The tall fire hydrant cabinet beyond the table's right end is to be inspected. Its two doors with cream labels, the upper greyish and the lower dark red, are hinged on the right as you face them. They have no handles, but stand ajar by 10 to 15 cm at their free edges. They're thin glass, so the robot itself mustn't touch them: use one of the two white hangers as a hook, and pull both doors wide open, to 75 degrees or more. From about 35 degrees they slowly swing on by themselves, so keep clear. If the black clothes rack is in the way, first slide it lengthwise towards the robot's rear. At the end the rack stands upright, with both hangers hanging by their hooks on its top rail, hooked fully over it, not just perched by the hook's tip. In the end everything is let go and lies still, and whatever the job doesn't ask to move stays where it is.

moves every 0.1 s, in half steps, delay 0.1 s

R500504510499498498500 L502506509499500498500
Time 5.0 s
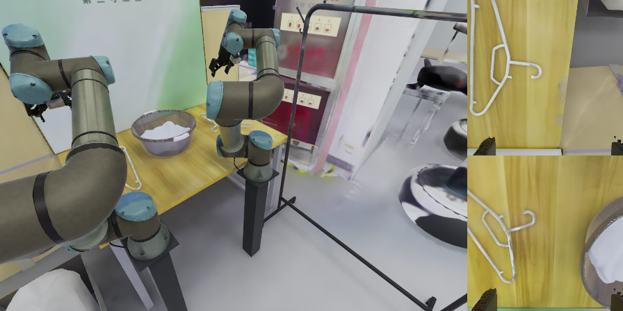C536 R483594557469589534426500433087 L346593433466588534428499431088

R499510520 L504514517497502497500
R498522549496492493492 L510530542491504494491
R498530567492490492492 L516542558490506491491
R498546600487484486483 L522562584483508485481
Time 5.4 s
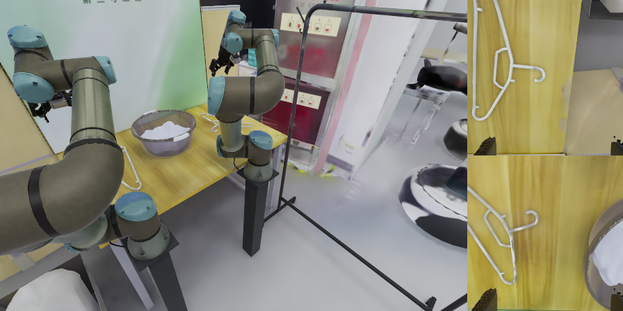C536 R482596562470590531428500431083 L347596438469590531427498432083

R496554616487484484491 L527572597482510483490
R496564631486482482482 L532584611480512483479
R494566632486482482490 L534586610480512483489
R496570633486482482482 L534590610480512483480
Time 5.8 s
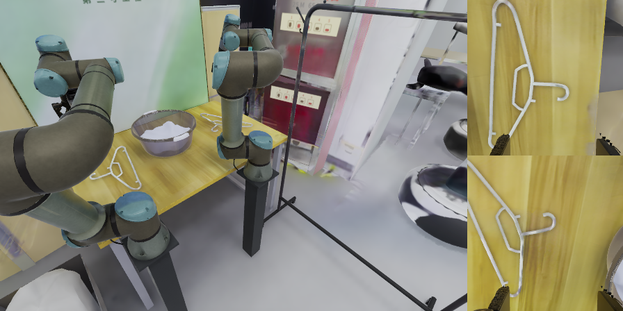C536 R482606583477595521435501424066 L352610455480595522422498437063

R494572632486480480490 L535592608480510483492
R497578629486482480485 L536600602481510485488
R497582627488482481493 L538602596481510485495
R501590618490482483491 L538608580483508485495
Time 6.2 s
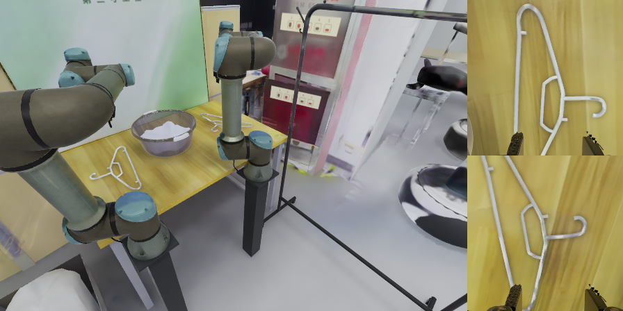C536 R481619607486599510445501417049 L358627474491599510418499442046

R502596614489482485500 L537612567484508488500
R509604597489484485500 L530602545490506491500
R512612585491488487500 L525592531491504494500
R516602560494490490500 L517562515495502495500
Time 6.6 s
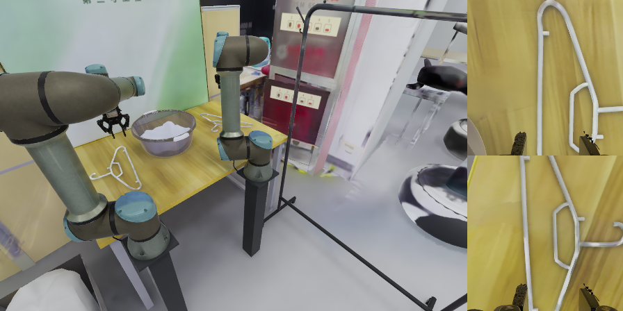C536 R482637626495600503453500411043 L364646485498600502416500446044

R515590547496492493500 L512544509
R515562524497496495500 L505520503
R511546515 L502510500
R505518503
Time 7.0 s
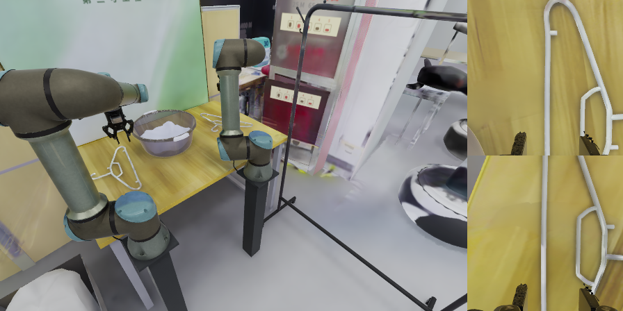C536 R484652634500600500457500410043 L366653486500600500415500447044

R503510503
hold
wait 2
R502510499 L502510499
R504518499 L503520497
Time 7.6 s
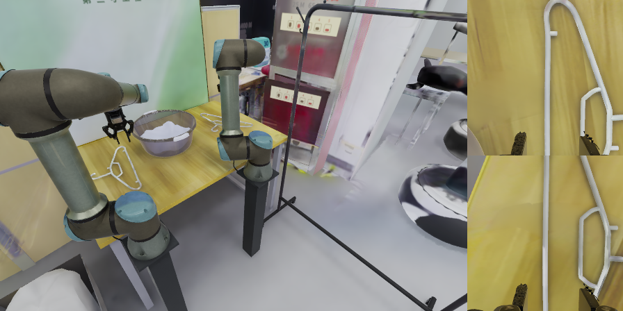C536 R485653634500600500457500410043 L366653486500600500415500447044

R509540496 L506546491
R513556497 L509566488
R520580493 L513594483
R522594493 L515608481
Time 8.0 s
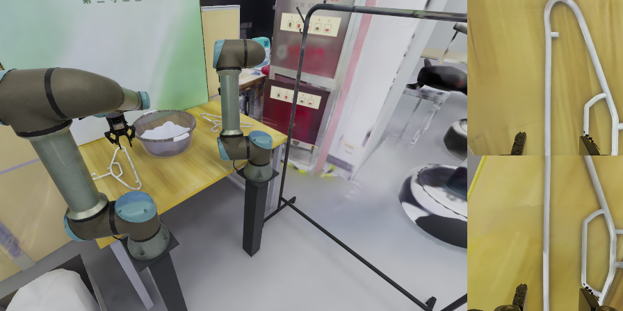C536 R486661634500600500457500410043 L367662484500600500415500447044

R525602492 L513614481500502500500
R522600493 L513610483
R518592494 L510596486
R514586495 L509586490
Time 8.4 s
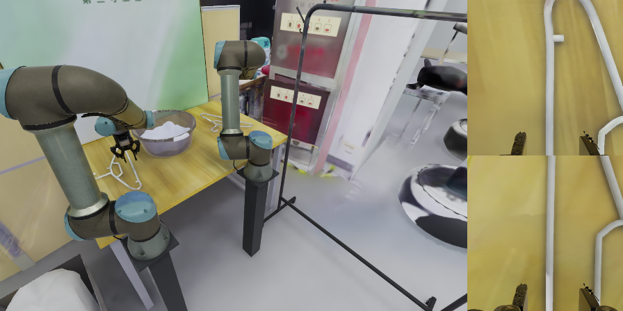C536 R490678633500600500457500410043 L369681481500600501415500448044

R509574496 L503566495
R507566496 L503552497
R505550497 L500532500
R502540499 L500522500
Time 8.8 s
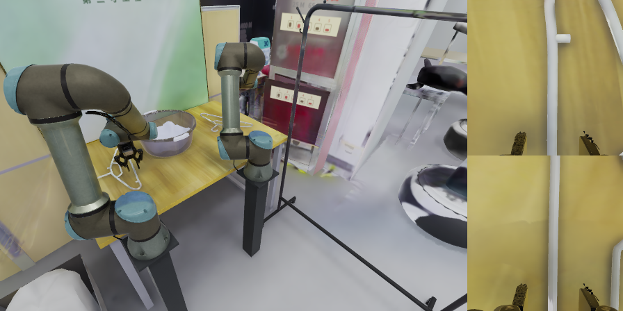C536 R492691632500600500457500410043 L370693480500600501415500448044

R500526500 L500510500
R500518498 L500506498
R500510498
R500504498
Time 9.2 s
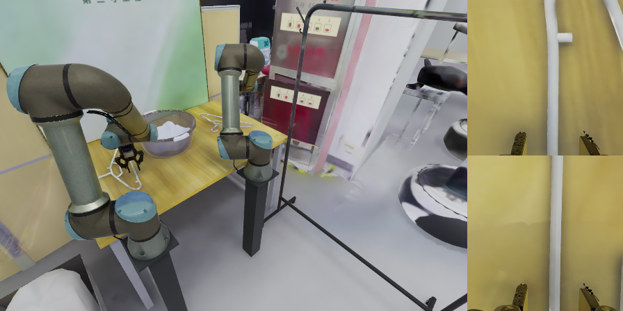C536 R492695632500600500457500410043 L370695480500600501415500448044

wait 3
R500502500
R500504500 L500502500
R500504500 L500504500
R500504500 L500504500
R500504500 L500504500
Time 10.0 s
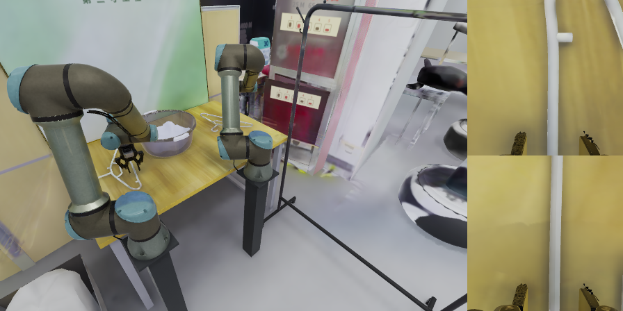C536 R492696632500600500457500410043 L370695480500600500415500448044

R500506500 L500504500
R500506500 L500504500
R500504498 L500504500
R500504498
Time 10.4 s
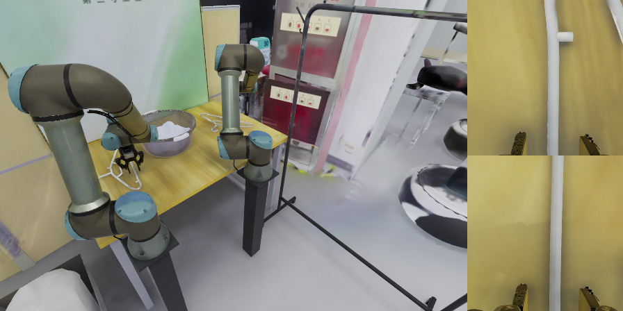C536 R492697632500600500457500410043 L370696480500600500415500448044

R500504498 L500504500
R500504500
R500506500 L500504500
R500506500 L500504500
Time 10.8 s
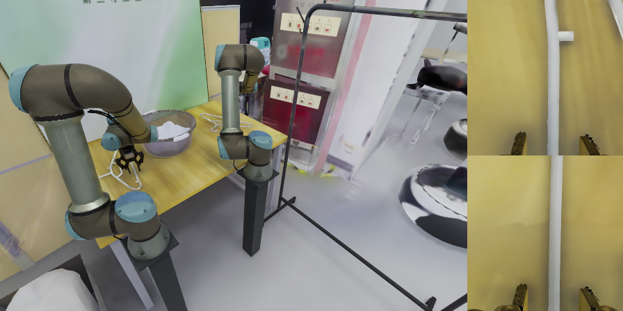C536 R492697632500600500457500410043 L370697480500600500415500448044

R500504500 L500504500
R500504500 L500504500
R500504500 L500504500
R500506500 L500504500
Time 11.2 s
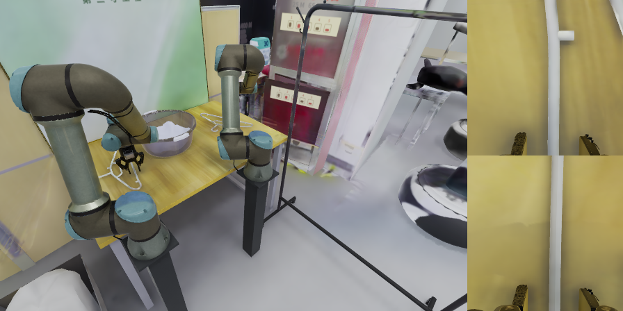C536 R492698632500600500457500410043 L370697480500600500415500448044

R500504500 L500504500
R500504500
R500504498 L500504500
R500500500 L500500500
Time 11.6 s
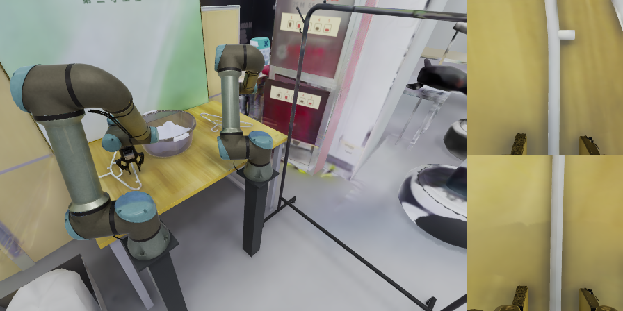C536 R492698632500600500457500410043 L370698480500600500415500448044

hold
R500498500
R500496500
hold
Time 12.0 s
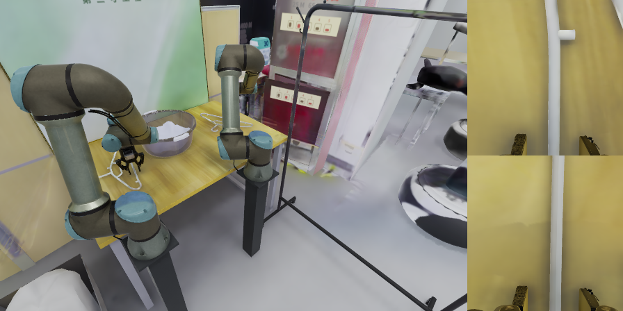C536 R492698632500600500457500410043 L370698480500600500415500448044

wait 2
R500494502 L500496500
R500492502 L500494500
R500492502500500500460 L500494500500500500460
R500496500500500500460 L500498502500500500460
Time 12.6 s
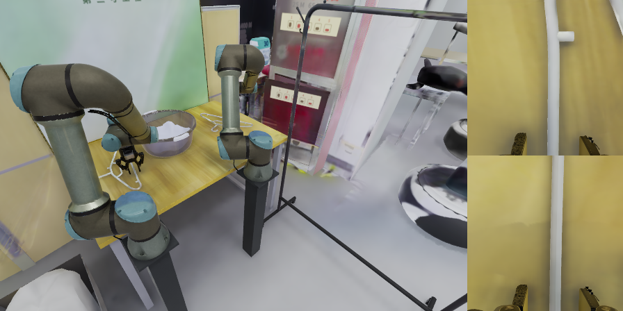C536 R492697632500600500457500410043 L370697480500600500415500448043

R500500500500500500460 L500500502500500500460
R500500500502500500472 L500500502500500500475
R500500500500500500488 L500500500500500500491
R500500500500500500491 L500500500500500500491
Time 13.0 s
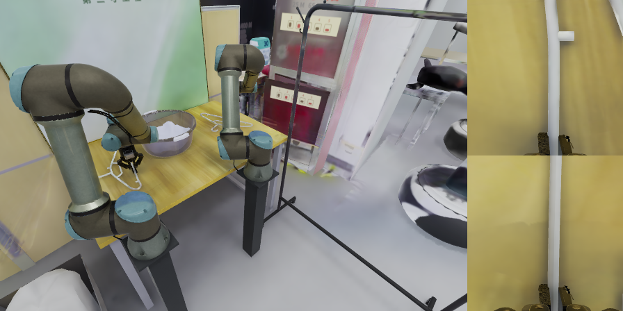C536 R492697632500600500457500410009 L370697480500600500415500448009

R500500500500500500491 L500500500500500500491
R500502500500500500491
hold
hold
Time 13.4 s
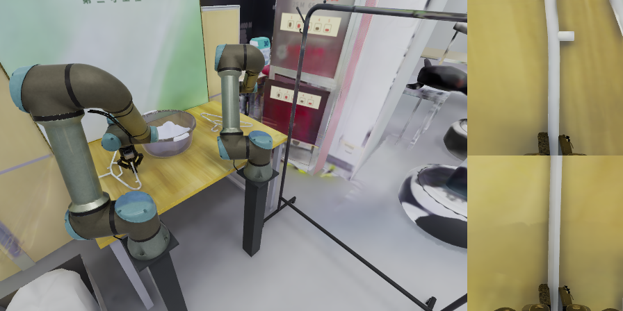C536 R492697632500600500457500410009 L370697480500600500415500448009

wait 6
R500496500
R500492500
R500476500
R500462500
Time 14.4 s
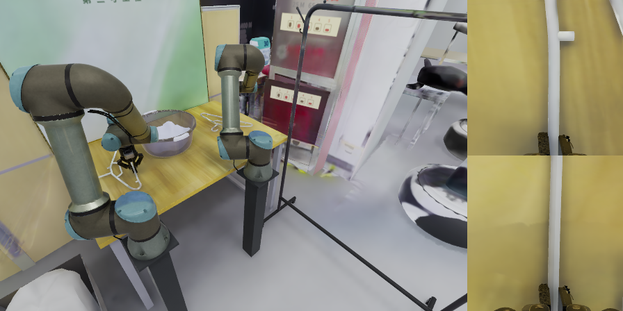C536 R492697632500600499457499410009 L370697480500600500415500448009

R500436500
R500422498502500500491
R505396495506502500491
R508384492510504500491
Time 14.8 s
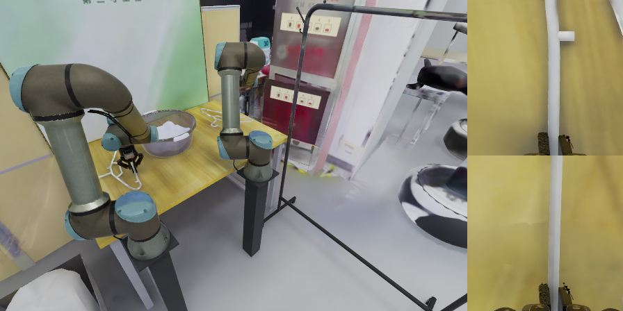C536 R492686632500600500457500410009 L370697480500600500415500448009

R518368484516508500491
R524364477521510499491
R533362465527512499491
R538360462533514498491
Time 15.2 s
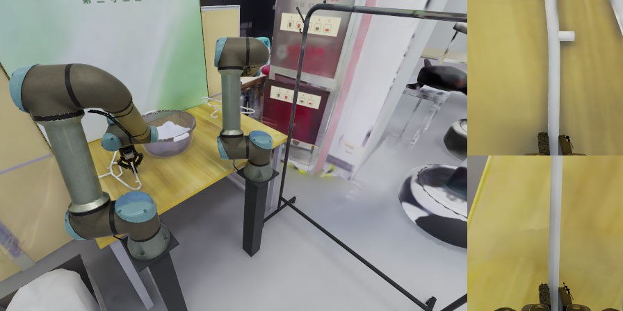C536 R496663629500599511453509412009 L370697480500600500415500448009

R547364454540516498491
R549364451542518496491
R555370444546520497491
R558372440548522498491
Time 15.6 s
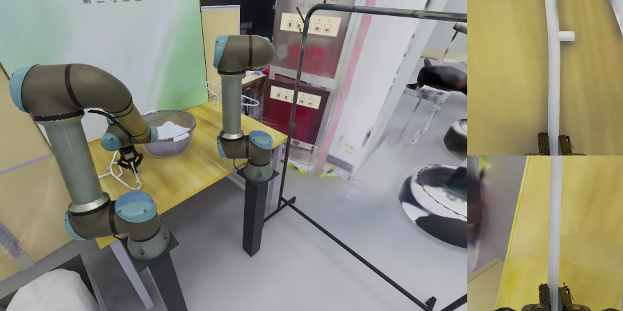C536 R504638621504594534445531422009 L370697480500600500415500448009

R564378435552522499491
R565378432552522497491
R567382428554522497491
R566382426554524497491
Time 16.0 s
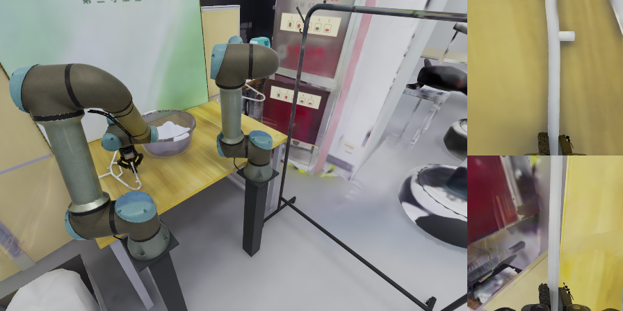C536 R515616610512578561436553444009 L370697480500600500415500448009

R569386422556524498491
R567386420556524498491
R567392420554524497491
R565394421554524497491
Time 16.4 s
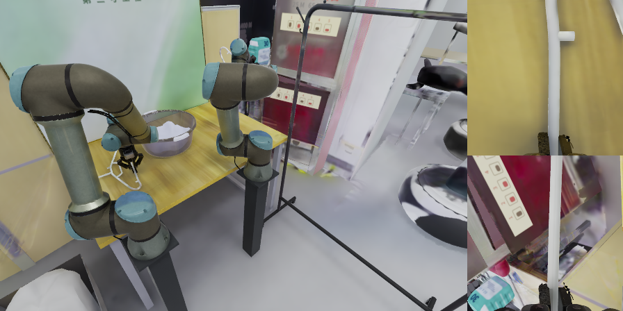C536 R527595596524553582431569476009 L370697480500600500415500448009

R556412432546522497491
R546426441540518498491
R530452462525512498491
R521466472517508498491
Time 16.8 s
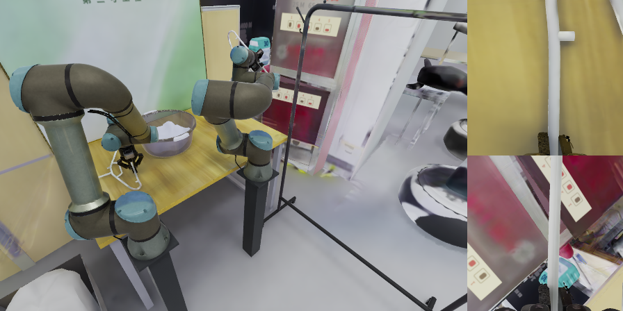C536 R537580584536528589431573505009 L370697480500600500415500448009

R509486488506504500491
R504494493
hold
hold
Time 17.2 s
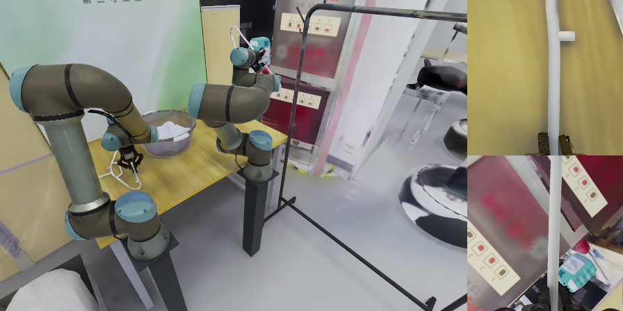C536 R539577582538523589432572510009 L370697480500600500415500448009

hold
R504494493506502500491
R508486485511504499491
R522464468521508499491
R532450454527512499491
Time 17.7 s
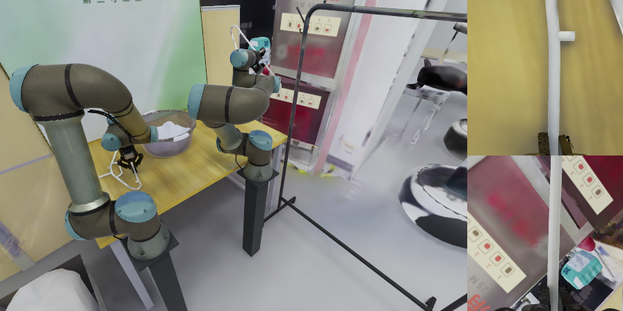C536 R540575580540519590432572514009 L370697480500600500415500448009

R546428433540520498491
R550418422549524496491
R559408412554528497491
R560410408557528496491
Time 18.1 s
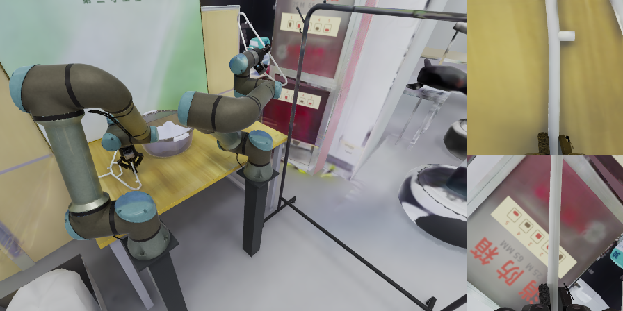C536 R548562568551496586437566540009 L370697480500600500415500448009

R558414407556526498491
R557418405557526496491
R557424405556526498491
R557430405557528496491
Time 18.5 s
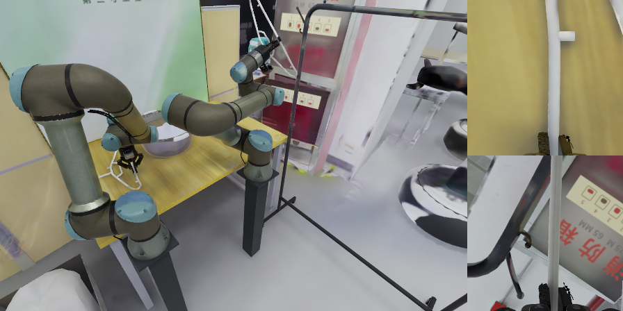C536 R558546552564467570448548571009 L370697480500600500415500448009

R561440404558526498491
R565446405559524496491
R571456404559520496491
R573464405559518494491
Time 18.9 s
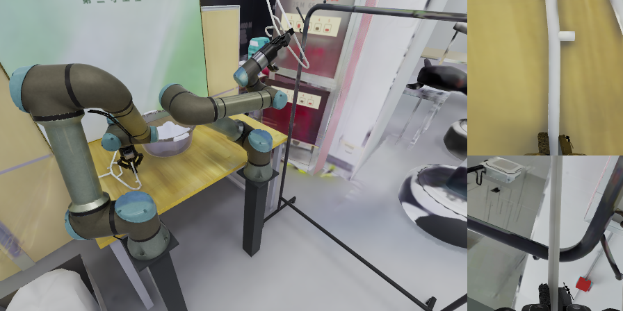C536 R569535534572444541462518591009 L370697480500600500415500448009

R583476399557516494491
R590484397557514494491
R597494390555512493491
R600500389553508493491
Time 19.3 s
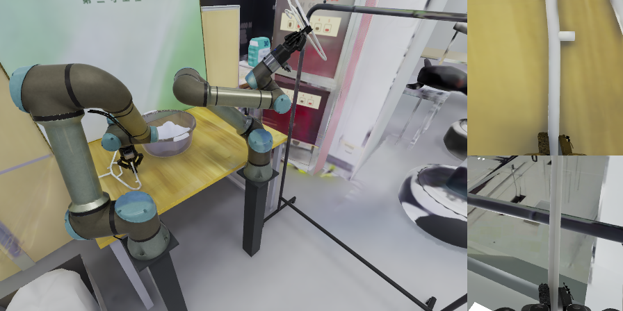C536 R584531516572432509472484595009 L370697480500600500415500448009

R603508386547508493491
R607512386545506495491
R607518386541506494491
R607520386538504495491
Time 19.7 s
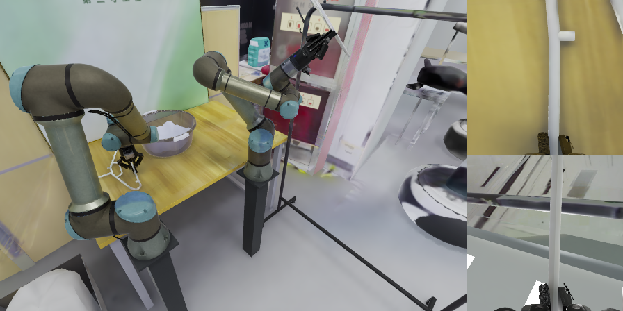C536 R603532496569430485475457587009 L370697480500600500415500448009

R605524386534502496491
R603522386532500496491
R605526386530498495491
R603526386528498497491
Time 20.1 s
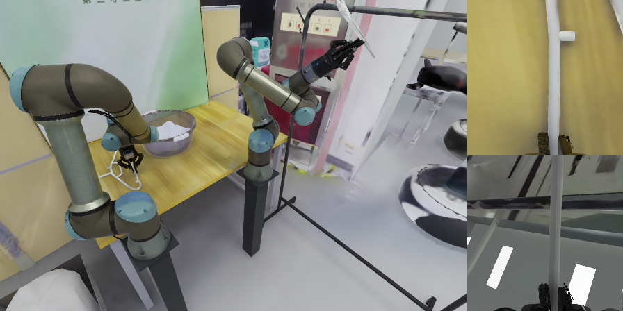C536 R622536476567433469475440576009 L370697480500600500415500448009

R603526386525498498491
R602526387525498498491
R602526387526498496491
R603528386526496496491
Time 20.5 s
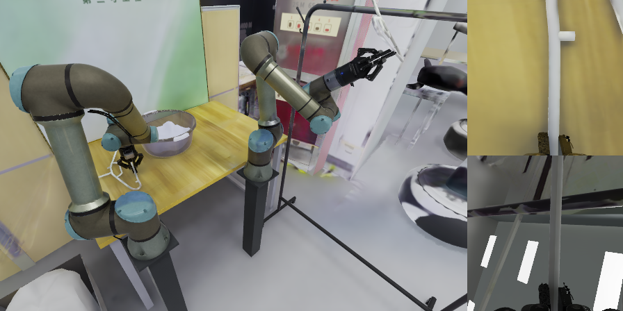C536 R640541455567437459473429565009 L370697480500600500415500448009

R603528386525496498491
R605530386525496500491
R606528390525496500491
R606530388525496500491
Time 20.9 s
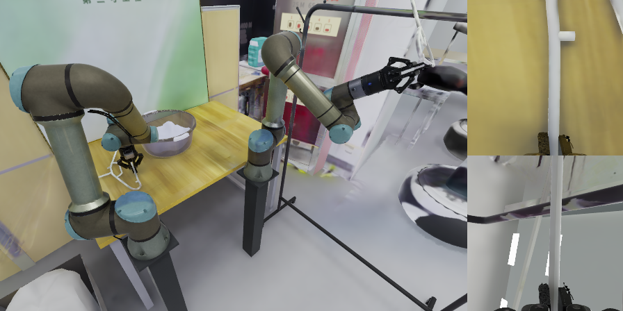C536 R659546435567444452471420552009 L370697480500600500415500448009

R609530393526496502491
R611530394530496505491
R610528406533496510491
R608526414534496513491
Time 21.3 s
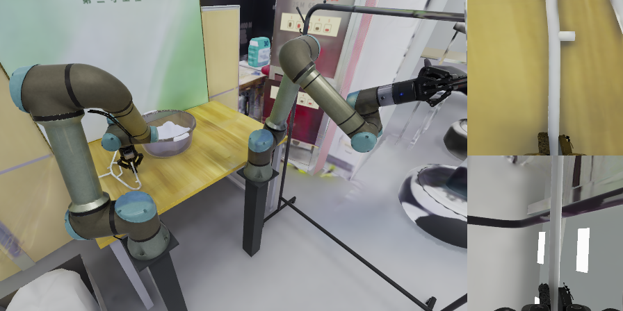C536 R679551415570454445471412537009 L370697480500600500415500448009

R592522436530498514491
R580518452527498515491
R552512474519498513491
R535508484514498510491
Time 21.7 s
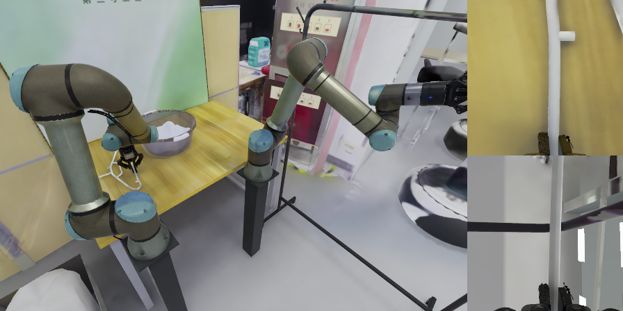C536 R695555404574472439479404519009 L370697480500600500415500448009

R516504496505500503491
R506500500
hold
hold
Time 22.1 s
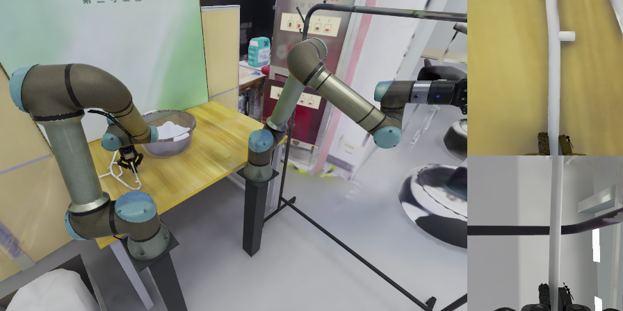C536 R698556403575476438482403515009 L370697480500600500415500448009

hold
R503500505503500503491
R508500508505500505491
R516500520509500513491
R522498528513500516491
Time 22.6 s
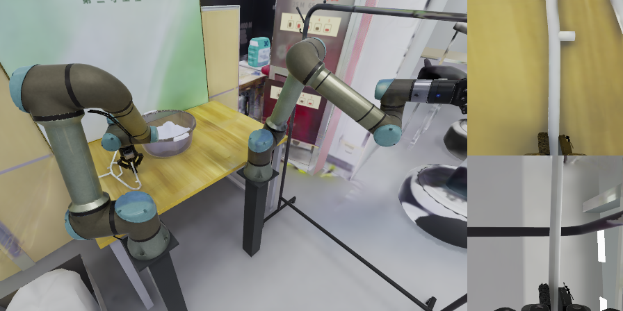C536 R699557403575480437484402513009 L370697480500600500415500448009

R531498543517500521491
R535498550518500519491
R542498556515500516491
R542498556510500511491
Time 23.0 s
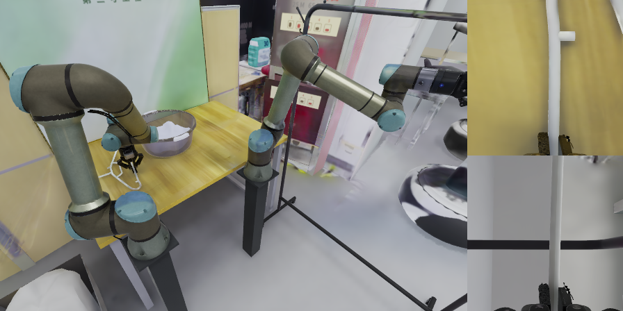C536 R705557411577495436496400503009 L370697480500600500415500448009

R542500554505500505491
R541506549
R533512539
R527518532
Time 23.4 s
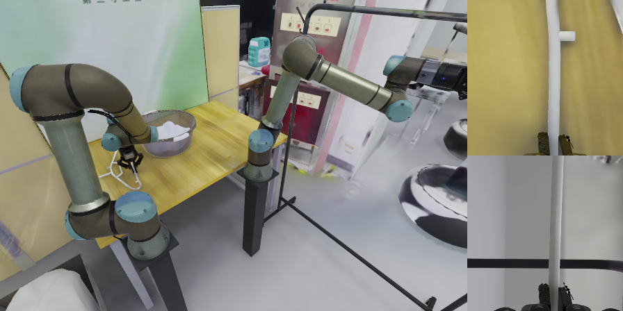C536 R712557420577500436500400500009 L370697480500600500415500448009

R516526520
R511530513
R503530505
R501530502
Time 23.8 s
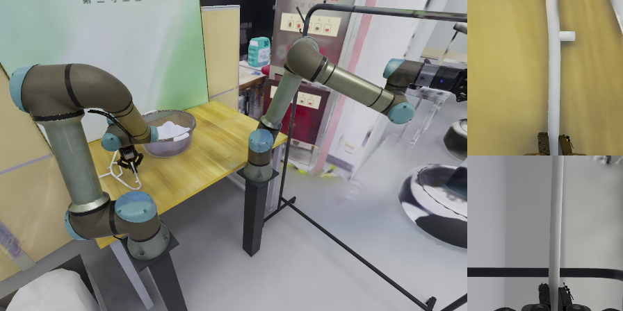C536 R715561424577500436500400500009 L370697480500600500415500448009

R500520500
R502516500
R502508500
R500506500
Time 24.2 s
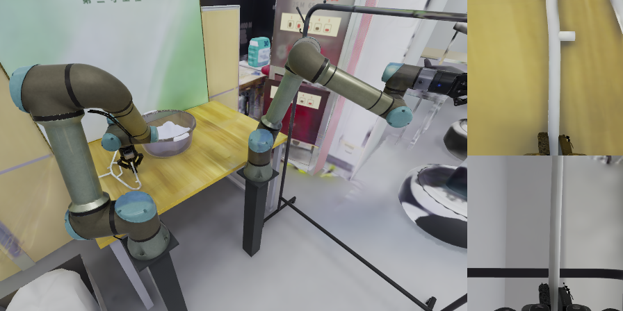C536 R715564424577500436499400500009 L370697480500600500415500448009

R500506500
R500506500
R500506500
R500506500
R500506500
R502504500
R502504500
R502506500
R500506500
R500504500
R500504500
R500504498
R500504498
R502504500
R502504500
R500504500501500502514
R500504498501500502508
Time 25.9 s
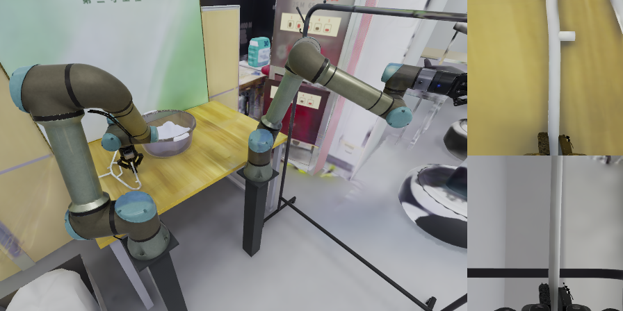C536 R715564424577500436499400500009 L370697480500600500415500448009

R500504498500500502508
R500502500
hold
hold
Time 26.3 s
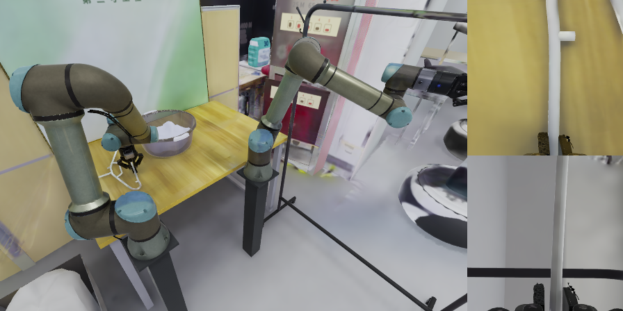C536 R715565424577500436500400500017 L370697480500600500415500448009

hold
hold
hold
hold
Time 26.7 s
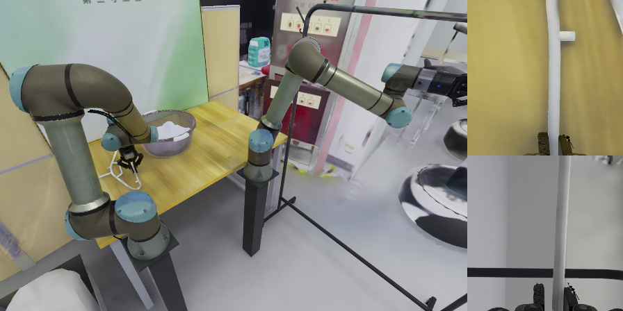C536 R715565424577500436500400500017 L370697480500600500415500448009

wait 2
R495498503500500500516
R492500508500500500516
R479498519500500500525
R468498527500500500513
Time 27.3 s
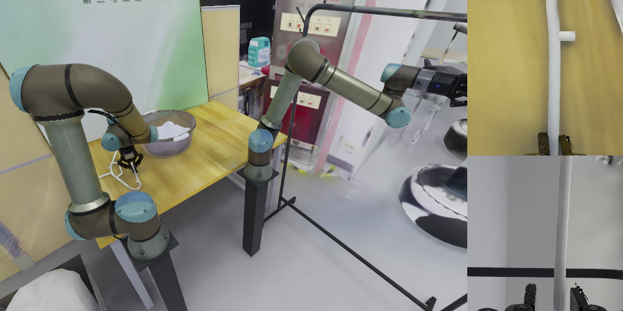C536 R714565425577500436500400500031 L370697480500600500415500448009

R448494543500498500510
R437494554498498501500
R420488571492496506500
R414488580487496509500
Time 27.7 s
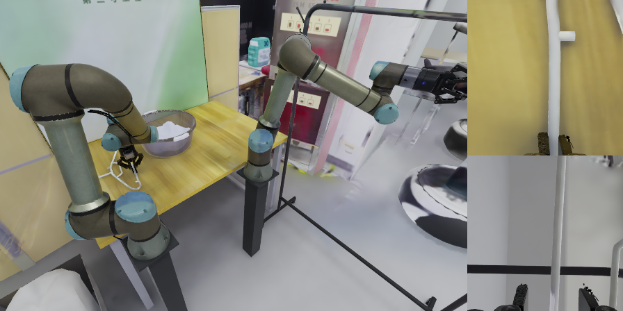C536 R705565432578501437501400501043 L370697480500600500415500448009

R403480591480490514500
R400476597473488518500
R398468604463484524500
R399466607458482527500
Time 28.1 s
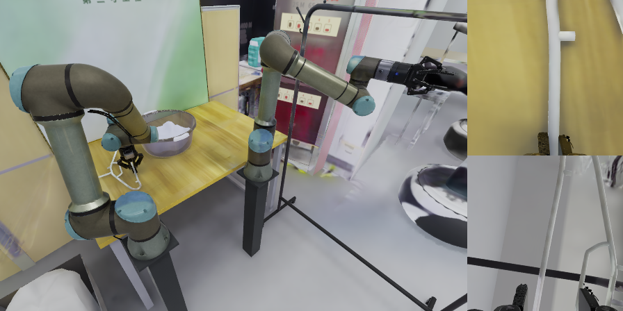C536 R688562449581500442511402515043 L370697480500600500415500448009

R401464609452478527500
R401462609450476529500
R403460610443474529500
R403458608439474528500
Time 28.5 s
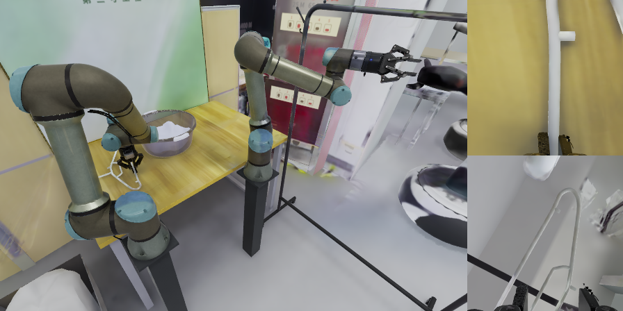C536 R670556468588499453523414545043 L370697480500600500415500448009

R405458606436472525500
R405458606434470525500
R406460604433470522500
R406460602431470520500
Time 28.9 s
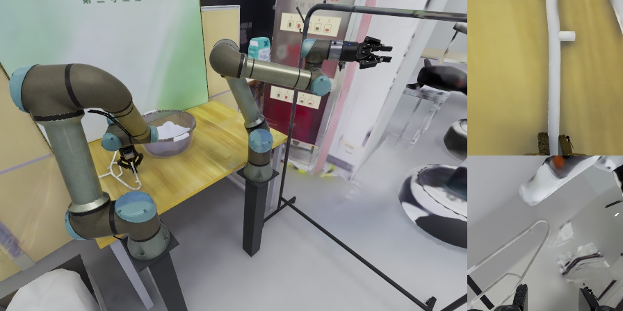C536 R653548487595499470524443579043 L370697480500600500415500448009

R409464599432470516500
R408464595433468514500
R407466592431466512500
R407466590432466510500
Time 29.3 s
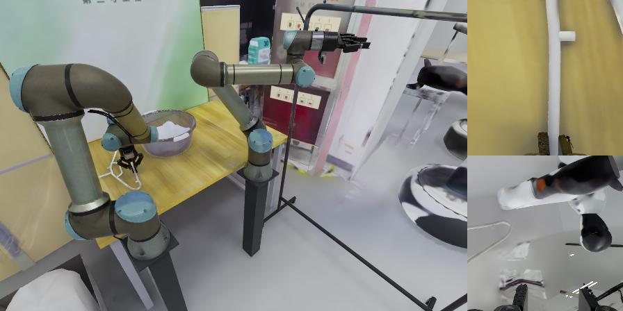C536 R637542505599500489511484598043 L370697480500600500415500448009

R408466586433466506500
R407468584433466504500
R406470580432466501500
R406472578432464500500
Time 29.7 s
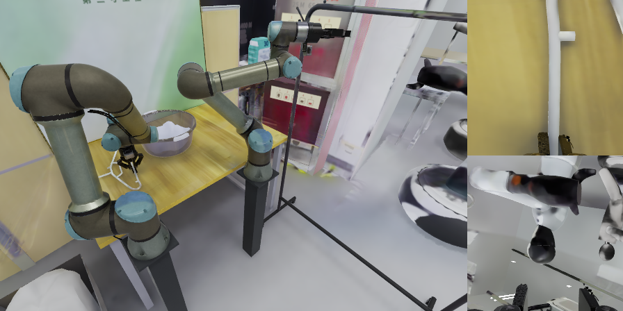C536 R620537521599505510489527596043 L370697480500600500415500448009

R406474569433462496500
R405474567433462496500
R406476563436460492500
R406478561436460492500
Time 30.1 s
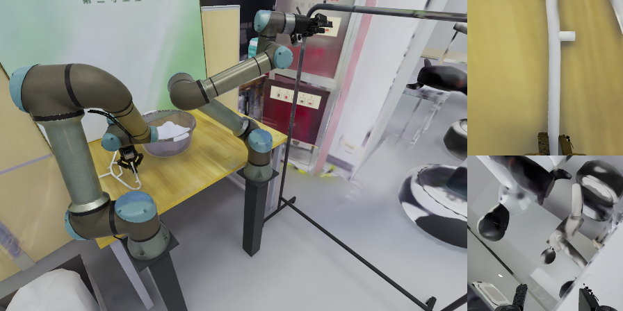C536 R604532533595512530470564571043 L370697480500600500415500448009

R408482553439460489500
R406482553439458489500
R424488539449464489500
R435488531459468490500
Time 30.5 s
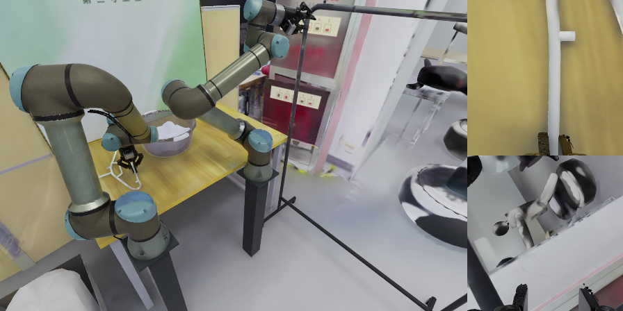C536 R587529543586521546461586533043 L370697480500600500415500448009

R456492520473480493500
R468492513481486495500
R486496505492494498500
R494498500
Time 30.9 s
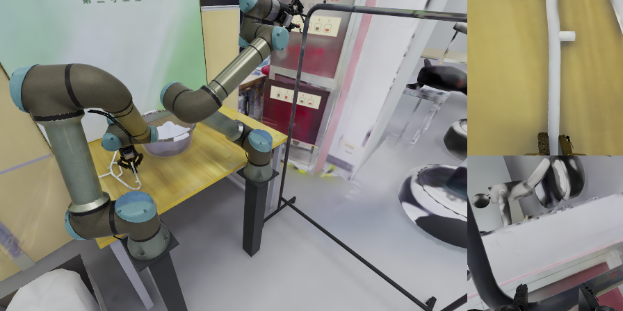C536 R580528547581526553462592512043 L370697480500600500415500448009

hold
hold
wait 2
R493498502494496499500 L500496500
R484498506490492498500 L500492500
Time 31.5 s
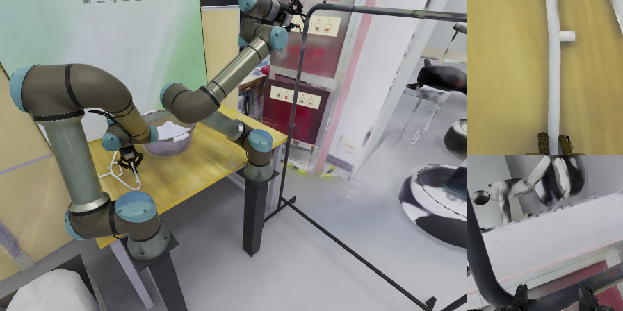C536 R579528547580526554462592511043 L370697480500600500415500448009

R464496512481482493500 L498476500
R451496516474476489500 L498464500
R431494520461464484506 L494438499
R416496524455456481506 L495424497
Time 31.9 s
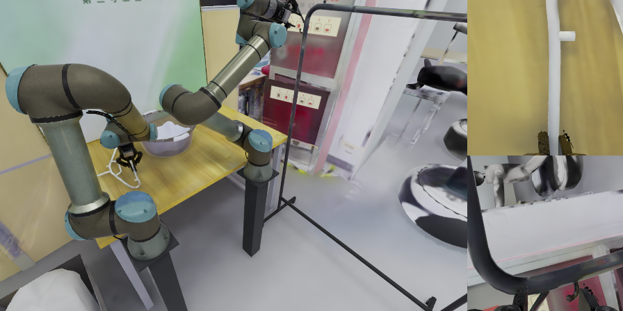C536 R572528549575530559466594495043 L370693480500600500415500448009

R408496522450448479509 L494400499502498499491
R402498523450446477500 L497388497502494499491
R405498517451444475507 L507372506505488495491
R401502518454442476500 L515366514508484494491
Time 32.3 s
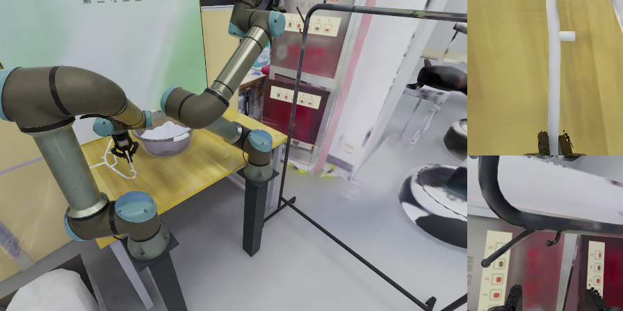C536 R556527553559541570487590459052 L369675479501600501416501446009

R406504512457442475507 L533366531511478488491
R402506513457440475500 L545370542514474487491
R407508508459440473506 L564380559515468483491
R408506506459438475500 L574388568515466481491
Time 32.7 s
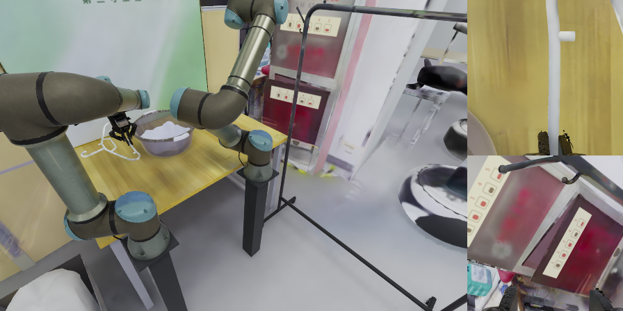C536 R539528555540553575520575437059 L375652485507599508425511435009

R410508504461438476507 L585400579516464479491
R408510504463436476500 L591406582516466479491
R409512502465434475506 L596414588516466477491
R412512499467434475500 L597418590516466477491
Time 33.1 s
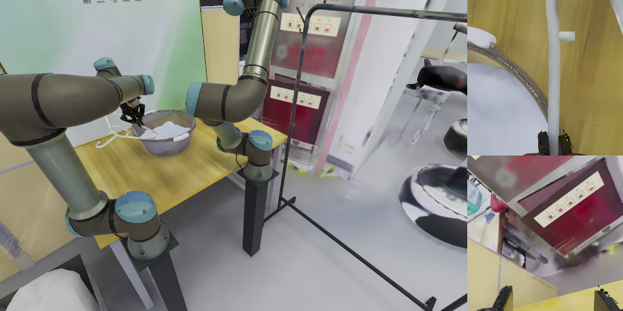C536 R522530556520567572556553436066 L390634499516597520443526422009

R412512499467434475500 L600424593515466475491
R412516499468434478500 L600426595513466474491
R412516497468432478500 L599426597513468472491
R415516495470432478500 L598428597513470472491
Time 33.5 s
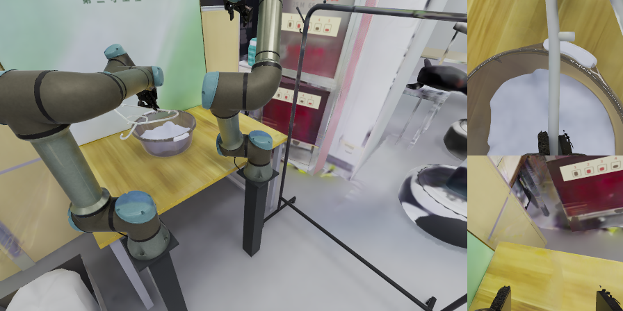C536 R506532556502579561585531457068 L408620515525591533466541415009

R415516493470430478500 L597428598512472468491
R415518493472430479500 L597428600513472466491
R416520491474430481500 L594428602511476464491
R416520491474430481500 L594428602512478462491
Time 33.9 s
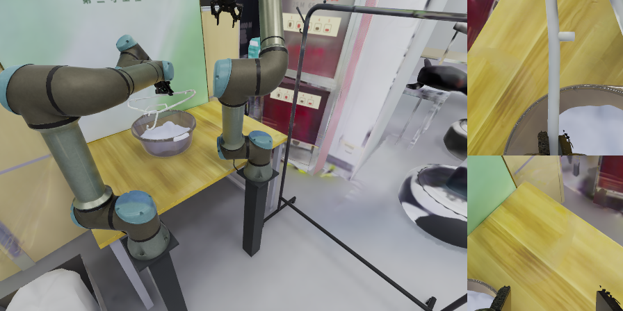C536 R491535554491589544599513494068 L425607533535582546491552415009

R418520490476430482500 L587426604511484457491
R420520490476430482500 L585424606510488453491
R432520491481440485500 L574424607510496451491
R442516492483450487500 L570426606511502449491
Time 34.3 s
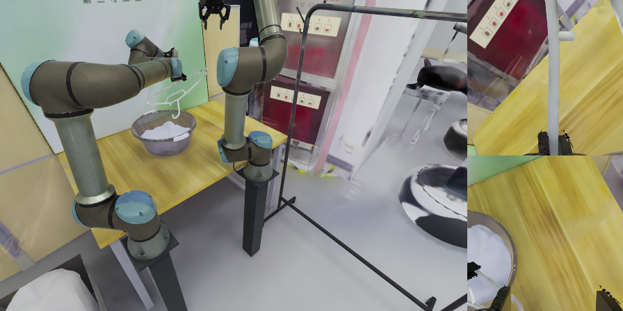C536 R477539553486596525593504536068 L441593552551567555514556419009

R462510495489468493500 L553436592509506455491
R474506496493478496500 L543444577508506461491
R488504499497490497500 L525464549504506474491
R494502499 L516476535504504483491
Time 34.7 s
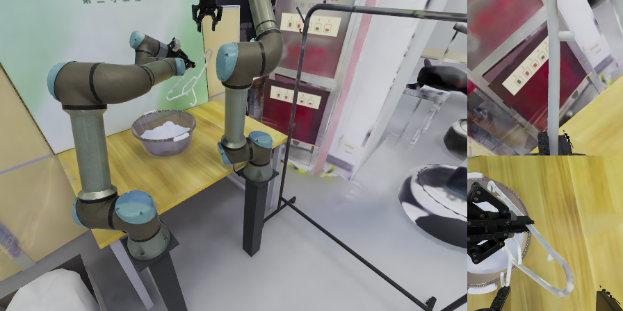C536 R470541552486598515584503553068 L451582568568547556527555421009

L506490516502504492491
L502496509
hold
hold
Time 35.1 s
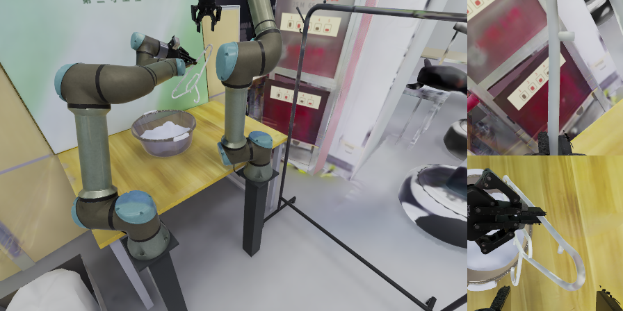C536 R469541552487598515584503555068 L452580571572543555528555421009

hold
R503500503497500503500
R509500506496498507500
R519504513489498518500
R526506519484496523500
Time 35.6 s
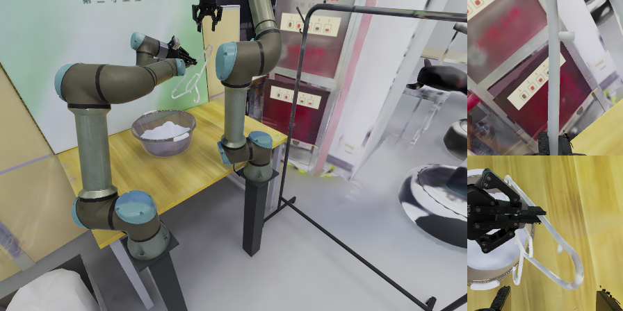C536 R470541552484598513583506555068 L452580571571543555528555421009

R531520524478494532500
R530530528476492537500
R520550526477494535492
R508558518480496530492
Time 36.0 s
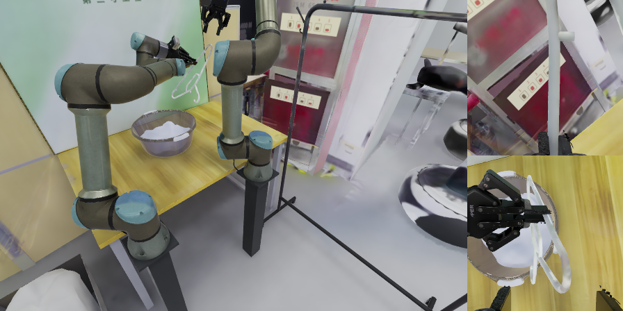C536 R476545557465594499578529556068 L452580571572543555528555421009

R488570507487496519483
R479572501493498513490
R472566497499498506481
R470558495500500502489
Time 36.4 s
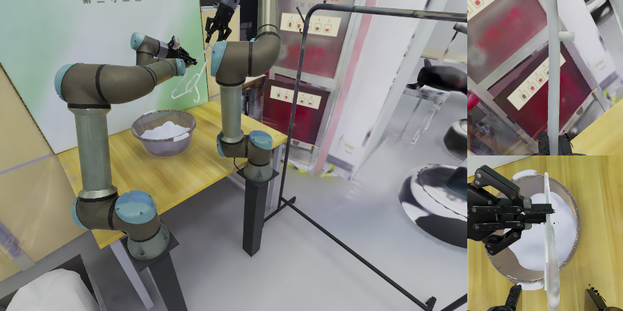C536 R474557558454589491572543554051 L452580571572543555528555421009

R476542496500500502484
R481532495500500500493
R488518497500500500492
R490514498
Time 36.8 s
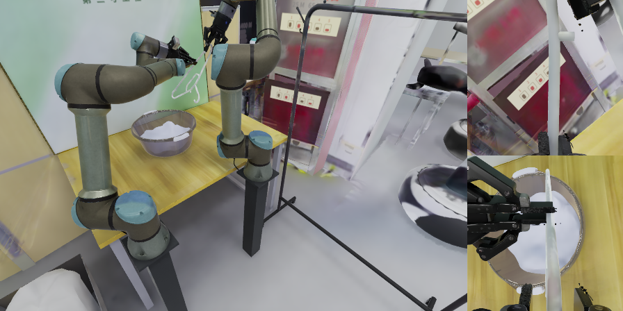C536 R470565557454588491572543554035 L452580571572543555528555421009

R496506499500500500465
R498504500500500500466
R500500500500500500467
R500500500500500500483
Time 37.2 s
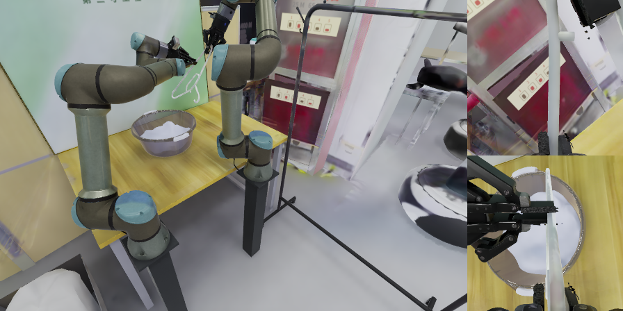C536 R469566557454588491572543554013 L452580571572543555528555421009

R500500500500500500491
R500500500500500500491
R500500500500500500491
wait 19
L500500500500500500514
hold
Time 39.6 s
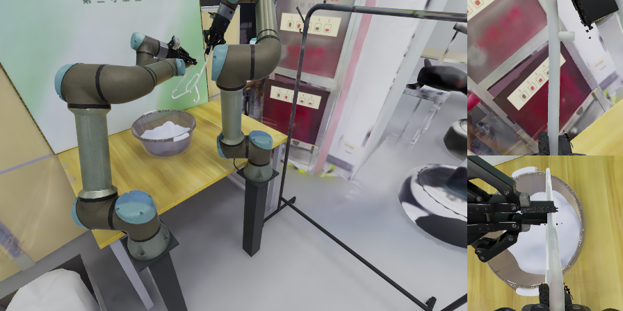C536 R469566557454588491572543554009 L452580571572543555528555421009

hold
L500500500500500500494
L500500500500500500491
L500500500500500500491
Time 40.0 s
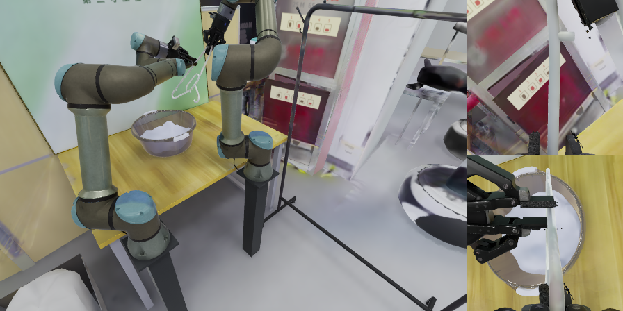C536 R469566557454588491572543554009 L452580571572543555528555421018

hold
hold
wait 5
L495498495500500500515
L490494491500500500515
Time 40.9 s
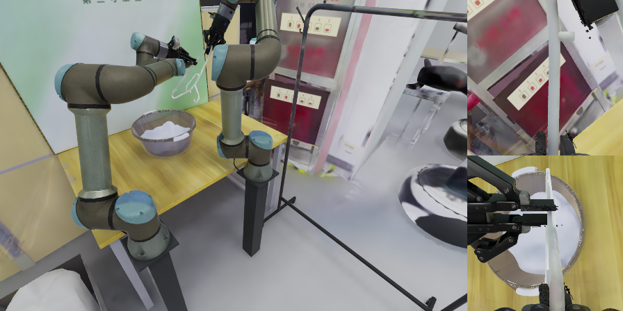C536 R469566557454588491572543554009 L452580571572543555528555421014

R500502506500504502491 L474486479500500502526
R503502513500510502491 L464476470500500502513
R507502531499522506491 L442470452500500506521
R510500544499530506491 L430468441502498509510
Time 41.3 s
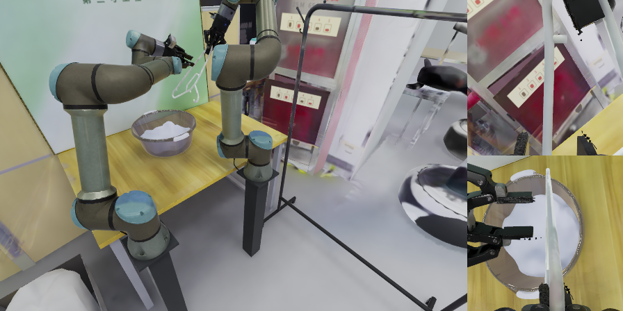C536 R470566559453588492574544551009 L447578567571544555528555421041

R515502564500544510491 L411472428506498518518
R516502574499552512491 L402478422506498524509
R522502584499558514491 L389488415508498535516
R524502586497560514491 L386492410509496539508
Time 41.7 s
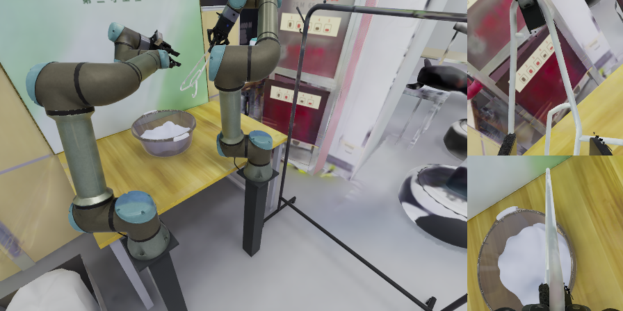C536 R472566570447585506582549530009 L431573555565550557522560423059

R527502589496560516491 L383496407512496544514
R528502587498560516491 L383498407512496544508
R530502588498560516491 L383500409511498546514
R532502588498560516491 L384500411510496544508
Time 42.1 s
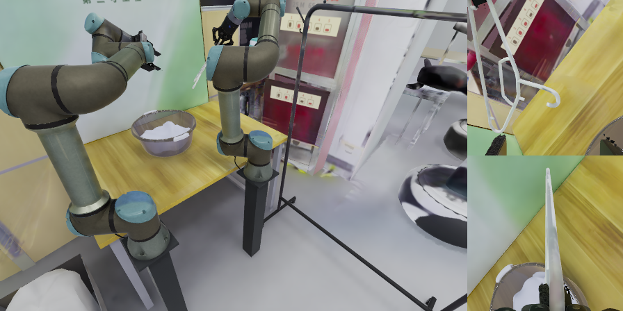C536 R477567586445580525582557497009 L410573539548561562506569428074

R533502589498560518491 L402498424509498539511
R535502589498560518491 L418498434506498532505
R536504587497560520491 L447498456505498522506
R538504588497558520491 L462500470503498513500
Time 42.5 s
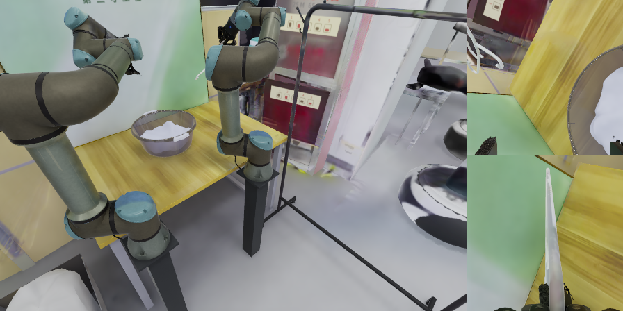C536 R483567602450575544569565468009 L393573526532568566490572431086

R540506588499558520491 L485500486502500507500
R542506589499558520491 L491500494
R544510589499560520491
R544510589499558520491
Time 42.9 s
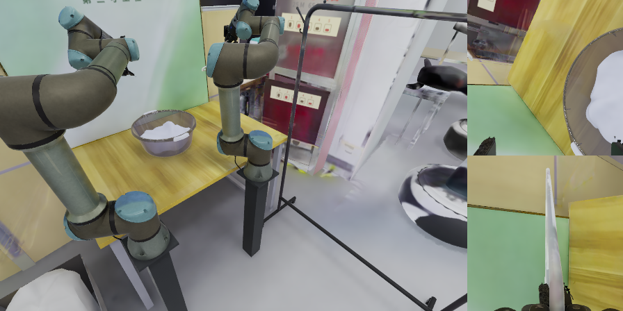C536 R491567618460569560543572446009 L390573523529568567487572432088

R546512590499558520491
R548514590501558521491
R552514596500558523491
R555516600502558523491
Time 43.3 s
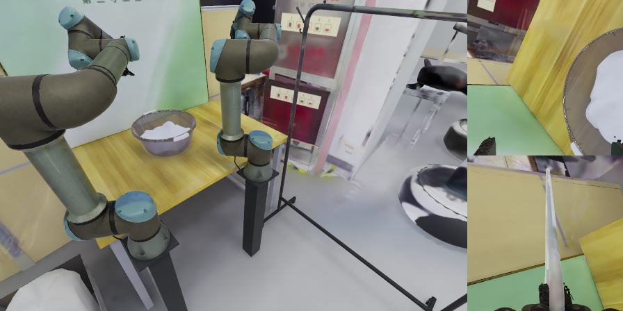C536 R499570635476565572512576436009 L390573523529568567487572432088

R562518608503556521491
R565524611503554519491
R570526614504546517491
R572528615504540517491
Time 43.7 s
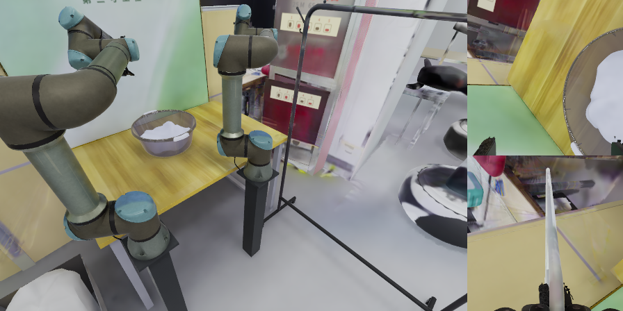C536 R510573654494561579479576439009 L390573523529568567487572432088

R565526601503530511491
R559522587502524509491
R539516557501514504491
R529510540501508504491
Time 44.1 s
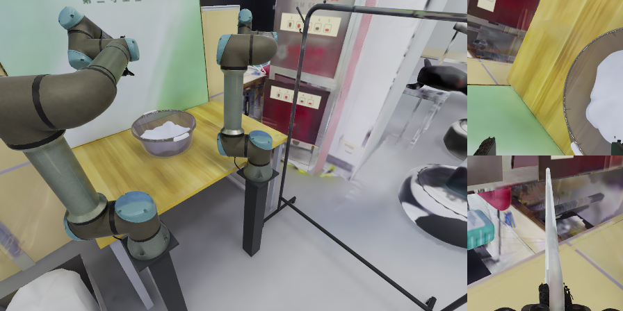C536 R521577671504560580463575446009 L390573523529568567487572432088

R512506517
R506502508
hold
hold
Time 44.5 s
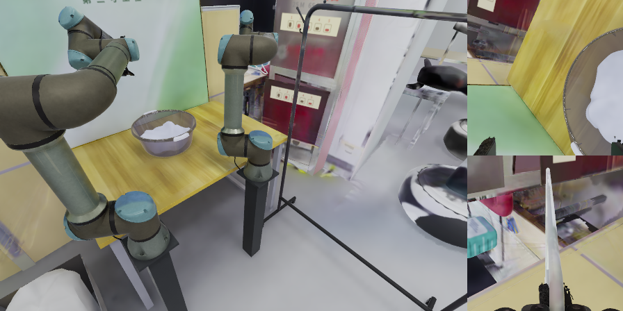C536 R524579675506560580461575447009 L390573523529568567487572432088

R504502507
R509502513
R523506531
R533510543
R545520561
R549524570
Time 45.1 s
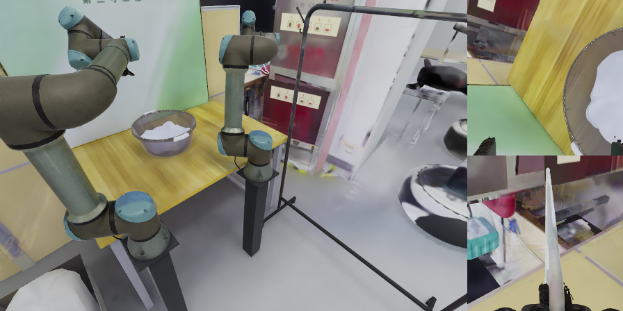C536 R528580680506560580461575447009 L390573523529568567487572432088

R552530573
R550534570
R547540561
R542544556
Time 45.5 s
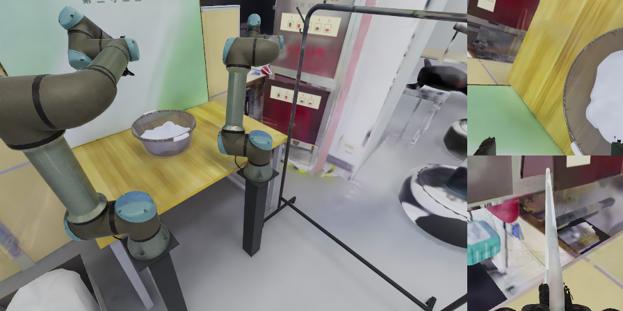C536 R537585693506560580461575447009 L390573523529568567487572432088

R537548550
R535550548
R534550546
R533548543
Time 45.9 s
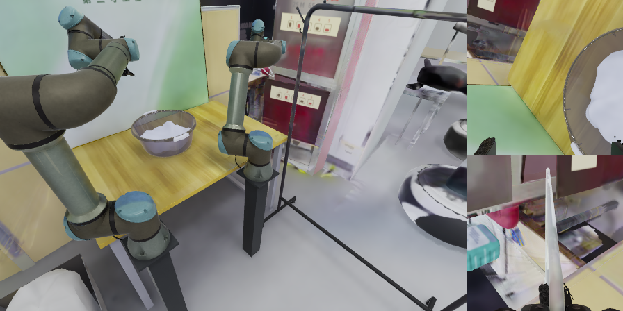C536 R544593702506560580461575447009 L390573523529568567487572432088

R529546542
R529544540
R524538535
R522532528
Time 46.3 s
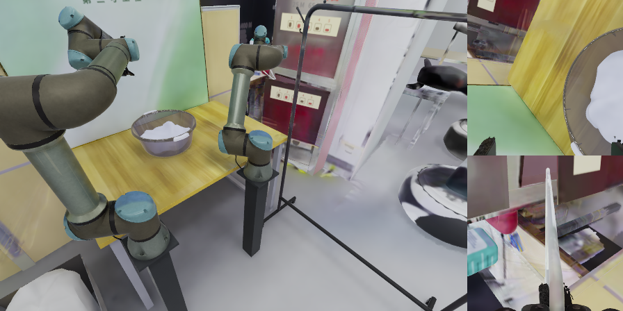C536 R549601709506560580461575447009 L390573523529568567487572432088

R514522518
R510518511
R502510500
R498508493
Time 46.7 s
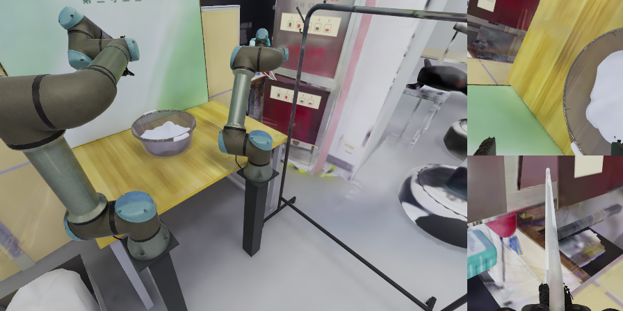C536 R551605712506560580461575447009 L390573523529568567487572432088

R492504482
R487498476
R484496471
R483498471
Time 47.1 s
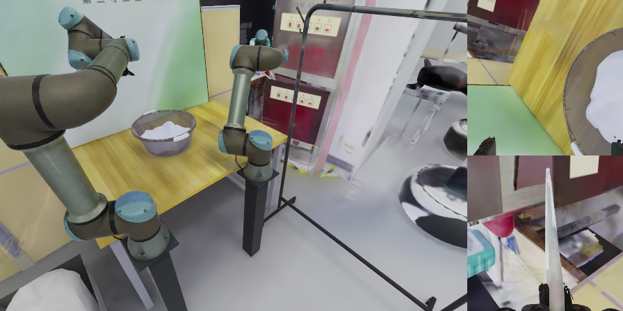C536 R550606709505560580461575447009 L390573523529568567487572432088

R483498469
R482498467
R481500460
R480498456
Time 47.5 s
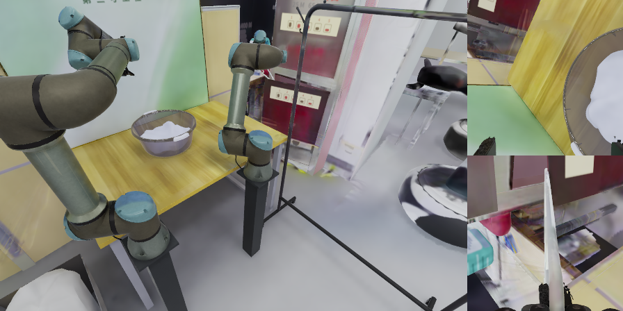C536 R547606704505560580461575447009 L390573523529568567487572432088

R479498451
R478498449
R477498445
R477498443
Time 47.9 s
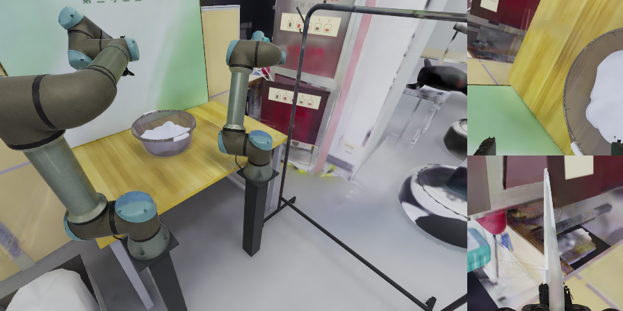C536 R543606695505560580461575447009 L390573523529568567487572432088

R478500439
R479498437
R479498435
R481500435
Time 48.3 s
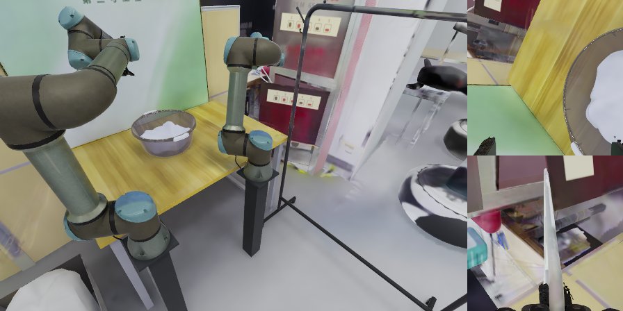C536 R539606684505560580461575447009 L390573523529568567487572432088

R482500432
R484500430
R486500431
R488498431
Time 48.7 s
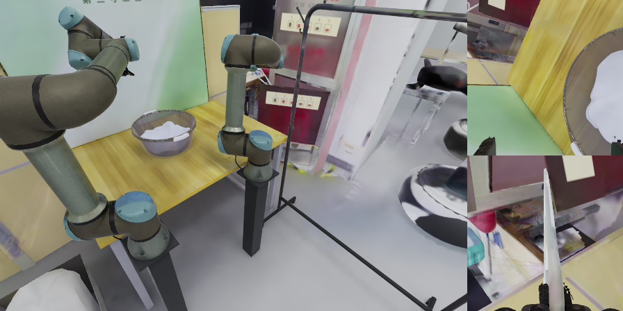C536 R536607672505560580461575447009 L390573523529568567487572432088

R490498432
R492498432
R494500443
R496500451
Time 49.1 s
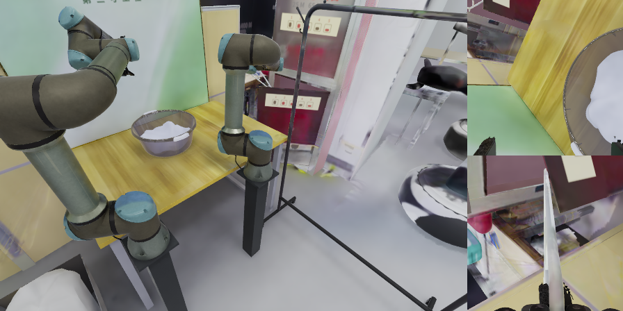C536 R534607660506560580461575447009 L390573523529568567487572432088

R498498468
R499498479
R500498492
R499500496
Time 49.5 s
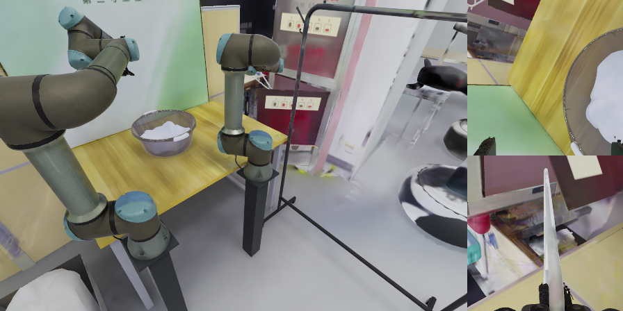C536 R534606655506560580461575447009 L390573523529568567487572432088

hold
hold
hold
hold
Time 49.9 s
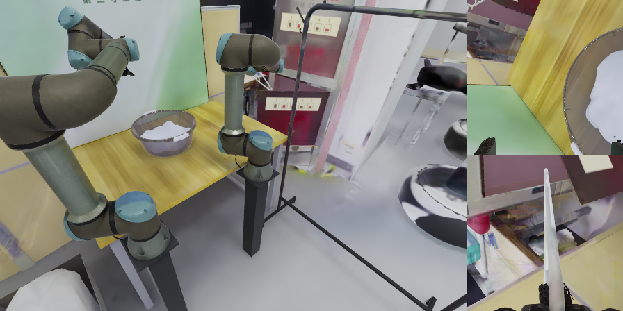C536 R534606654506560580461575447009 L390573523529568567487572432088

hold
hold
hold
hold
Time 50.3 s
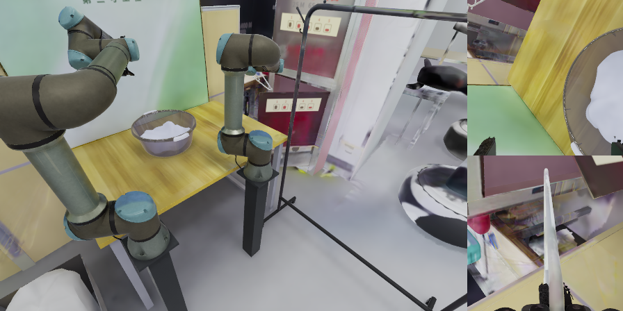C536 R534606654506560580461575447009 L390573523529568567487572432088

hold
hold
hold
hold
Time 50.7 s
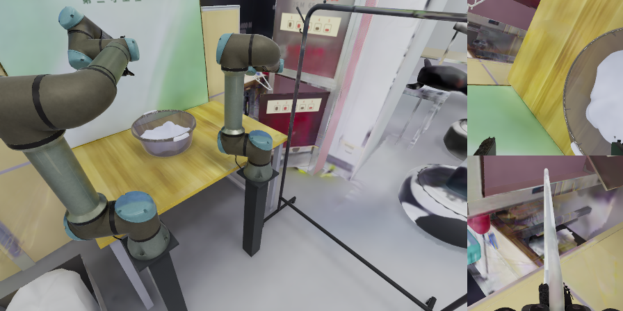C536 R534606654506560580461575447009 L390573523529568567487572432088

hold
hold
hold
hold
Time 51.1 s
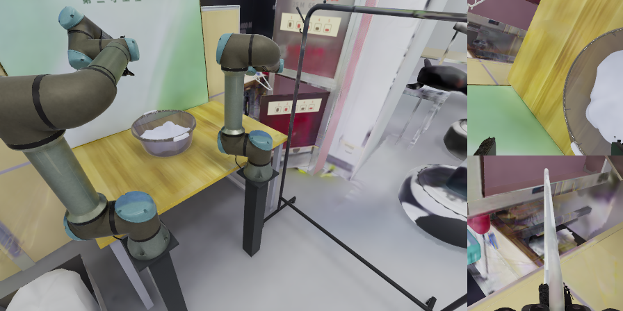C536 R534606654506560580461575447009 L390573523529568567487572432088

hold
hold
hold
hold
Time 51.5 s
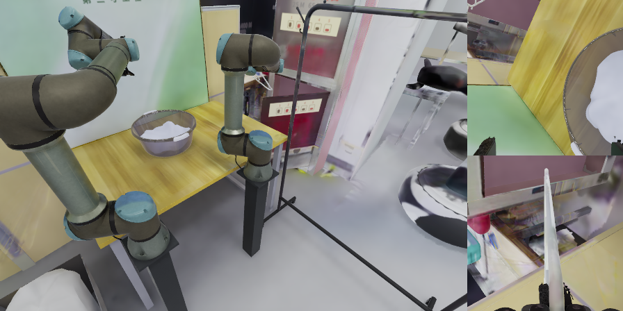C536 R534606654506560580461575447009 L390573523529568567487572432088

hold
hold
hold
hold
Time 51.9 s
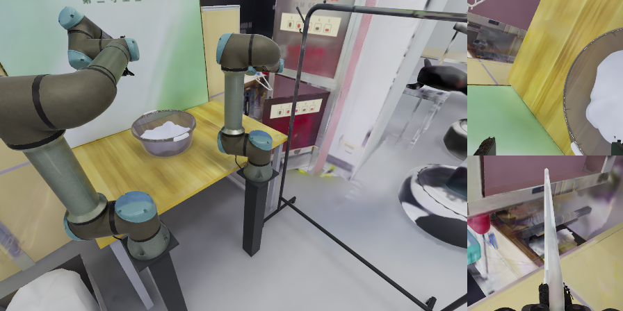C536 R534606654506560580461575447009 L390573523529568567487572432088

hold
hold
hold
hold
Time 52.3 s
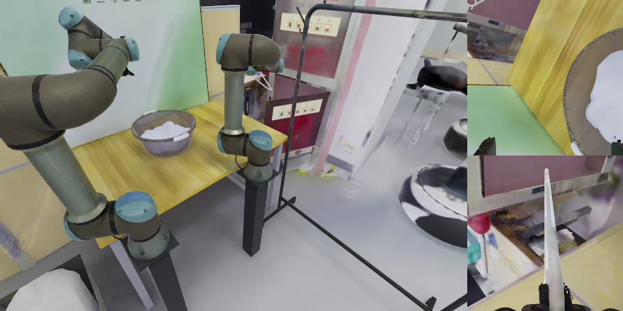C536 R534606654506560580461575447009 L390573523529568567487572432088

hold
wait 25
R499502506501502502491
R497502512503506505491
R496504526507516512491
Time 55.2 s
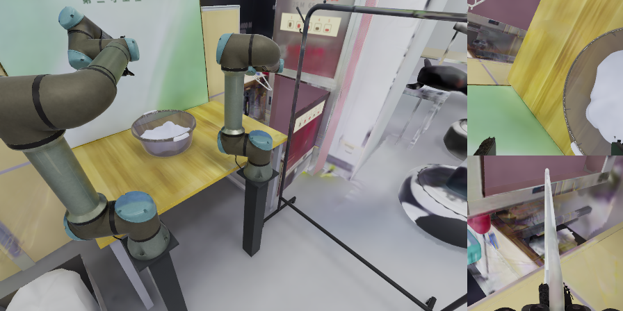C536 R534606655506559580460575447009 L390573523529568567487572432088

R497506538510524517491
R501512554516534527491
R505518561516540533491
R516526566519542540491
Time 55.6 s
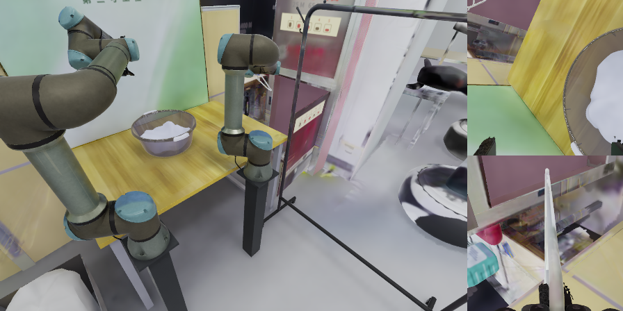C536 R533608662512555583443572460009 L390573523529568567487572432088

R527530566518542542491
R540536564517540546491
R542538562517540548491
R551546558517538548491
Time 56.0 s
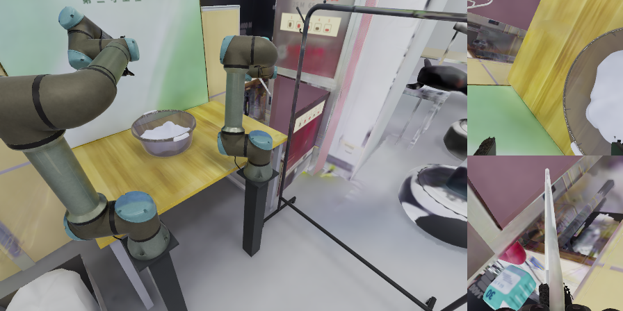C536 R538613673520549585419556486009 L390573523529568567487572432088

R556550557517540548491
R569556554513538549491
R573558553513538549491
R584560558509532546491
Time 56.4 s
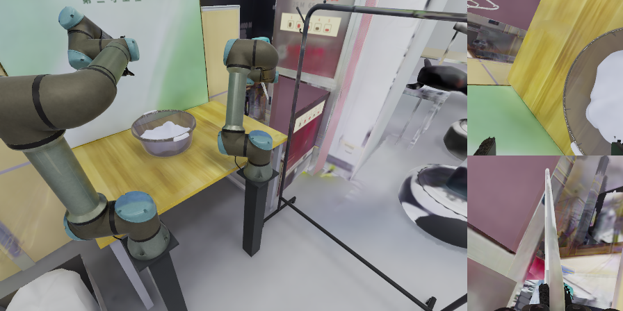C536 R548622683525548584405529512009 L390573523529568567487572432088

R585560563508528543491
R586552575504520534491
R579544580501516527491
R565528593500508515491
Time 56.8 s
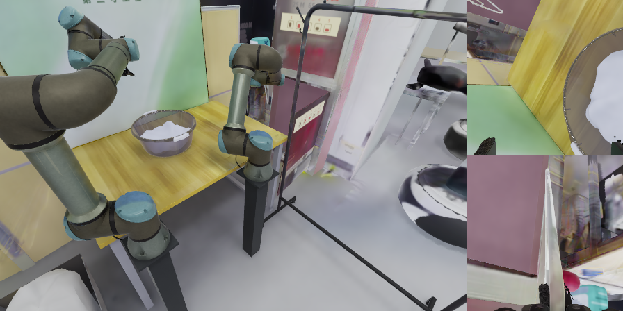C536 R563631695527551582404505529009 L390573523529568567487572432088

R556518598500504508491
R544508604
R541506601
R536504596
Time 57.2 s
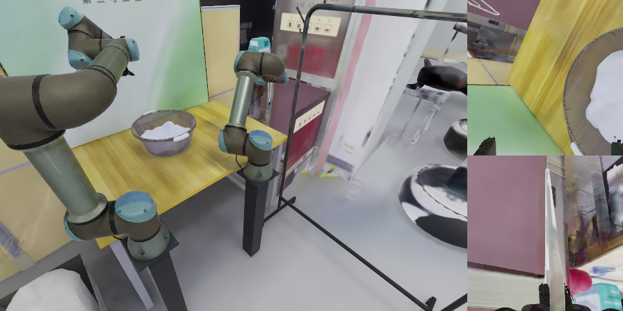C536 R572634713526552581405500531009 L390573523529568567487572432088

R533504591
R527498575
R523494564502500500491
R518484542506500500491
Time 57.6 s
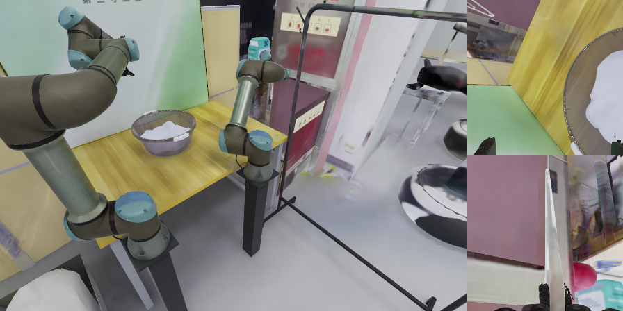C536 R577633728526552581405500531009 L390573523529568567487572432088

R513478530509500498491
R507476514507500498491
R506474510507500498491
R503480503
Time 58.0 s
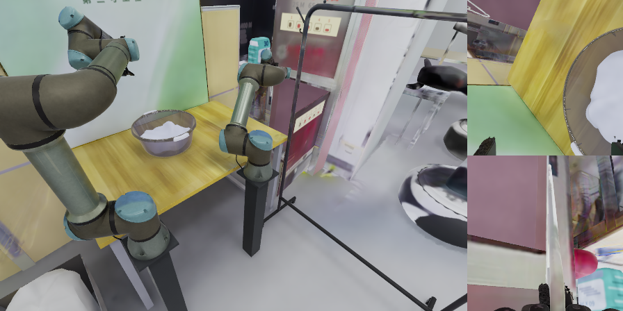C536 R579629733527548584405499531009 L390573523529568567487572432088

R504484501
R502494500
R502494500
R502496500
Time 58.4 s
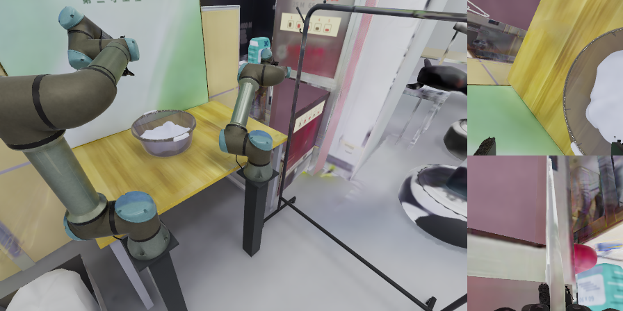C536 R579627733527547584405499531009 L390573523529568567487572432088

R504496501
R504496501
R502498500
hold
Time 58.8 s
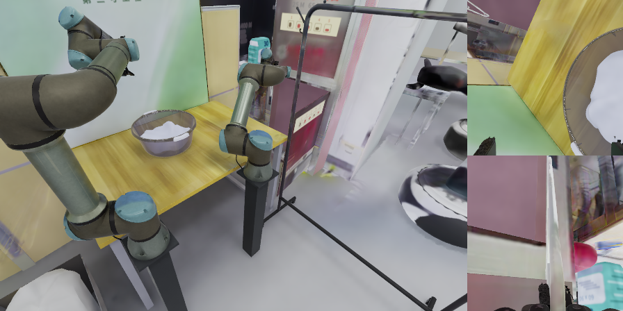C536 R579626734527546584405499531009 L390573523529568567487572432088

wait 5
R501502496
R499502496
R494500490502500499491
R489492487507500498491
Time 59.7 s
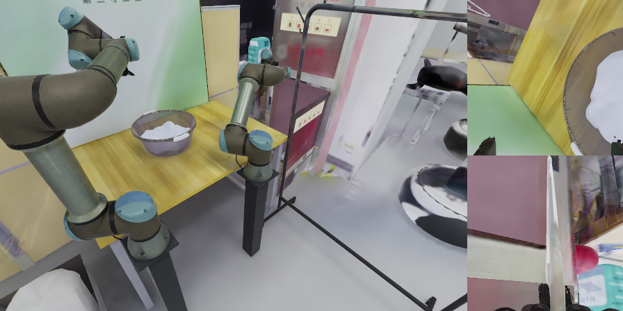C536 R580628733527547584405499531009 L390573523529568567487572432088

R482492481509500498491
R477492478509500498491
R475494477509500496491
R477496478511500497491
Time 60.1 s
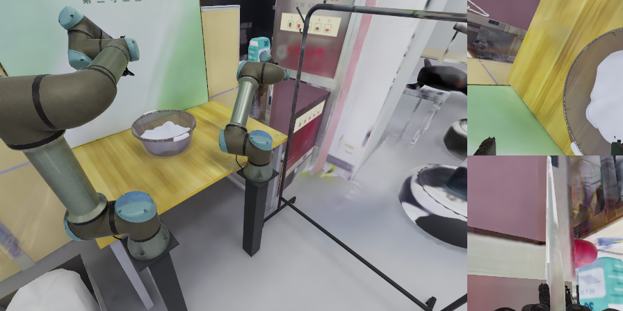C536 R578627729528542586405499532009 L390573523529568567487572432088

R477496478509498496491
R477498476509498498491
R476498473507498498491
R476500473507500498491
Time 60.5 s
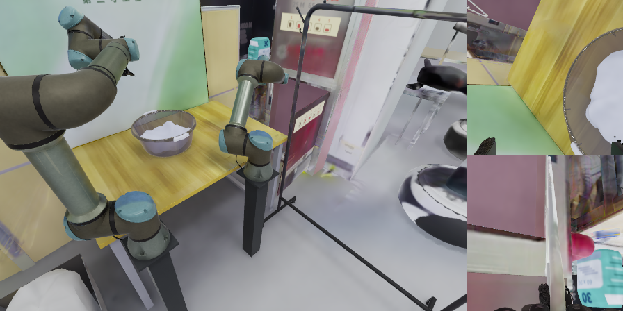C536 R575628725529537588405499532009 L390573523529568567487572432088

R475496469507500498491
R473496467507500498491
R470496462
R469494459
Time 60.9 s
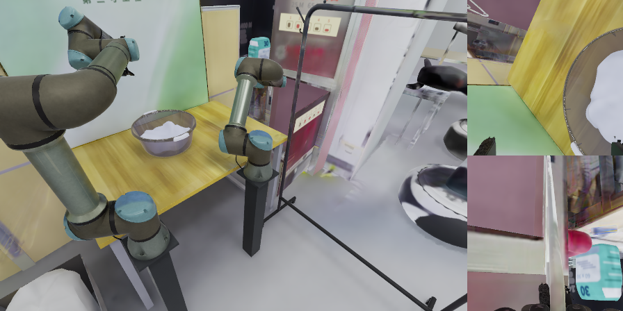C536 R571629719530534589405500532009 L390573523529568567487572432088

R468494455502498499491
R469492451
R470492447
R470492445
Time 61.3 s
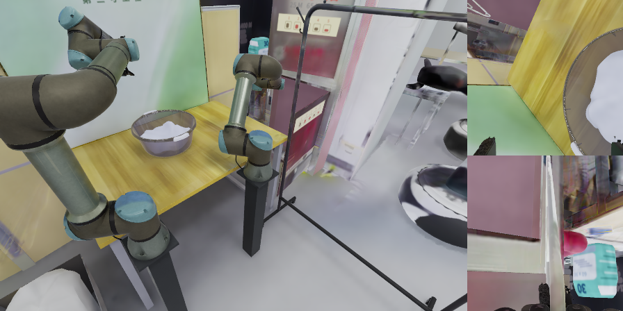C536 R566629711530532590405500532009 L390573523529568567487572432088

R469494443
R469494441
R470494439
R470494439
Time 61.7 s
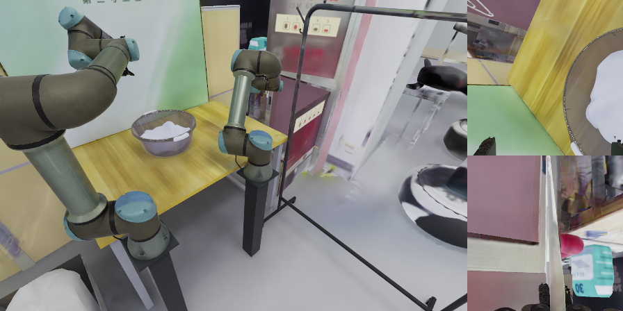C536 R562629700530532590405500532009 L390573523529568567487572432088

R470494439
R470494437
R470494437
R470494437
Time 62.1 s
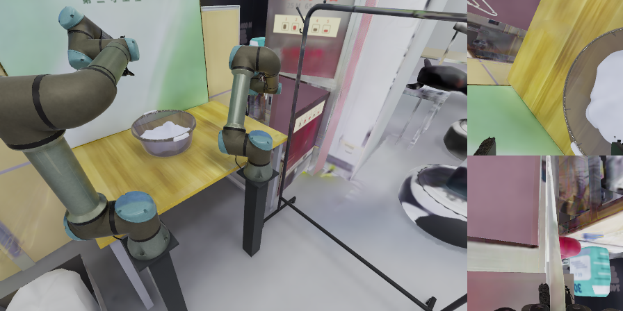C536 R558629689530532590405500532009 L390573523529568567487572432088

R470494437
R469494435
R463494435
R459496434
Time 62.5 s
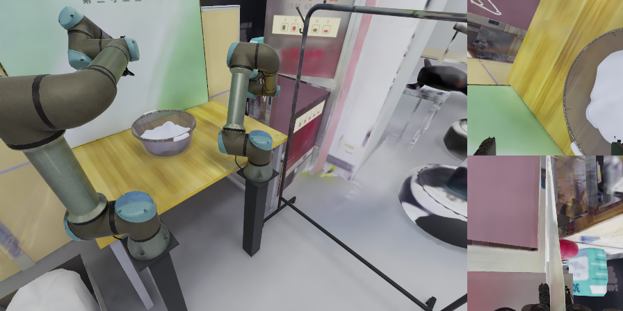C536 R553629677530532590405500532009 L390573523529568567487572432088

R449496434
R441496432
R427494430
R421494429
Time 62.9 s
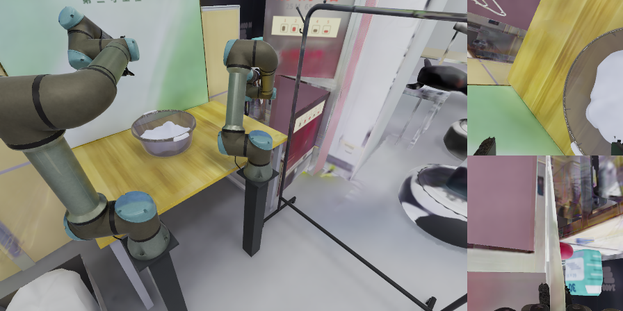C536 R544629665530532590405500532009 L390573523529568567487572432088

R411494426
R407494427
R403496426
R402496428
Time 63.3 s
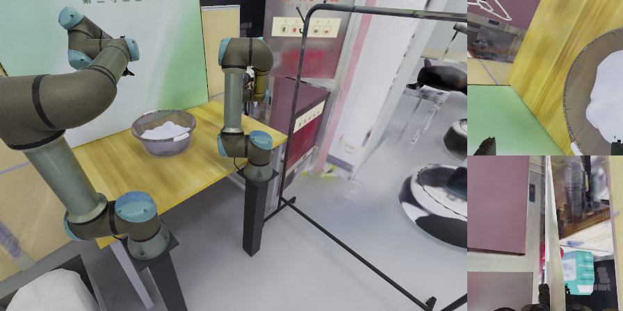C536 R529629652530532590405500532009 L390573523529568567487572432087

R414496439
R424496450
R449496467
R461498476
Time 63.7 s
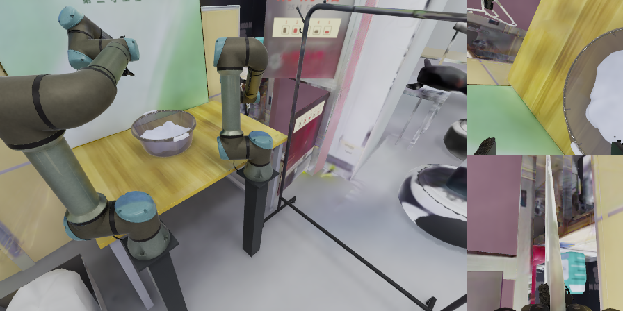C536 R515629642530532590405500532009 L390573523529568567487572432087

R482496489
R489498495
R498496500
hold
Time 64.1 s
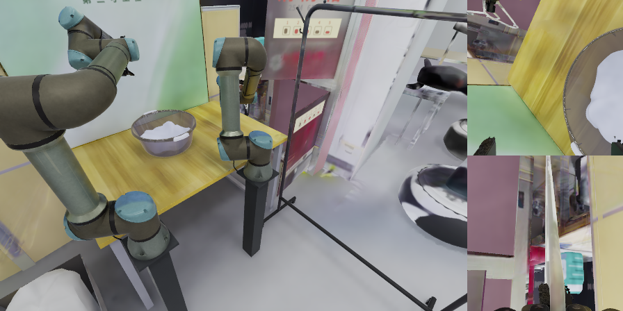C536 R512629640530532590405500532009 L390573523529568567487572432087

hold
R496498499
hold
hold
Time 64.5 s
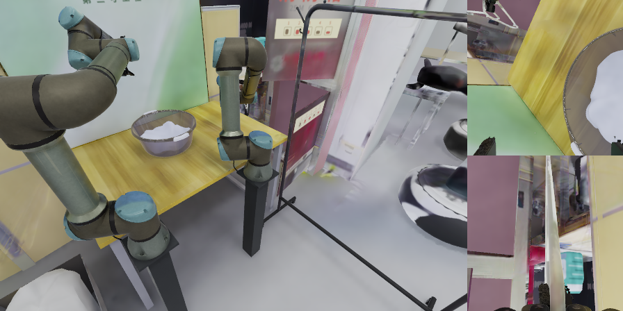C536 R512629639530532590405500531009 L390573523529568567487572432087

hold
hold
hold
hold
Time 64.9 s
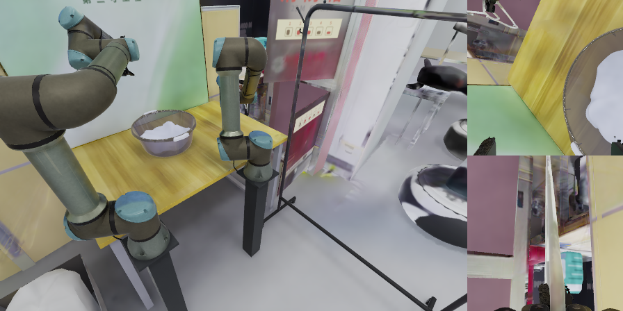C536 R511628639530532590405500531009 L390573523529568567487572432087

hold
hold
hold
hold
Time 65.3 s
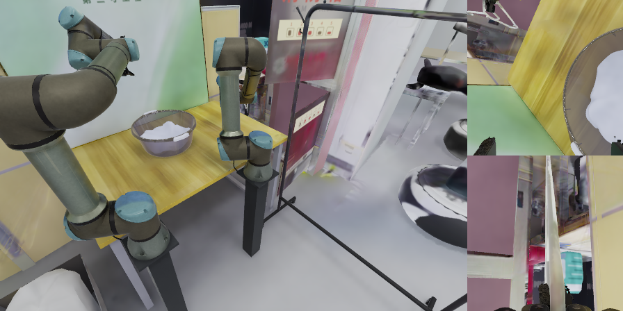C536 R511628639530532590405500531009 L390573523529568567487572432087

hold
hold
hold
hold
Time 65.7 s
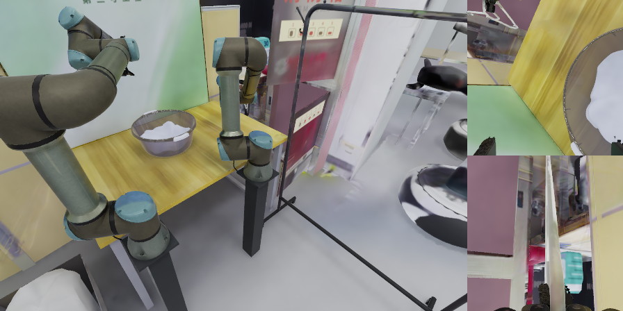C536 R511628639530532590405500531009 L390573523529568567487572432087

hold
hold
hold
hold
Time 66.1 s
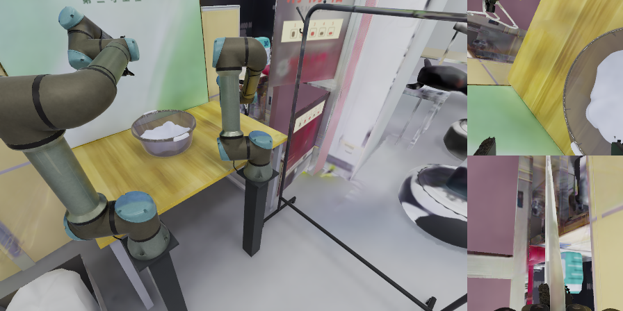C536 R511628639530532590405500531009 L390573523529568567487572432087

hold
hold
hold
hold
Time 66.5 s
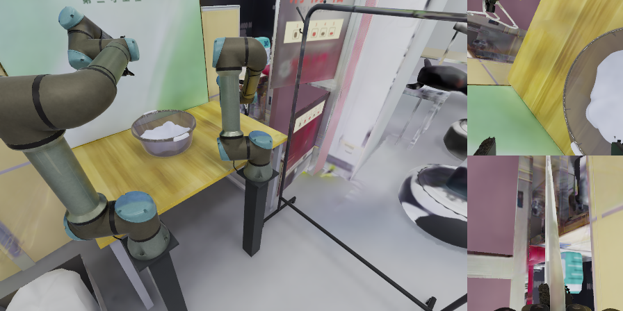C536 R511628639530532590405500531009 L390573523529568567487572432087

hold
hold
hold
hold
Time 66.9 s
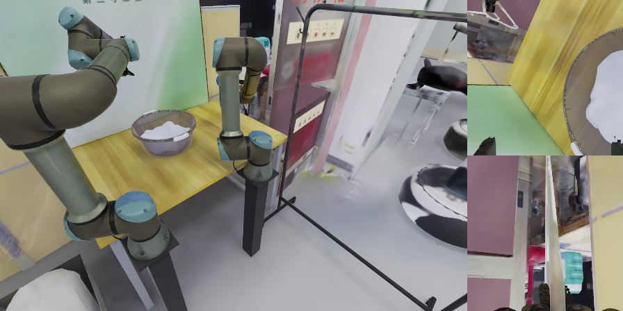C536 R511628639530532590405500531009 L390573523529568567487572432087

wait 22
R494496492502498500491
R490492483504498501491
R486474464512492503491
R490462450517490504491
R500438432527482507491
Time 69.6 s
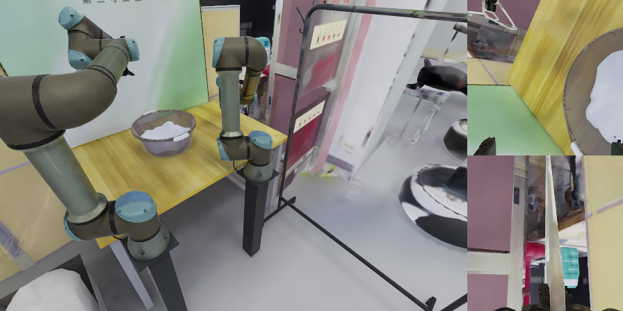C536 R509626635527528592404498528009 L390573523529568567487572432087

R513424423533480508491
R538406421541476508491
R556402423546476507491
R574400428546478505491
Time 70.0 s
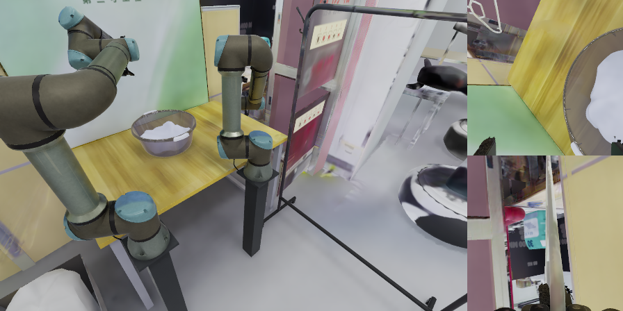C536 R513612622513508599402488514009 L390573523529568567487572432087

R578402429544478505491
R581406430542480504491
R582410428543482502491
R581416425539484501491
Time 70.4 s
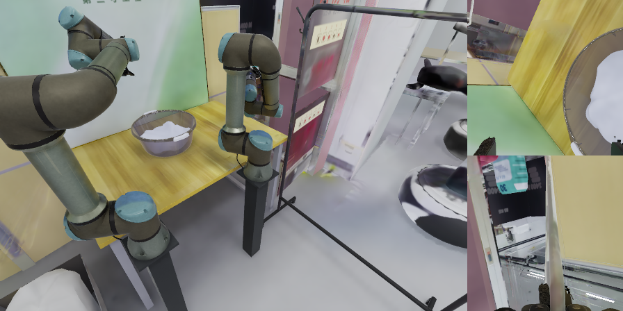C536 R527594609499481598401484496009 L390573523529568567487572432087

R579420423535486500491
R572430425529488501491
R567434428527490500491
R562442433522492501491
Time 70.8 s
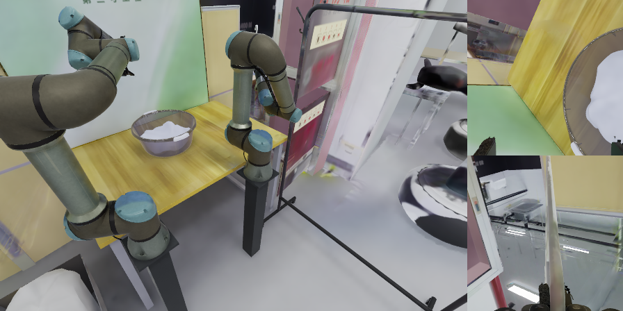C536 R540580595491460591402485484009 L390573523529568567487572432087

R560448435521492499491
R552456439516494500491
R552458441515494498491
R550460440513494499491
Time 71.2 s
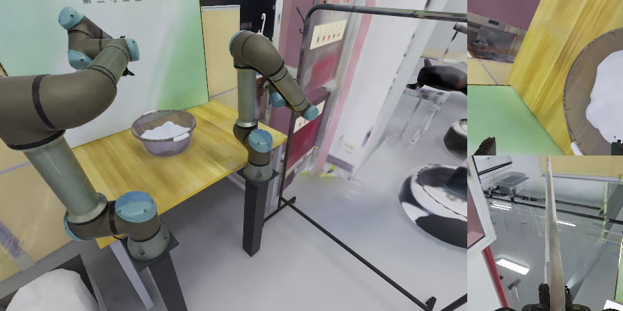C536 R550571583487449585403488478009 L390573523529568567487572432087

R552462439513494499491
R550466438511494499491
R551466436509494498491
R545470443507496498491
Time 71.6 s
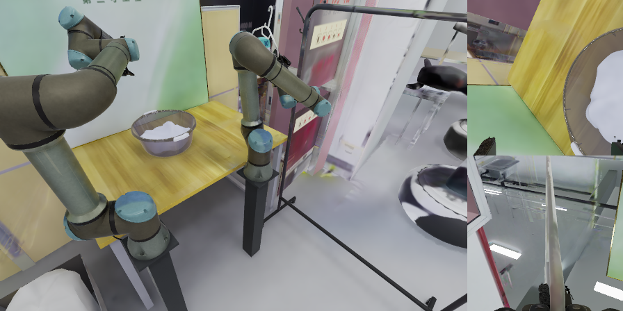C536 R559564572483443580404490473009 L390573523529568567487572432087

R539474450506496500491
R527484467
R518488476
R509496490
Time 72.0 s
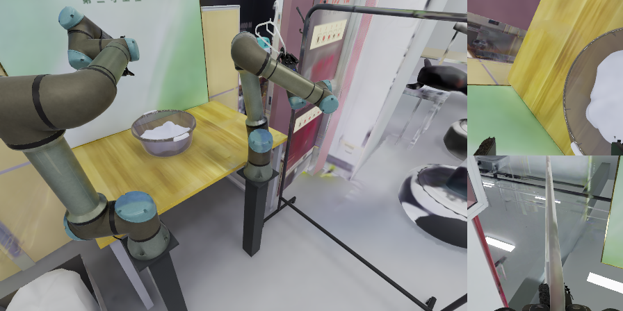C536 R565560564481440578405492471009 L390573523529568567487572432087

R503496495
R502500500
hold
R506496491500498498491
R513494483
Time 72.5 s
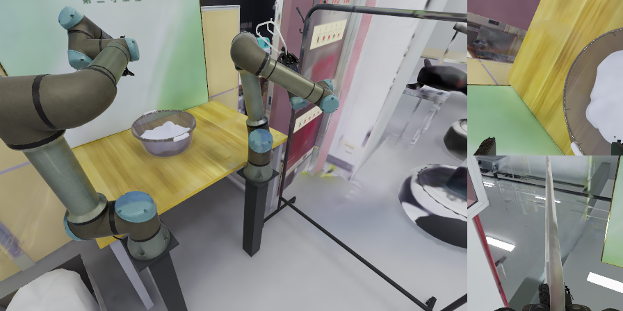C536 R566560563481440578405492471009 L390573523529568567487572432087

R527486459500496498491
R537484443500496498491
R554476415500494498491
R564474401500492498491
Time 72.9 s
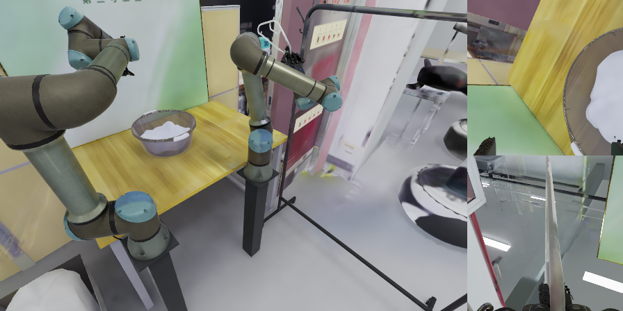C536 R571557556478440577405493468009 L390573523529568567487572432087

R571472382499492498491
R570472377497492497491
R570476369495494497491
R568478369492494498491
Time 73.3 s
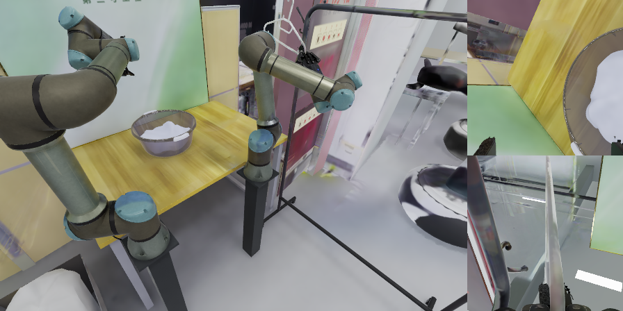C536 R583553535474442577407494464009 L390573523529568567487572432087

R565484366492496498491
R563484365490498500491
R559488362492500500491
R555488361490502500491
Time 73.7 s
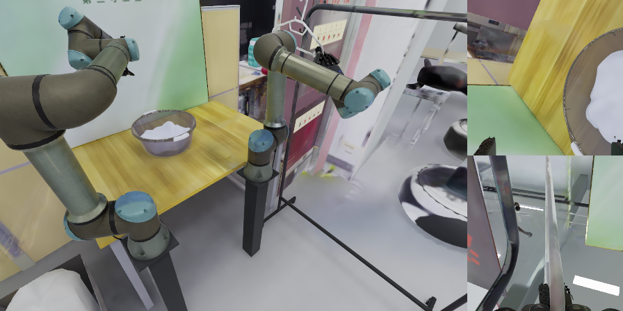C536 R595549511471446579408494462009 L390573523529568567487572432087

R549492360490506500491
R546492359490510500491
R538496357490516500491
R534496354492520500491
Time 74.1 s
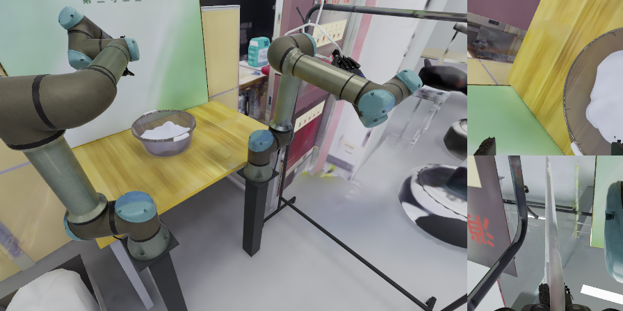C536 R603548486474452584406491466009 L390573523529568567487572432087

R525498358492528500491
R520498363492536498491
R512498379494546499491
R509498391495552497491
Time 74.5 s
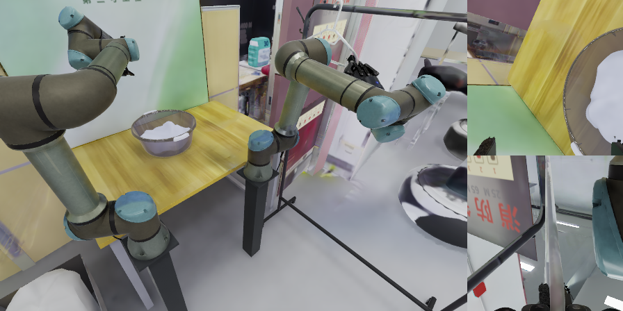C536 R608547461490457590402491485009 L390573523529568567487572432087

R503496412499556498491
R502496424497558495491
R501496445499560496491
R501496453500562494491
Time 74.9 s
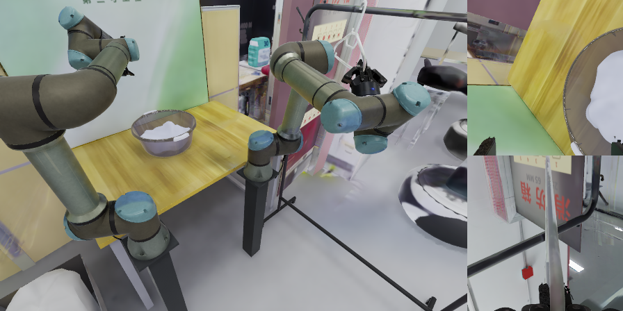C536 R609547446521458588402493520009 L390573523529568567487572432087

R501496463501562494491
R504496468501562494491
R510496478501560494491
R513496481501560494491
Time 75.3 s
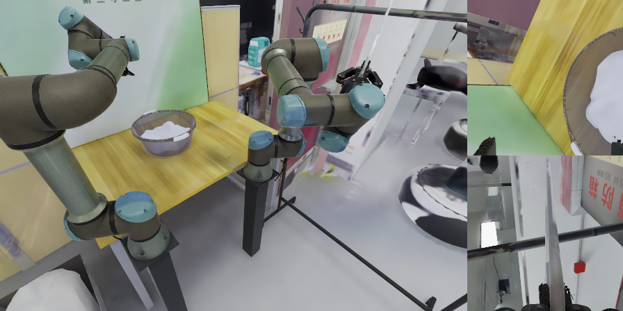C536 R609546439551457574417496555009 L390573523529568567487572432087

R523498489501558494491
R530498495501558494491
R536498503501548494491
R536498505501540494491
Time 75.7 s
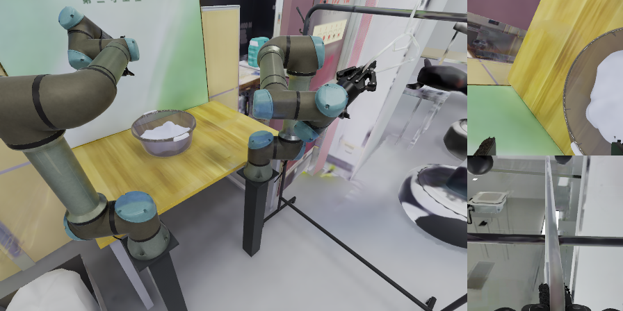C536 R614545437572454551442498581009 L390573523529568567487572432087

R530498505501526496491
R523500506500518498491
R512500503500508500491
R506500501
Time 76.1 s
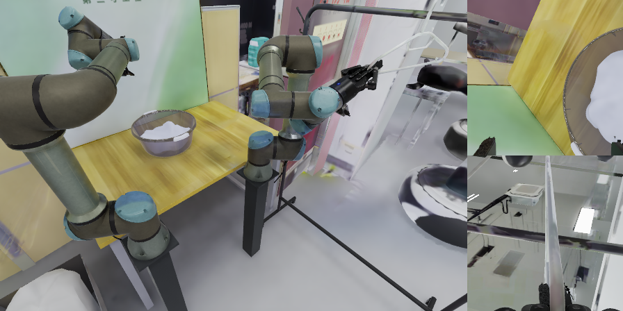C536 R618545438579452538456499590009 L390573523529568567487572432087

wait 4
R504500501
R509500504
R524500512
R535500517
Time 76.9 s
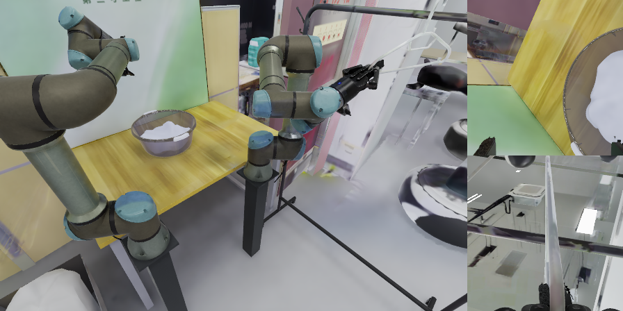C536 R620545439579452538457499590009 L390573523529568567487572432087

R551500525
R559500527
R565502531
R561504530498498500491
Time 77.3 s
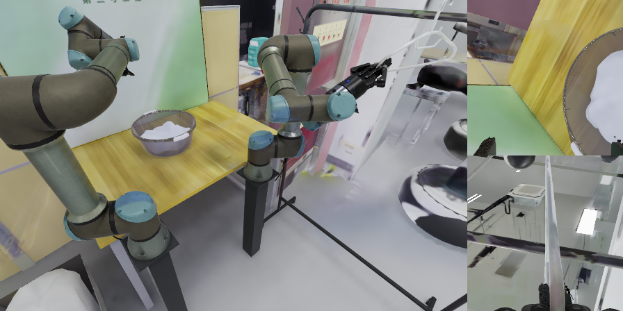C536 R629545444579452538457499590009 L390573523529568567487572432087

R551512525
R542518521
R526526511
R516532508
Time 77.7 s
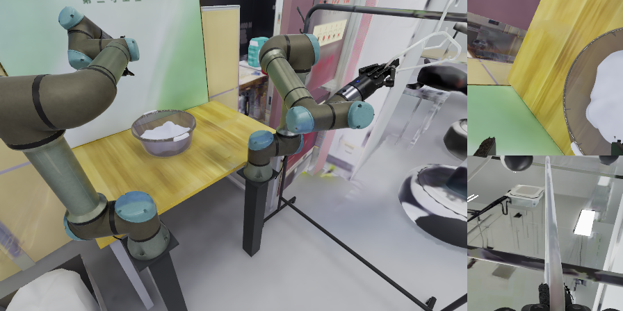C536 R638547448579452539456500590009 L390573523529568567487572432087

R508534502
R504532501
R500522500
R500514500
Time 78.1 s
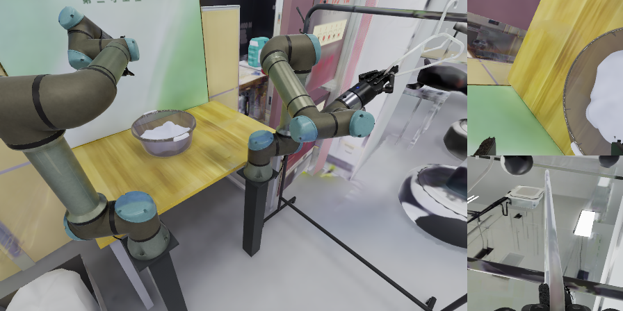C536 R639552449579452539456500590009 L390573523529568567487572432087

R500506498
hold
hold
hold
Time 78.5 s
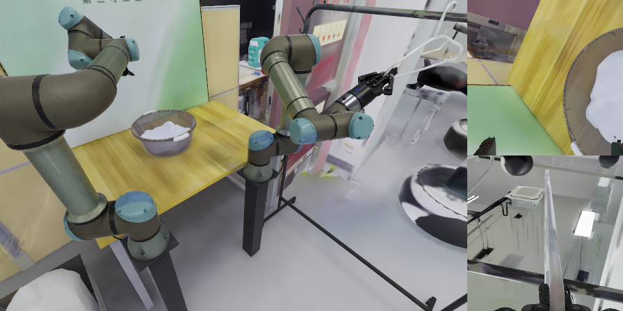C536 R639553449579452539456500590009 L390573523529568567487572432087

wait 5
R500498500
R498496500
R500490498499500504491
R500484498
R506480501496500507491
R508480502496500507491
R509484504494500507491
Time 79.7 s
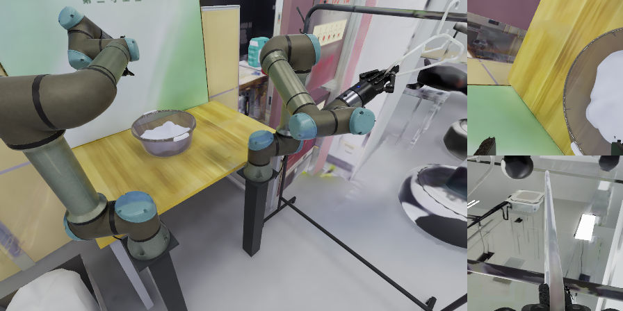C536 R640551448580455539456499590009 L390573523529568567487572432087

R509490504497500505491
R505500503
R503508503
R500518502
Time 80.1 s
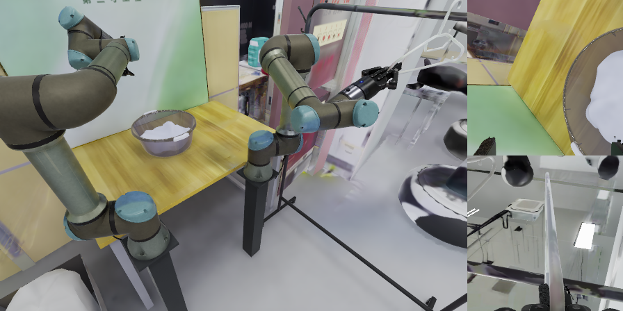C536 R641550449581458540456499590009 L390573523529568567487572432087

R500526502
R500526500
R500522500
R500514500
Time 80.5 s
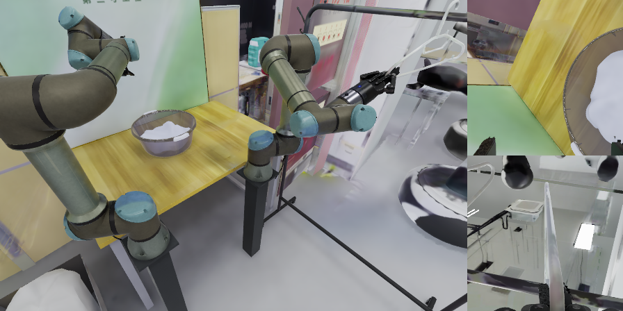C536 R641554449581458540456500590009 L390573523529568567487572432087

R500510500
R500506500
hold
hold
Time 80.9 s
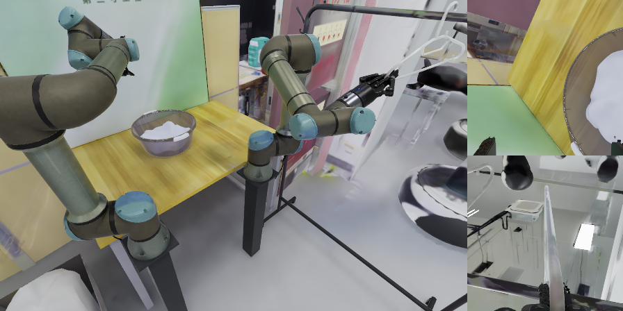C536 R641556449581458540456500590009 L390573523529568567487572432087

hold
hold
hold
hold
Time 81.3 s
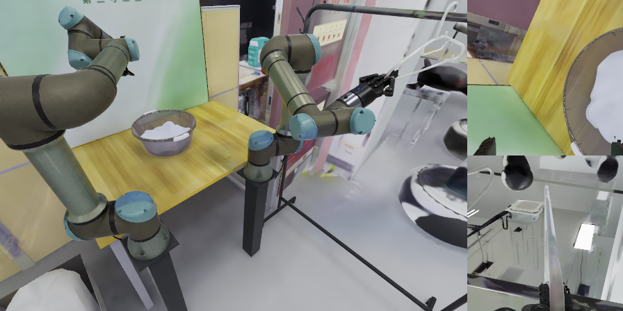C536 R641556449581458540456500590009 L390573523529568567487572432087

hold
hold
hold
hold
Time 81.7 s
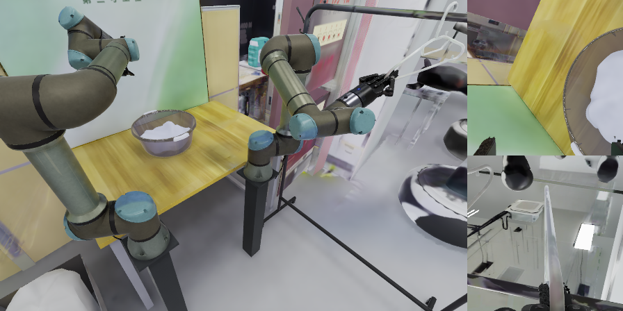C536 R641556449581458540456500590009 L390573523529568567487572432087

R499498498500500502491
R499498496500498502491
R498496491497496503491
R497494489497494503491
R495492486497494505491
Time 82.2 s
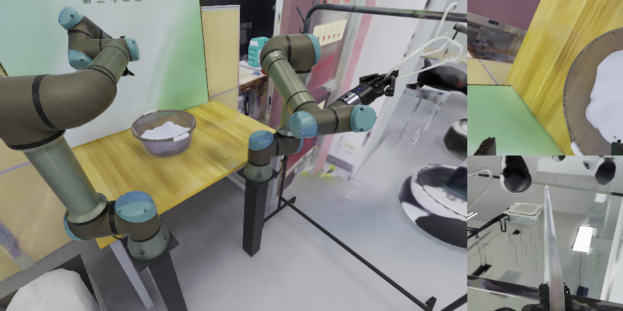C536 R641555448581460542454500589009 L390573523529568567487572432087

R496492484497492505491
R497494487497492503491
R497496489499494504491
R496502493
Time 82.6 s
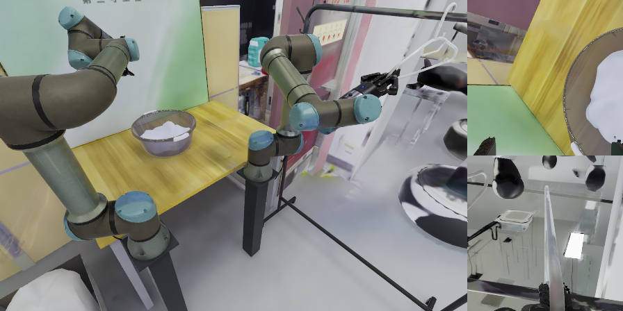C536 R640554446581463546450500587009 L390573523529568567487572432087

R497506495
R499512498498500501491
R499516498
R497516497
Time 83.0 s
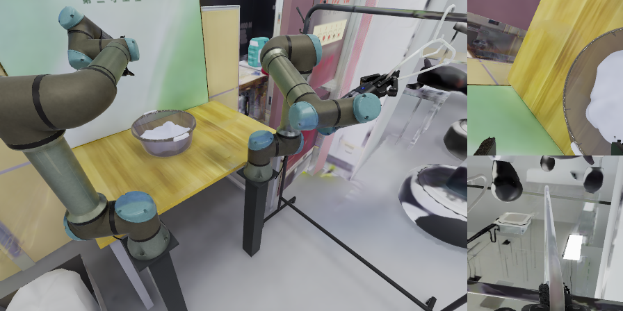C536 R640556445581464547450500586009 L390573523529568567487572432087

R499514498
R499510498
R498506500
R500504500
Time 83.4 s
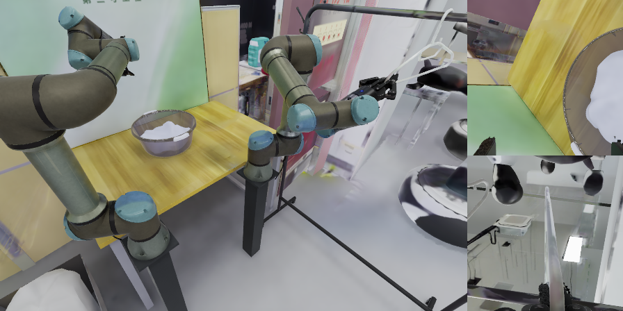C536 R640558445581465547450500586009 L390573523529568567487572432087

hold
hold
hold
hold
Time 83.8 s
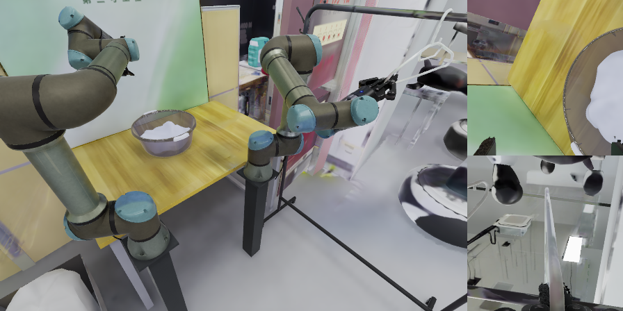C536 R639558445581465547450500586009 L390573523529568567487572432087

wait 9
R500500500500500502514
R500500500
hold
R500500498500500500496
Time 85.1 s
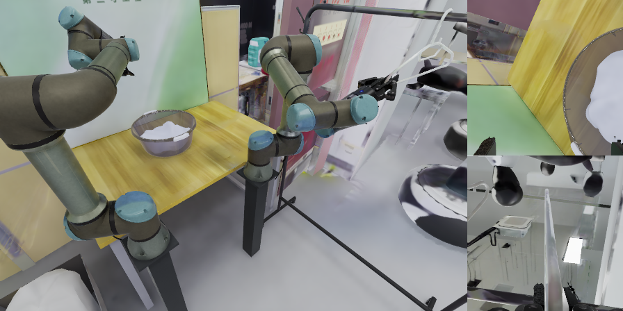C536 R639558445581465547450500586020 L390573523529568567487572432087

R500500498500500500490
R500500500500498500491
hold
hold
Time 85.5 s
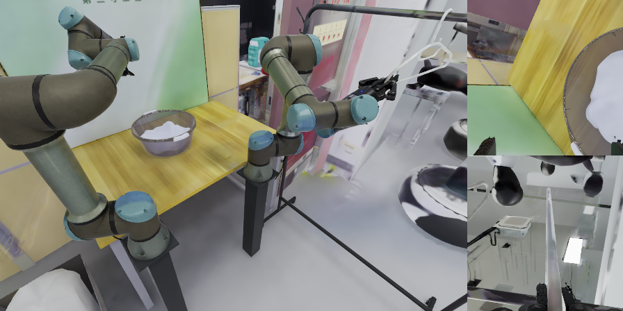C536 R639558445581465547449500586013 L390573523529568567487572432087

hold
hold
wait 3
R499500498500500500516
R499502498500500500516
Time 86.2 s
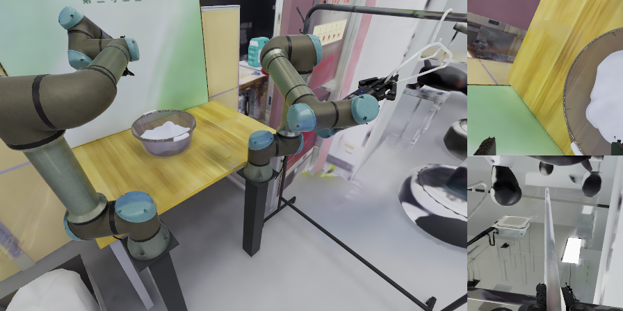C536 R639558445581465548449500586013 L390573523529568567487572432087

R487506493500500500529
R478510488500500500517
R458516477500502500524
R450520471500502500513
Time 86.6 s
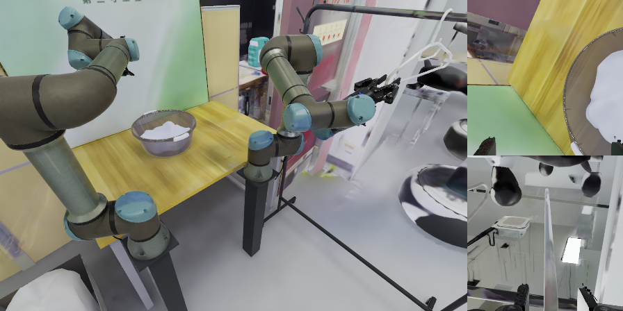C536 R637560443581465548449500586042 L390573523529568567487572432087

R435526463500500500520
R432528460500500500509
R437526464500500500514
R448522470500500500506
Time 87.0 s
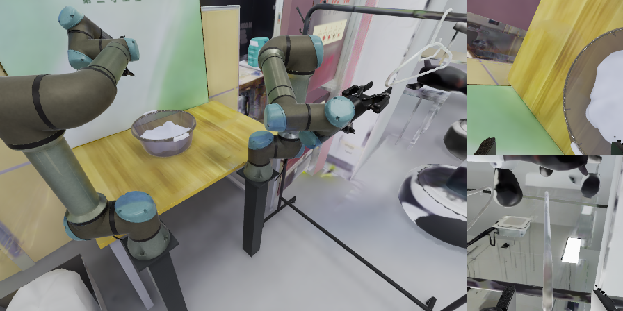C536 R626564437581465547449500586062 L390573523529568567487572432087

R466516481500500500508
R475512485
R489506493
R495502497
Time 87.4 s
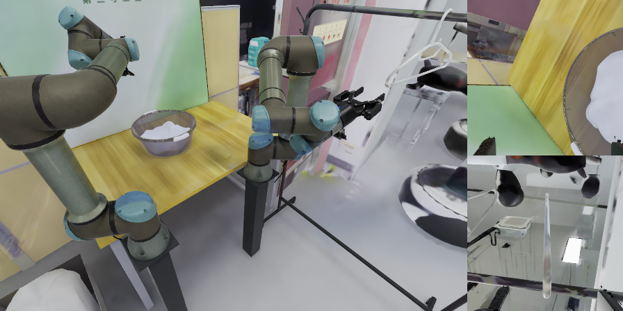C536 R620567433581465547450500586070 L390573523529568567487572432087

hold
hold
hold
hold
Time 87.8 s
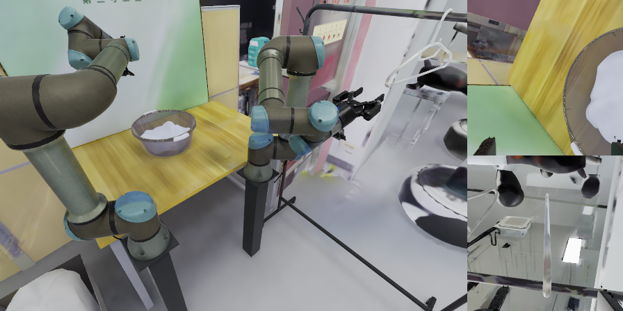C536 R619567433581465547450500586070 L390573523529568567487572432087

hold
hold
hold
hold
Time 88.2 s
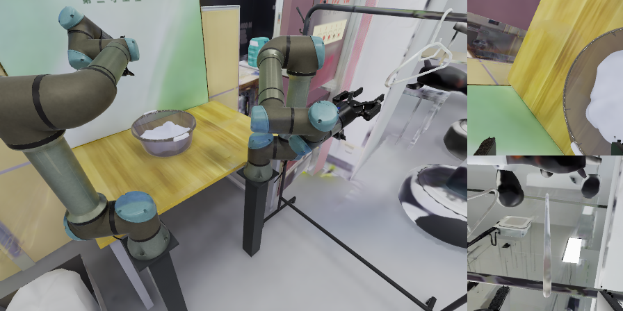C536 R619567433581465547450500586070 L390573523529568567487572432087

hold
hold
hold
hold
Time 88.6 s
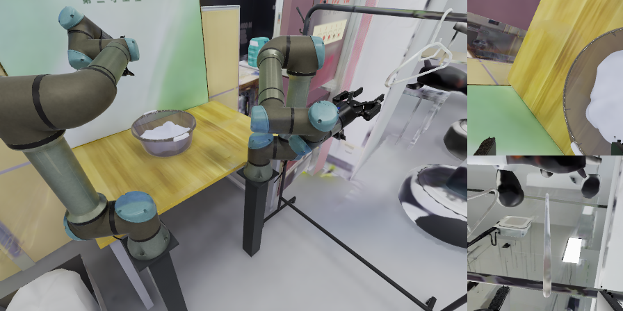C536 R619567433581465547450500586070 L390573523529568567487572432087

done
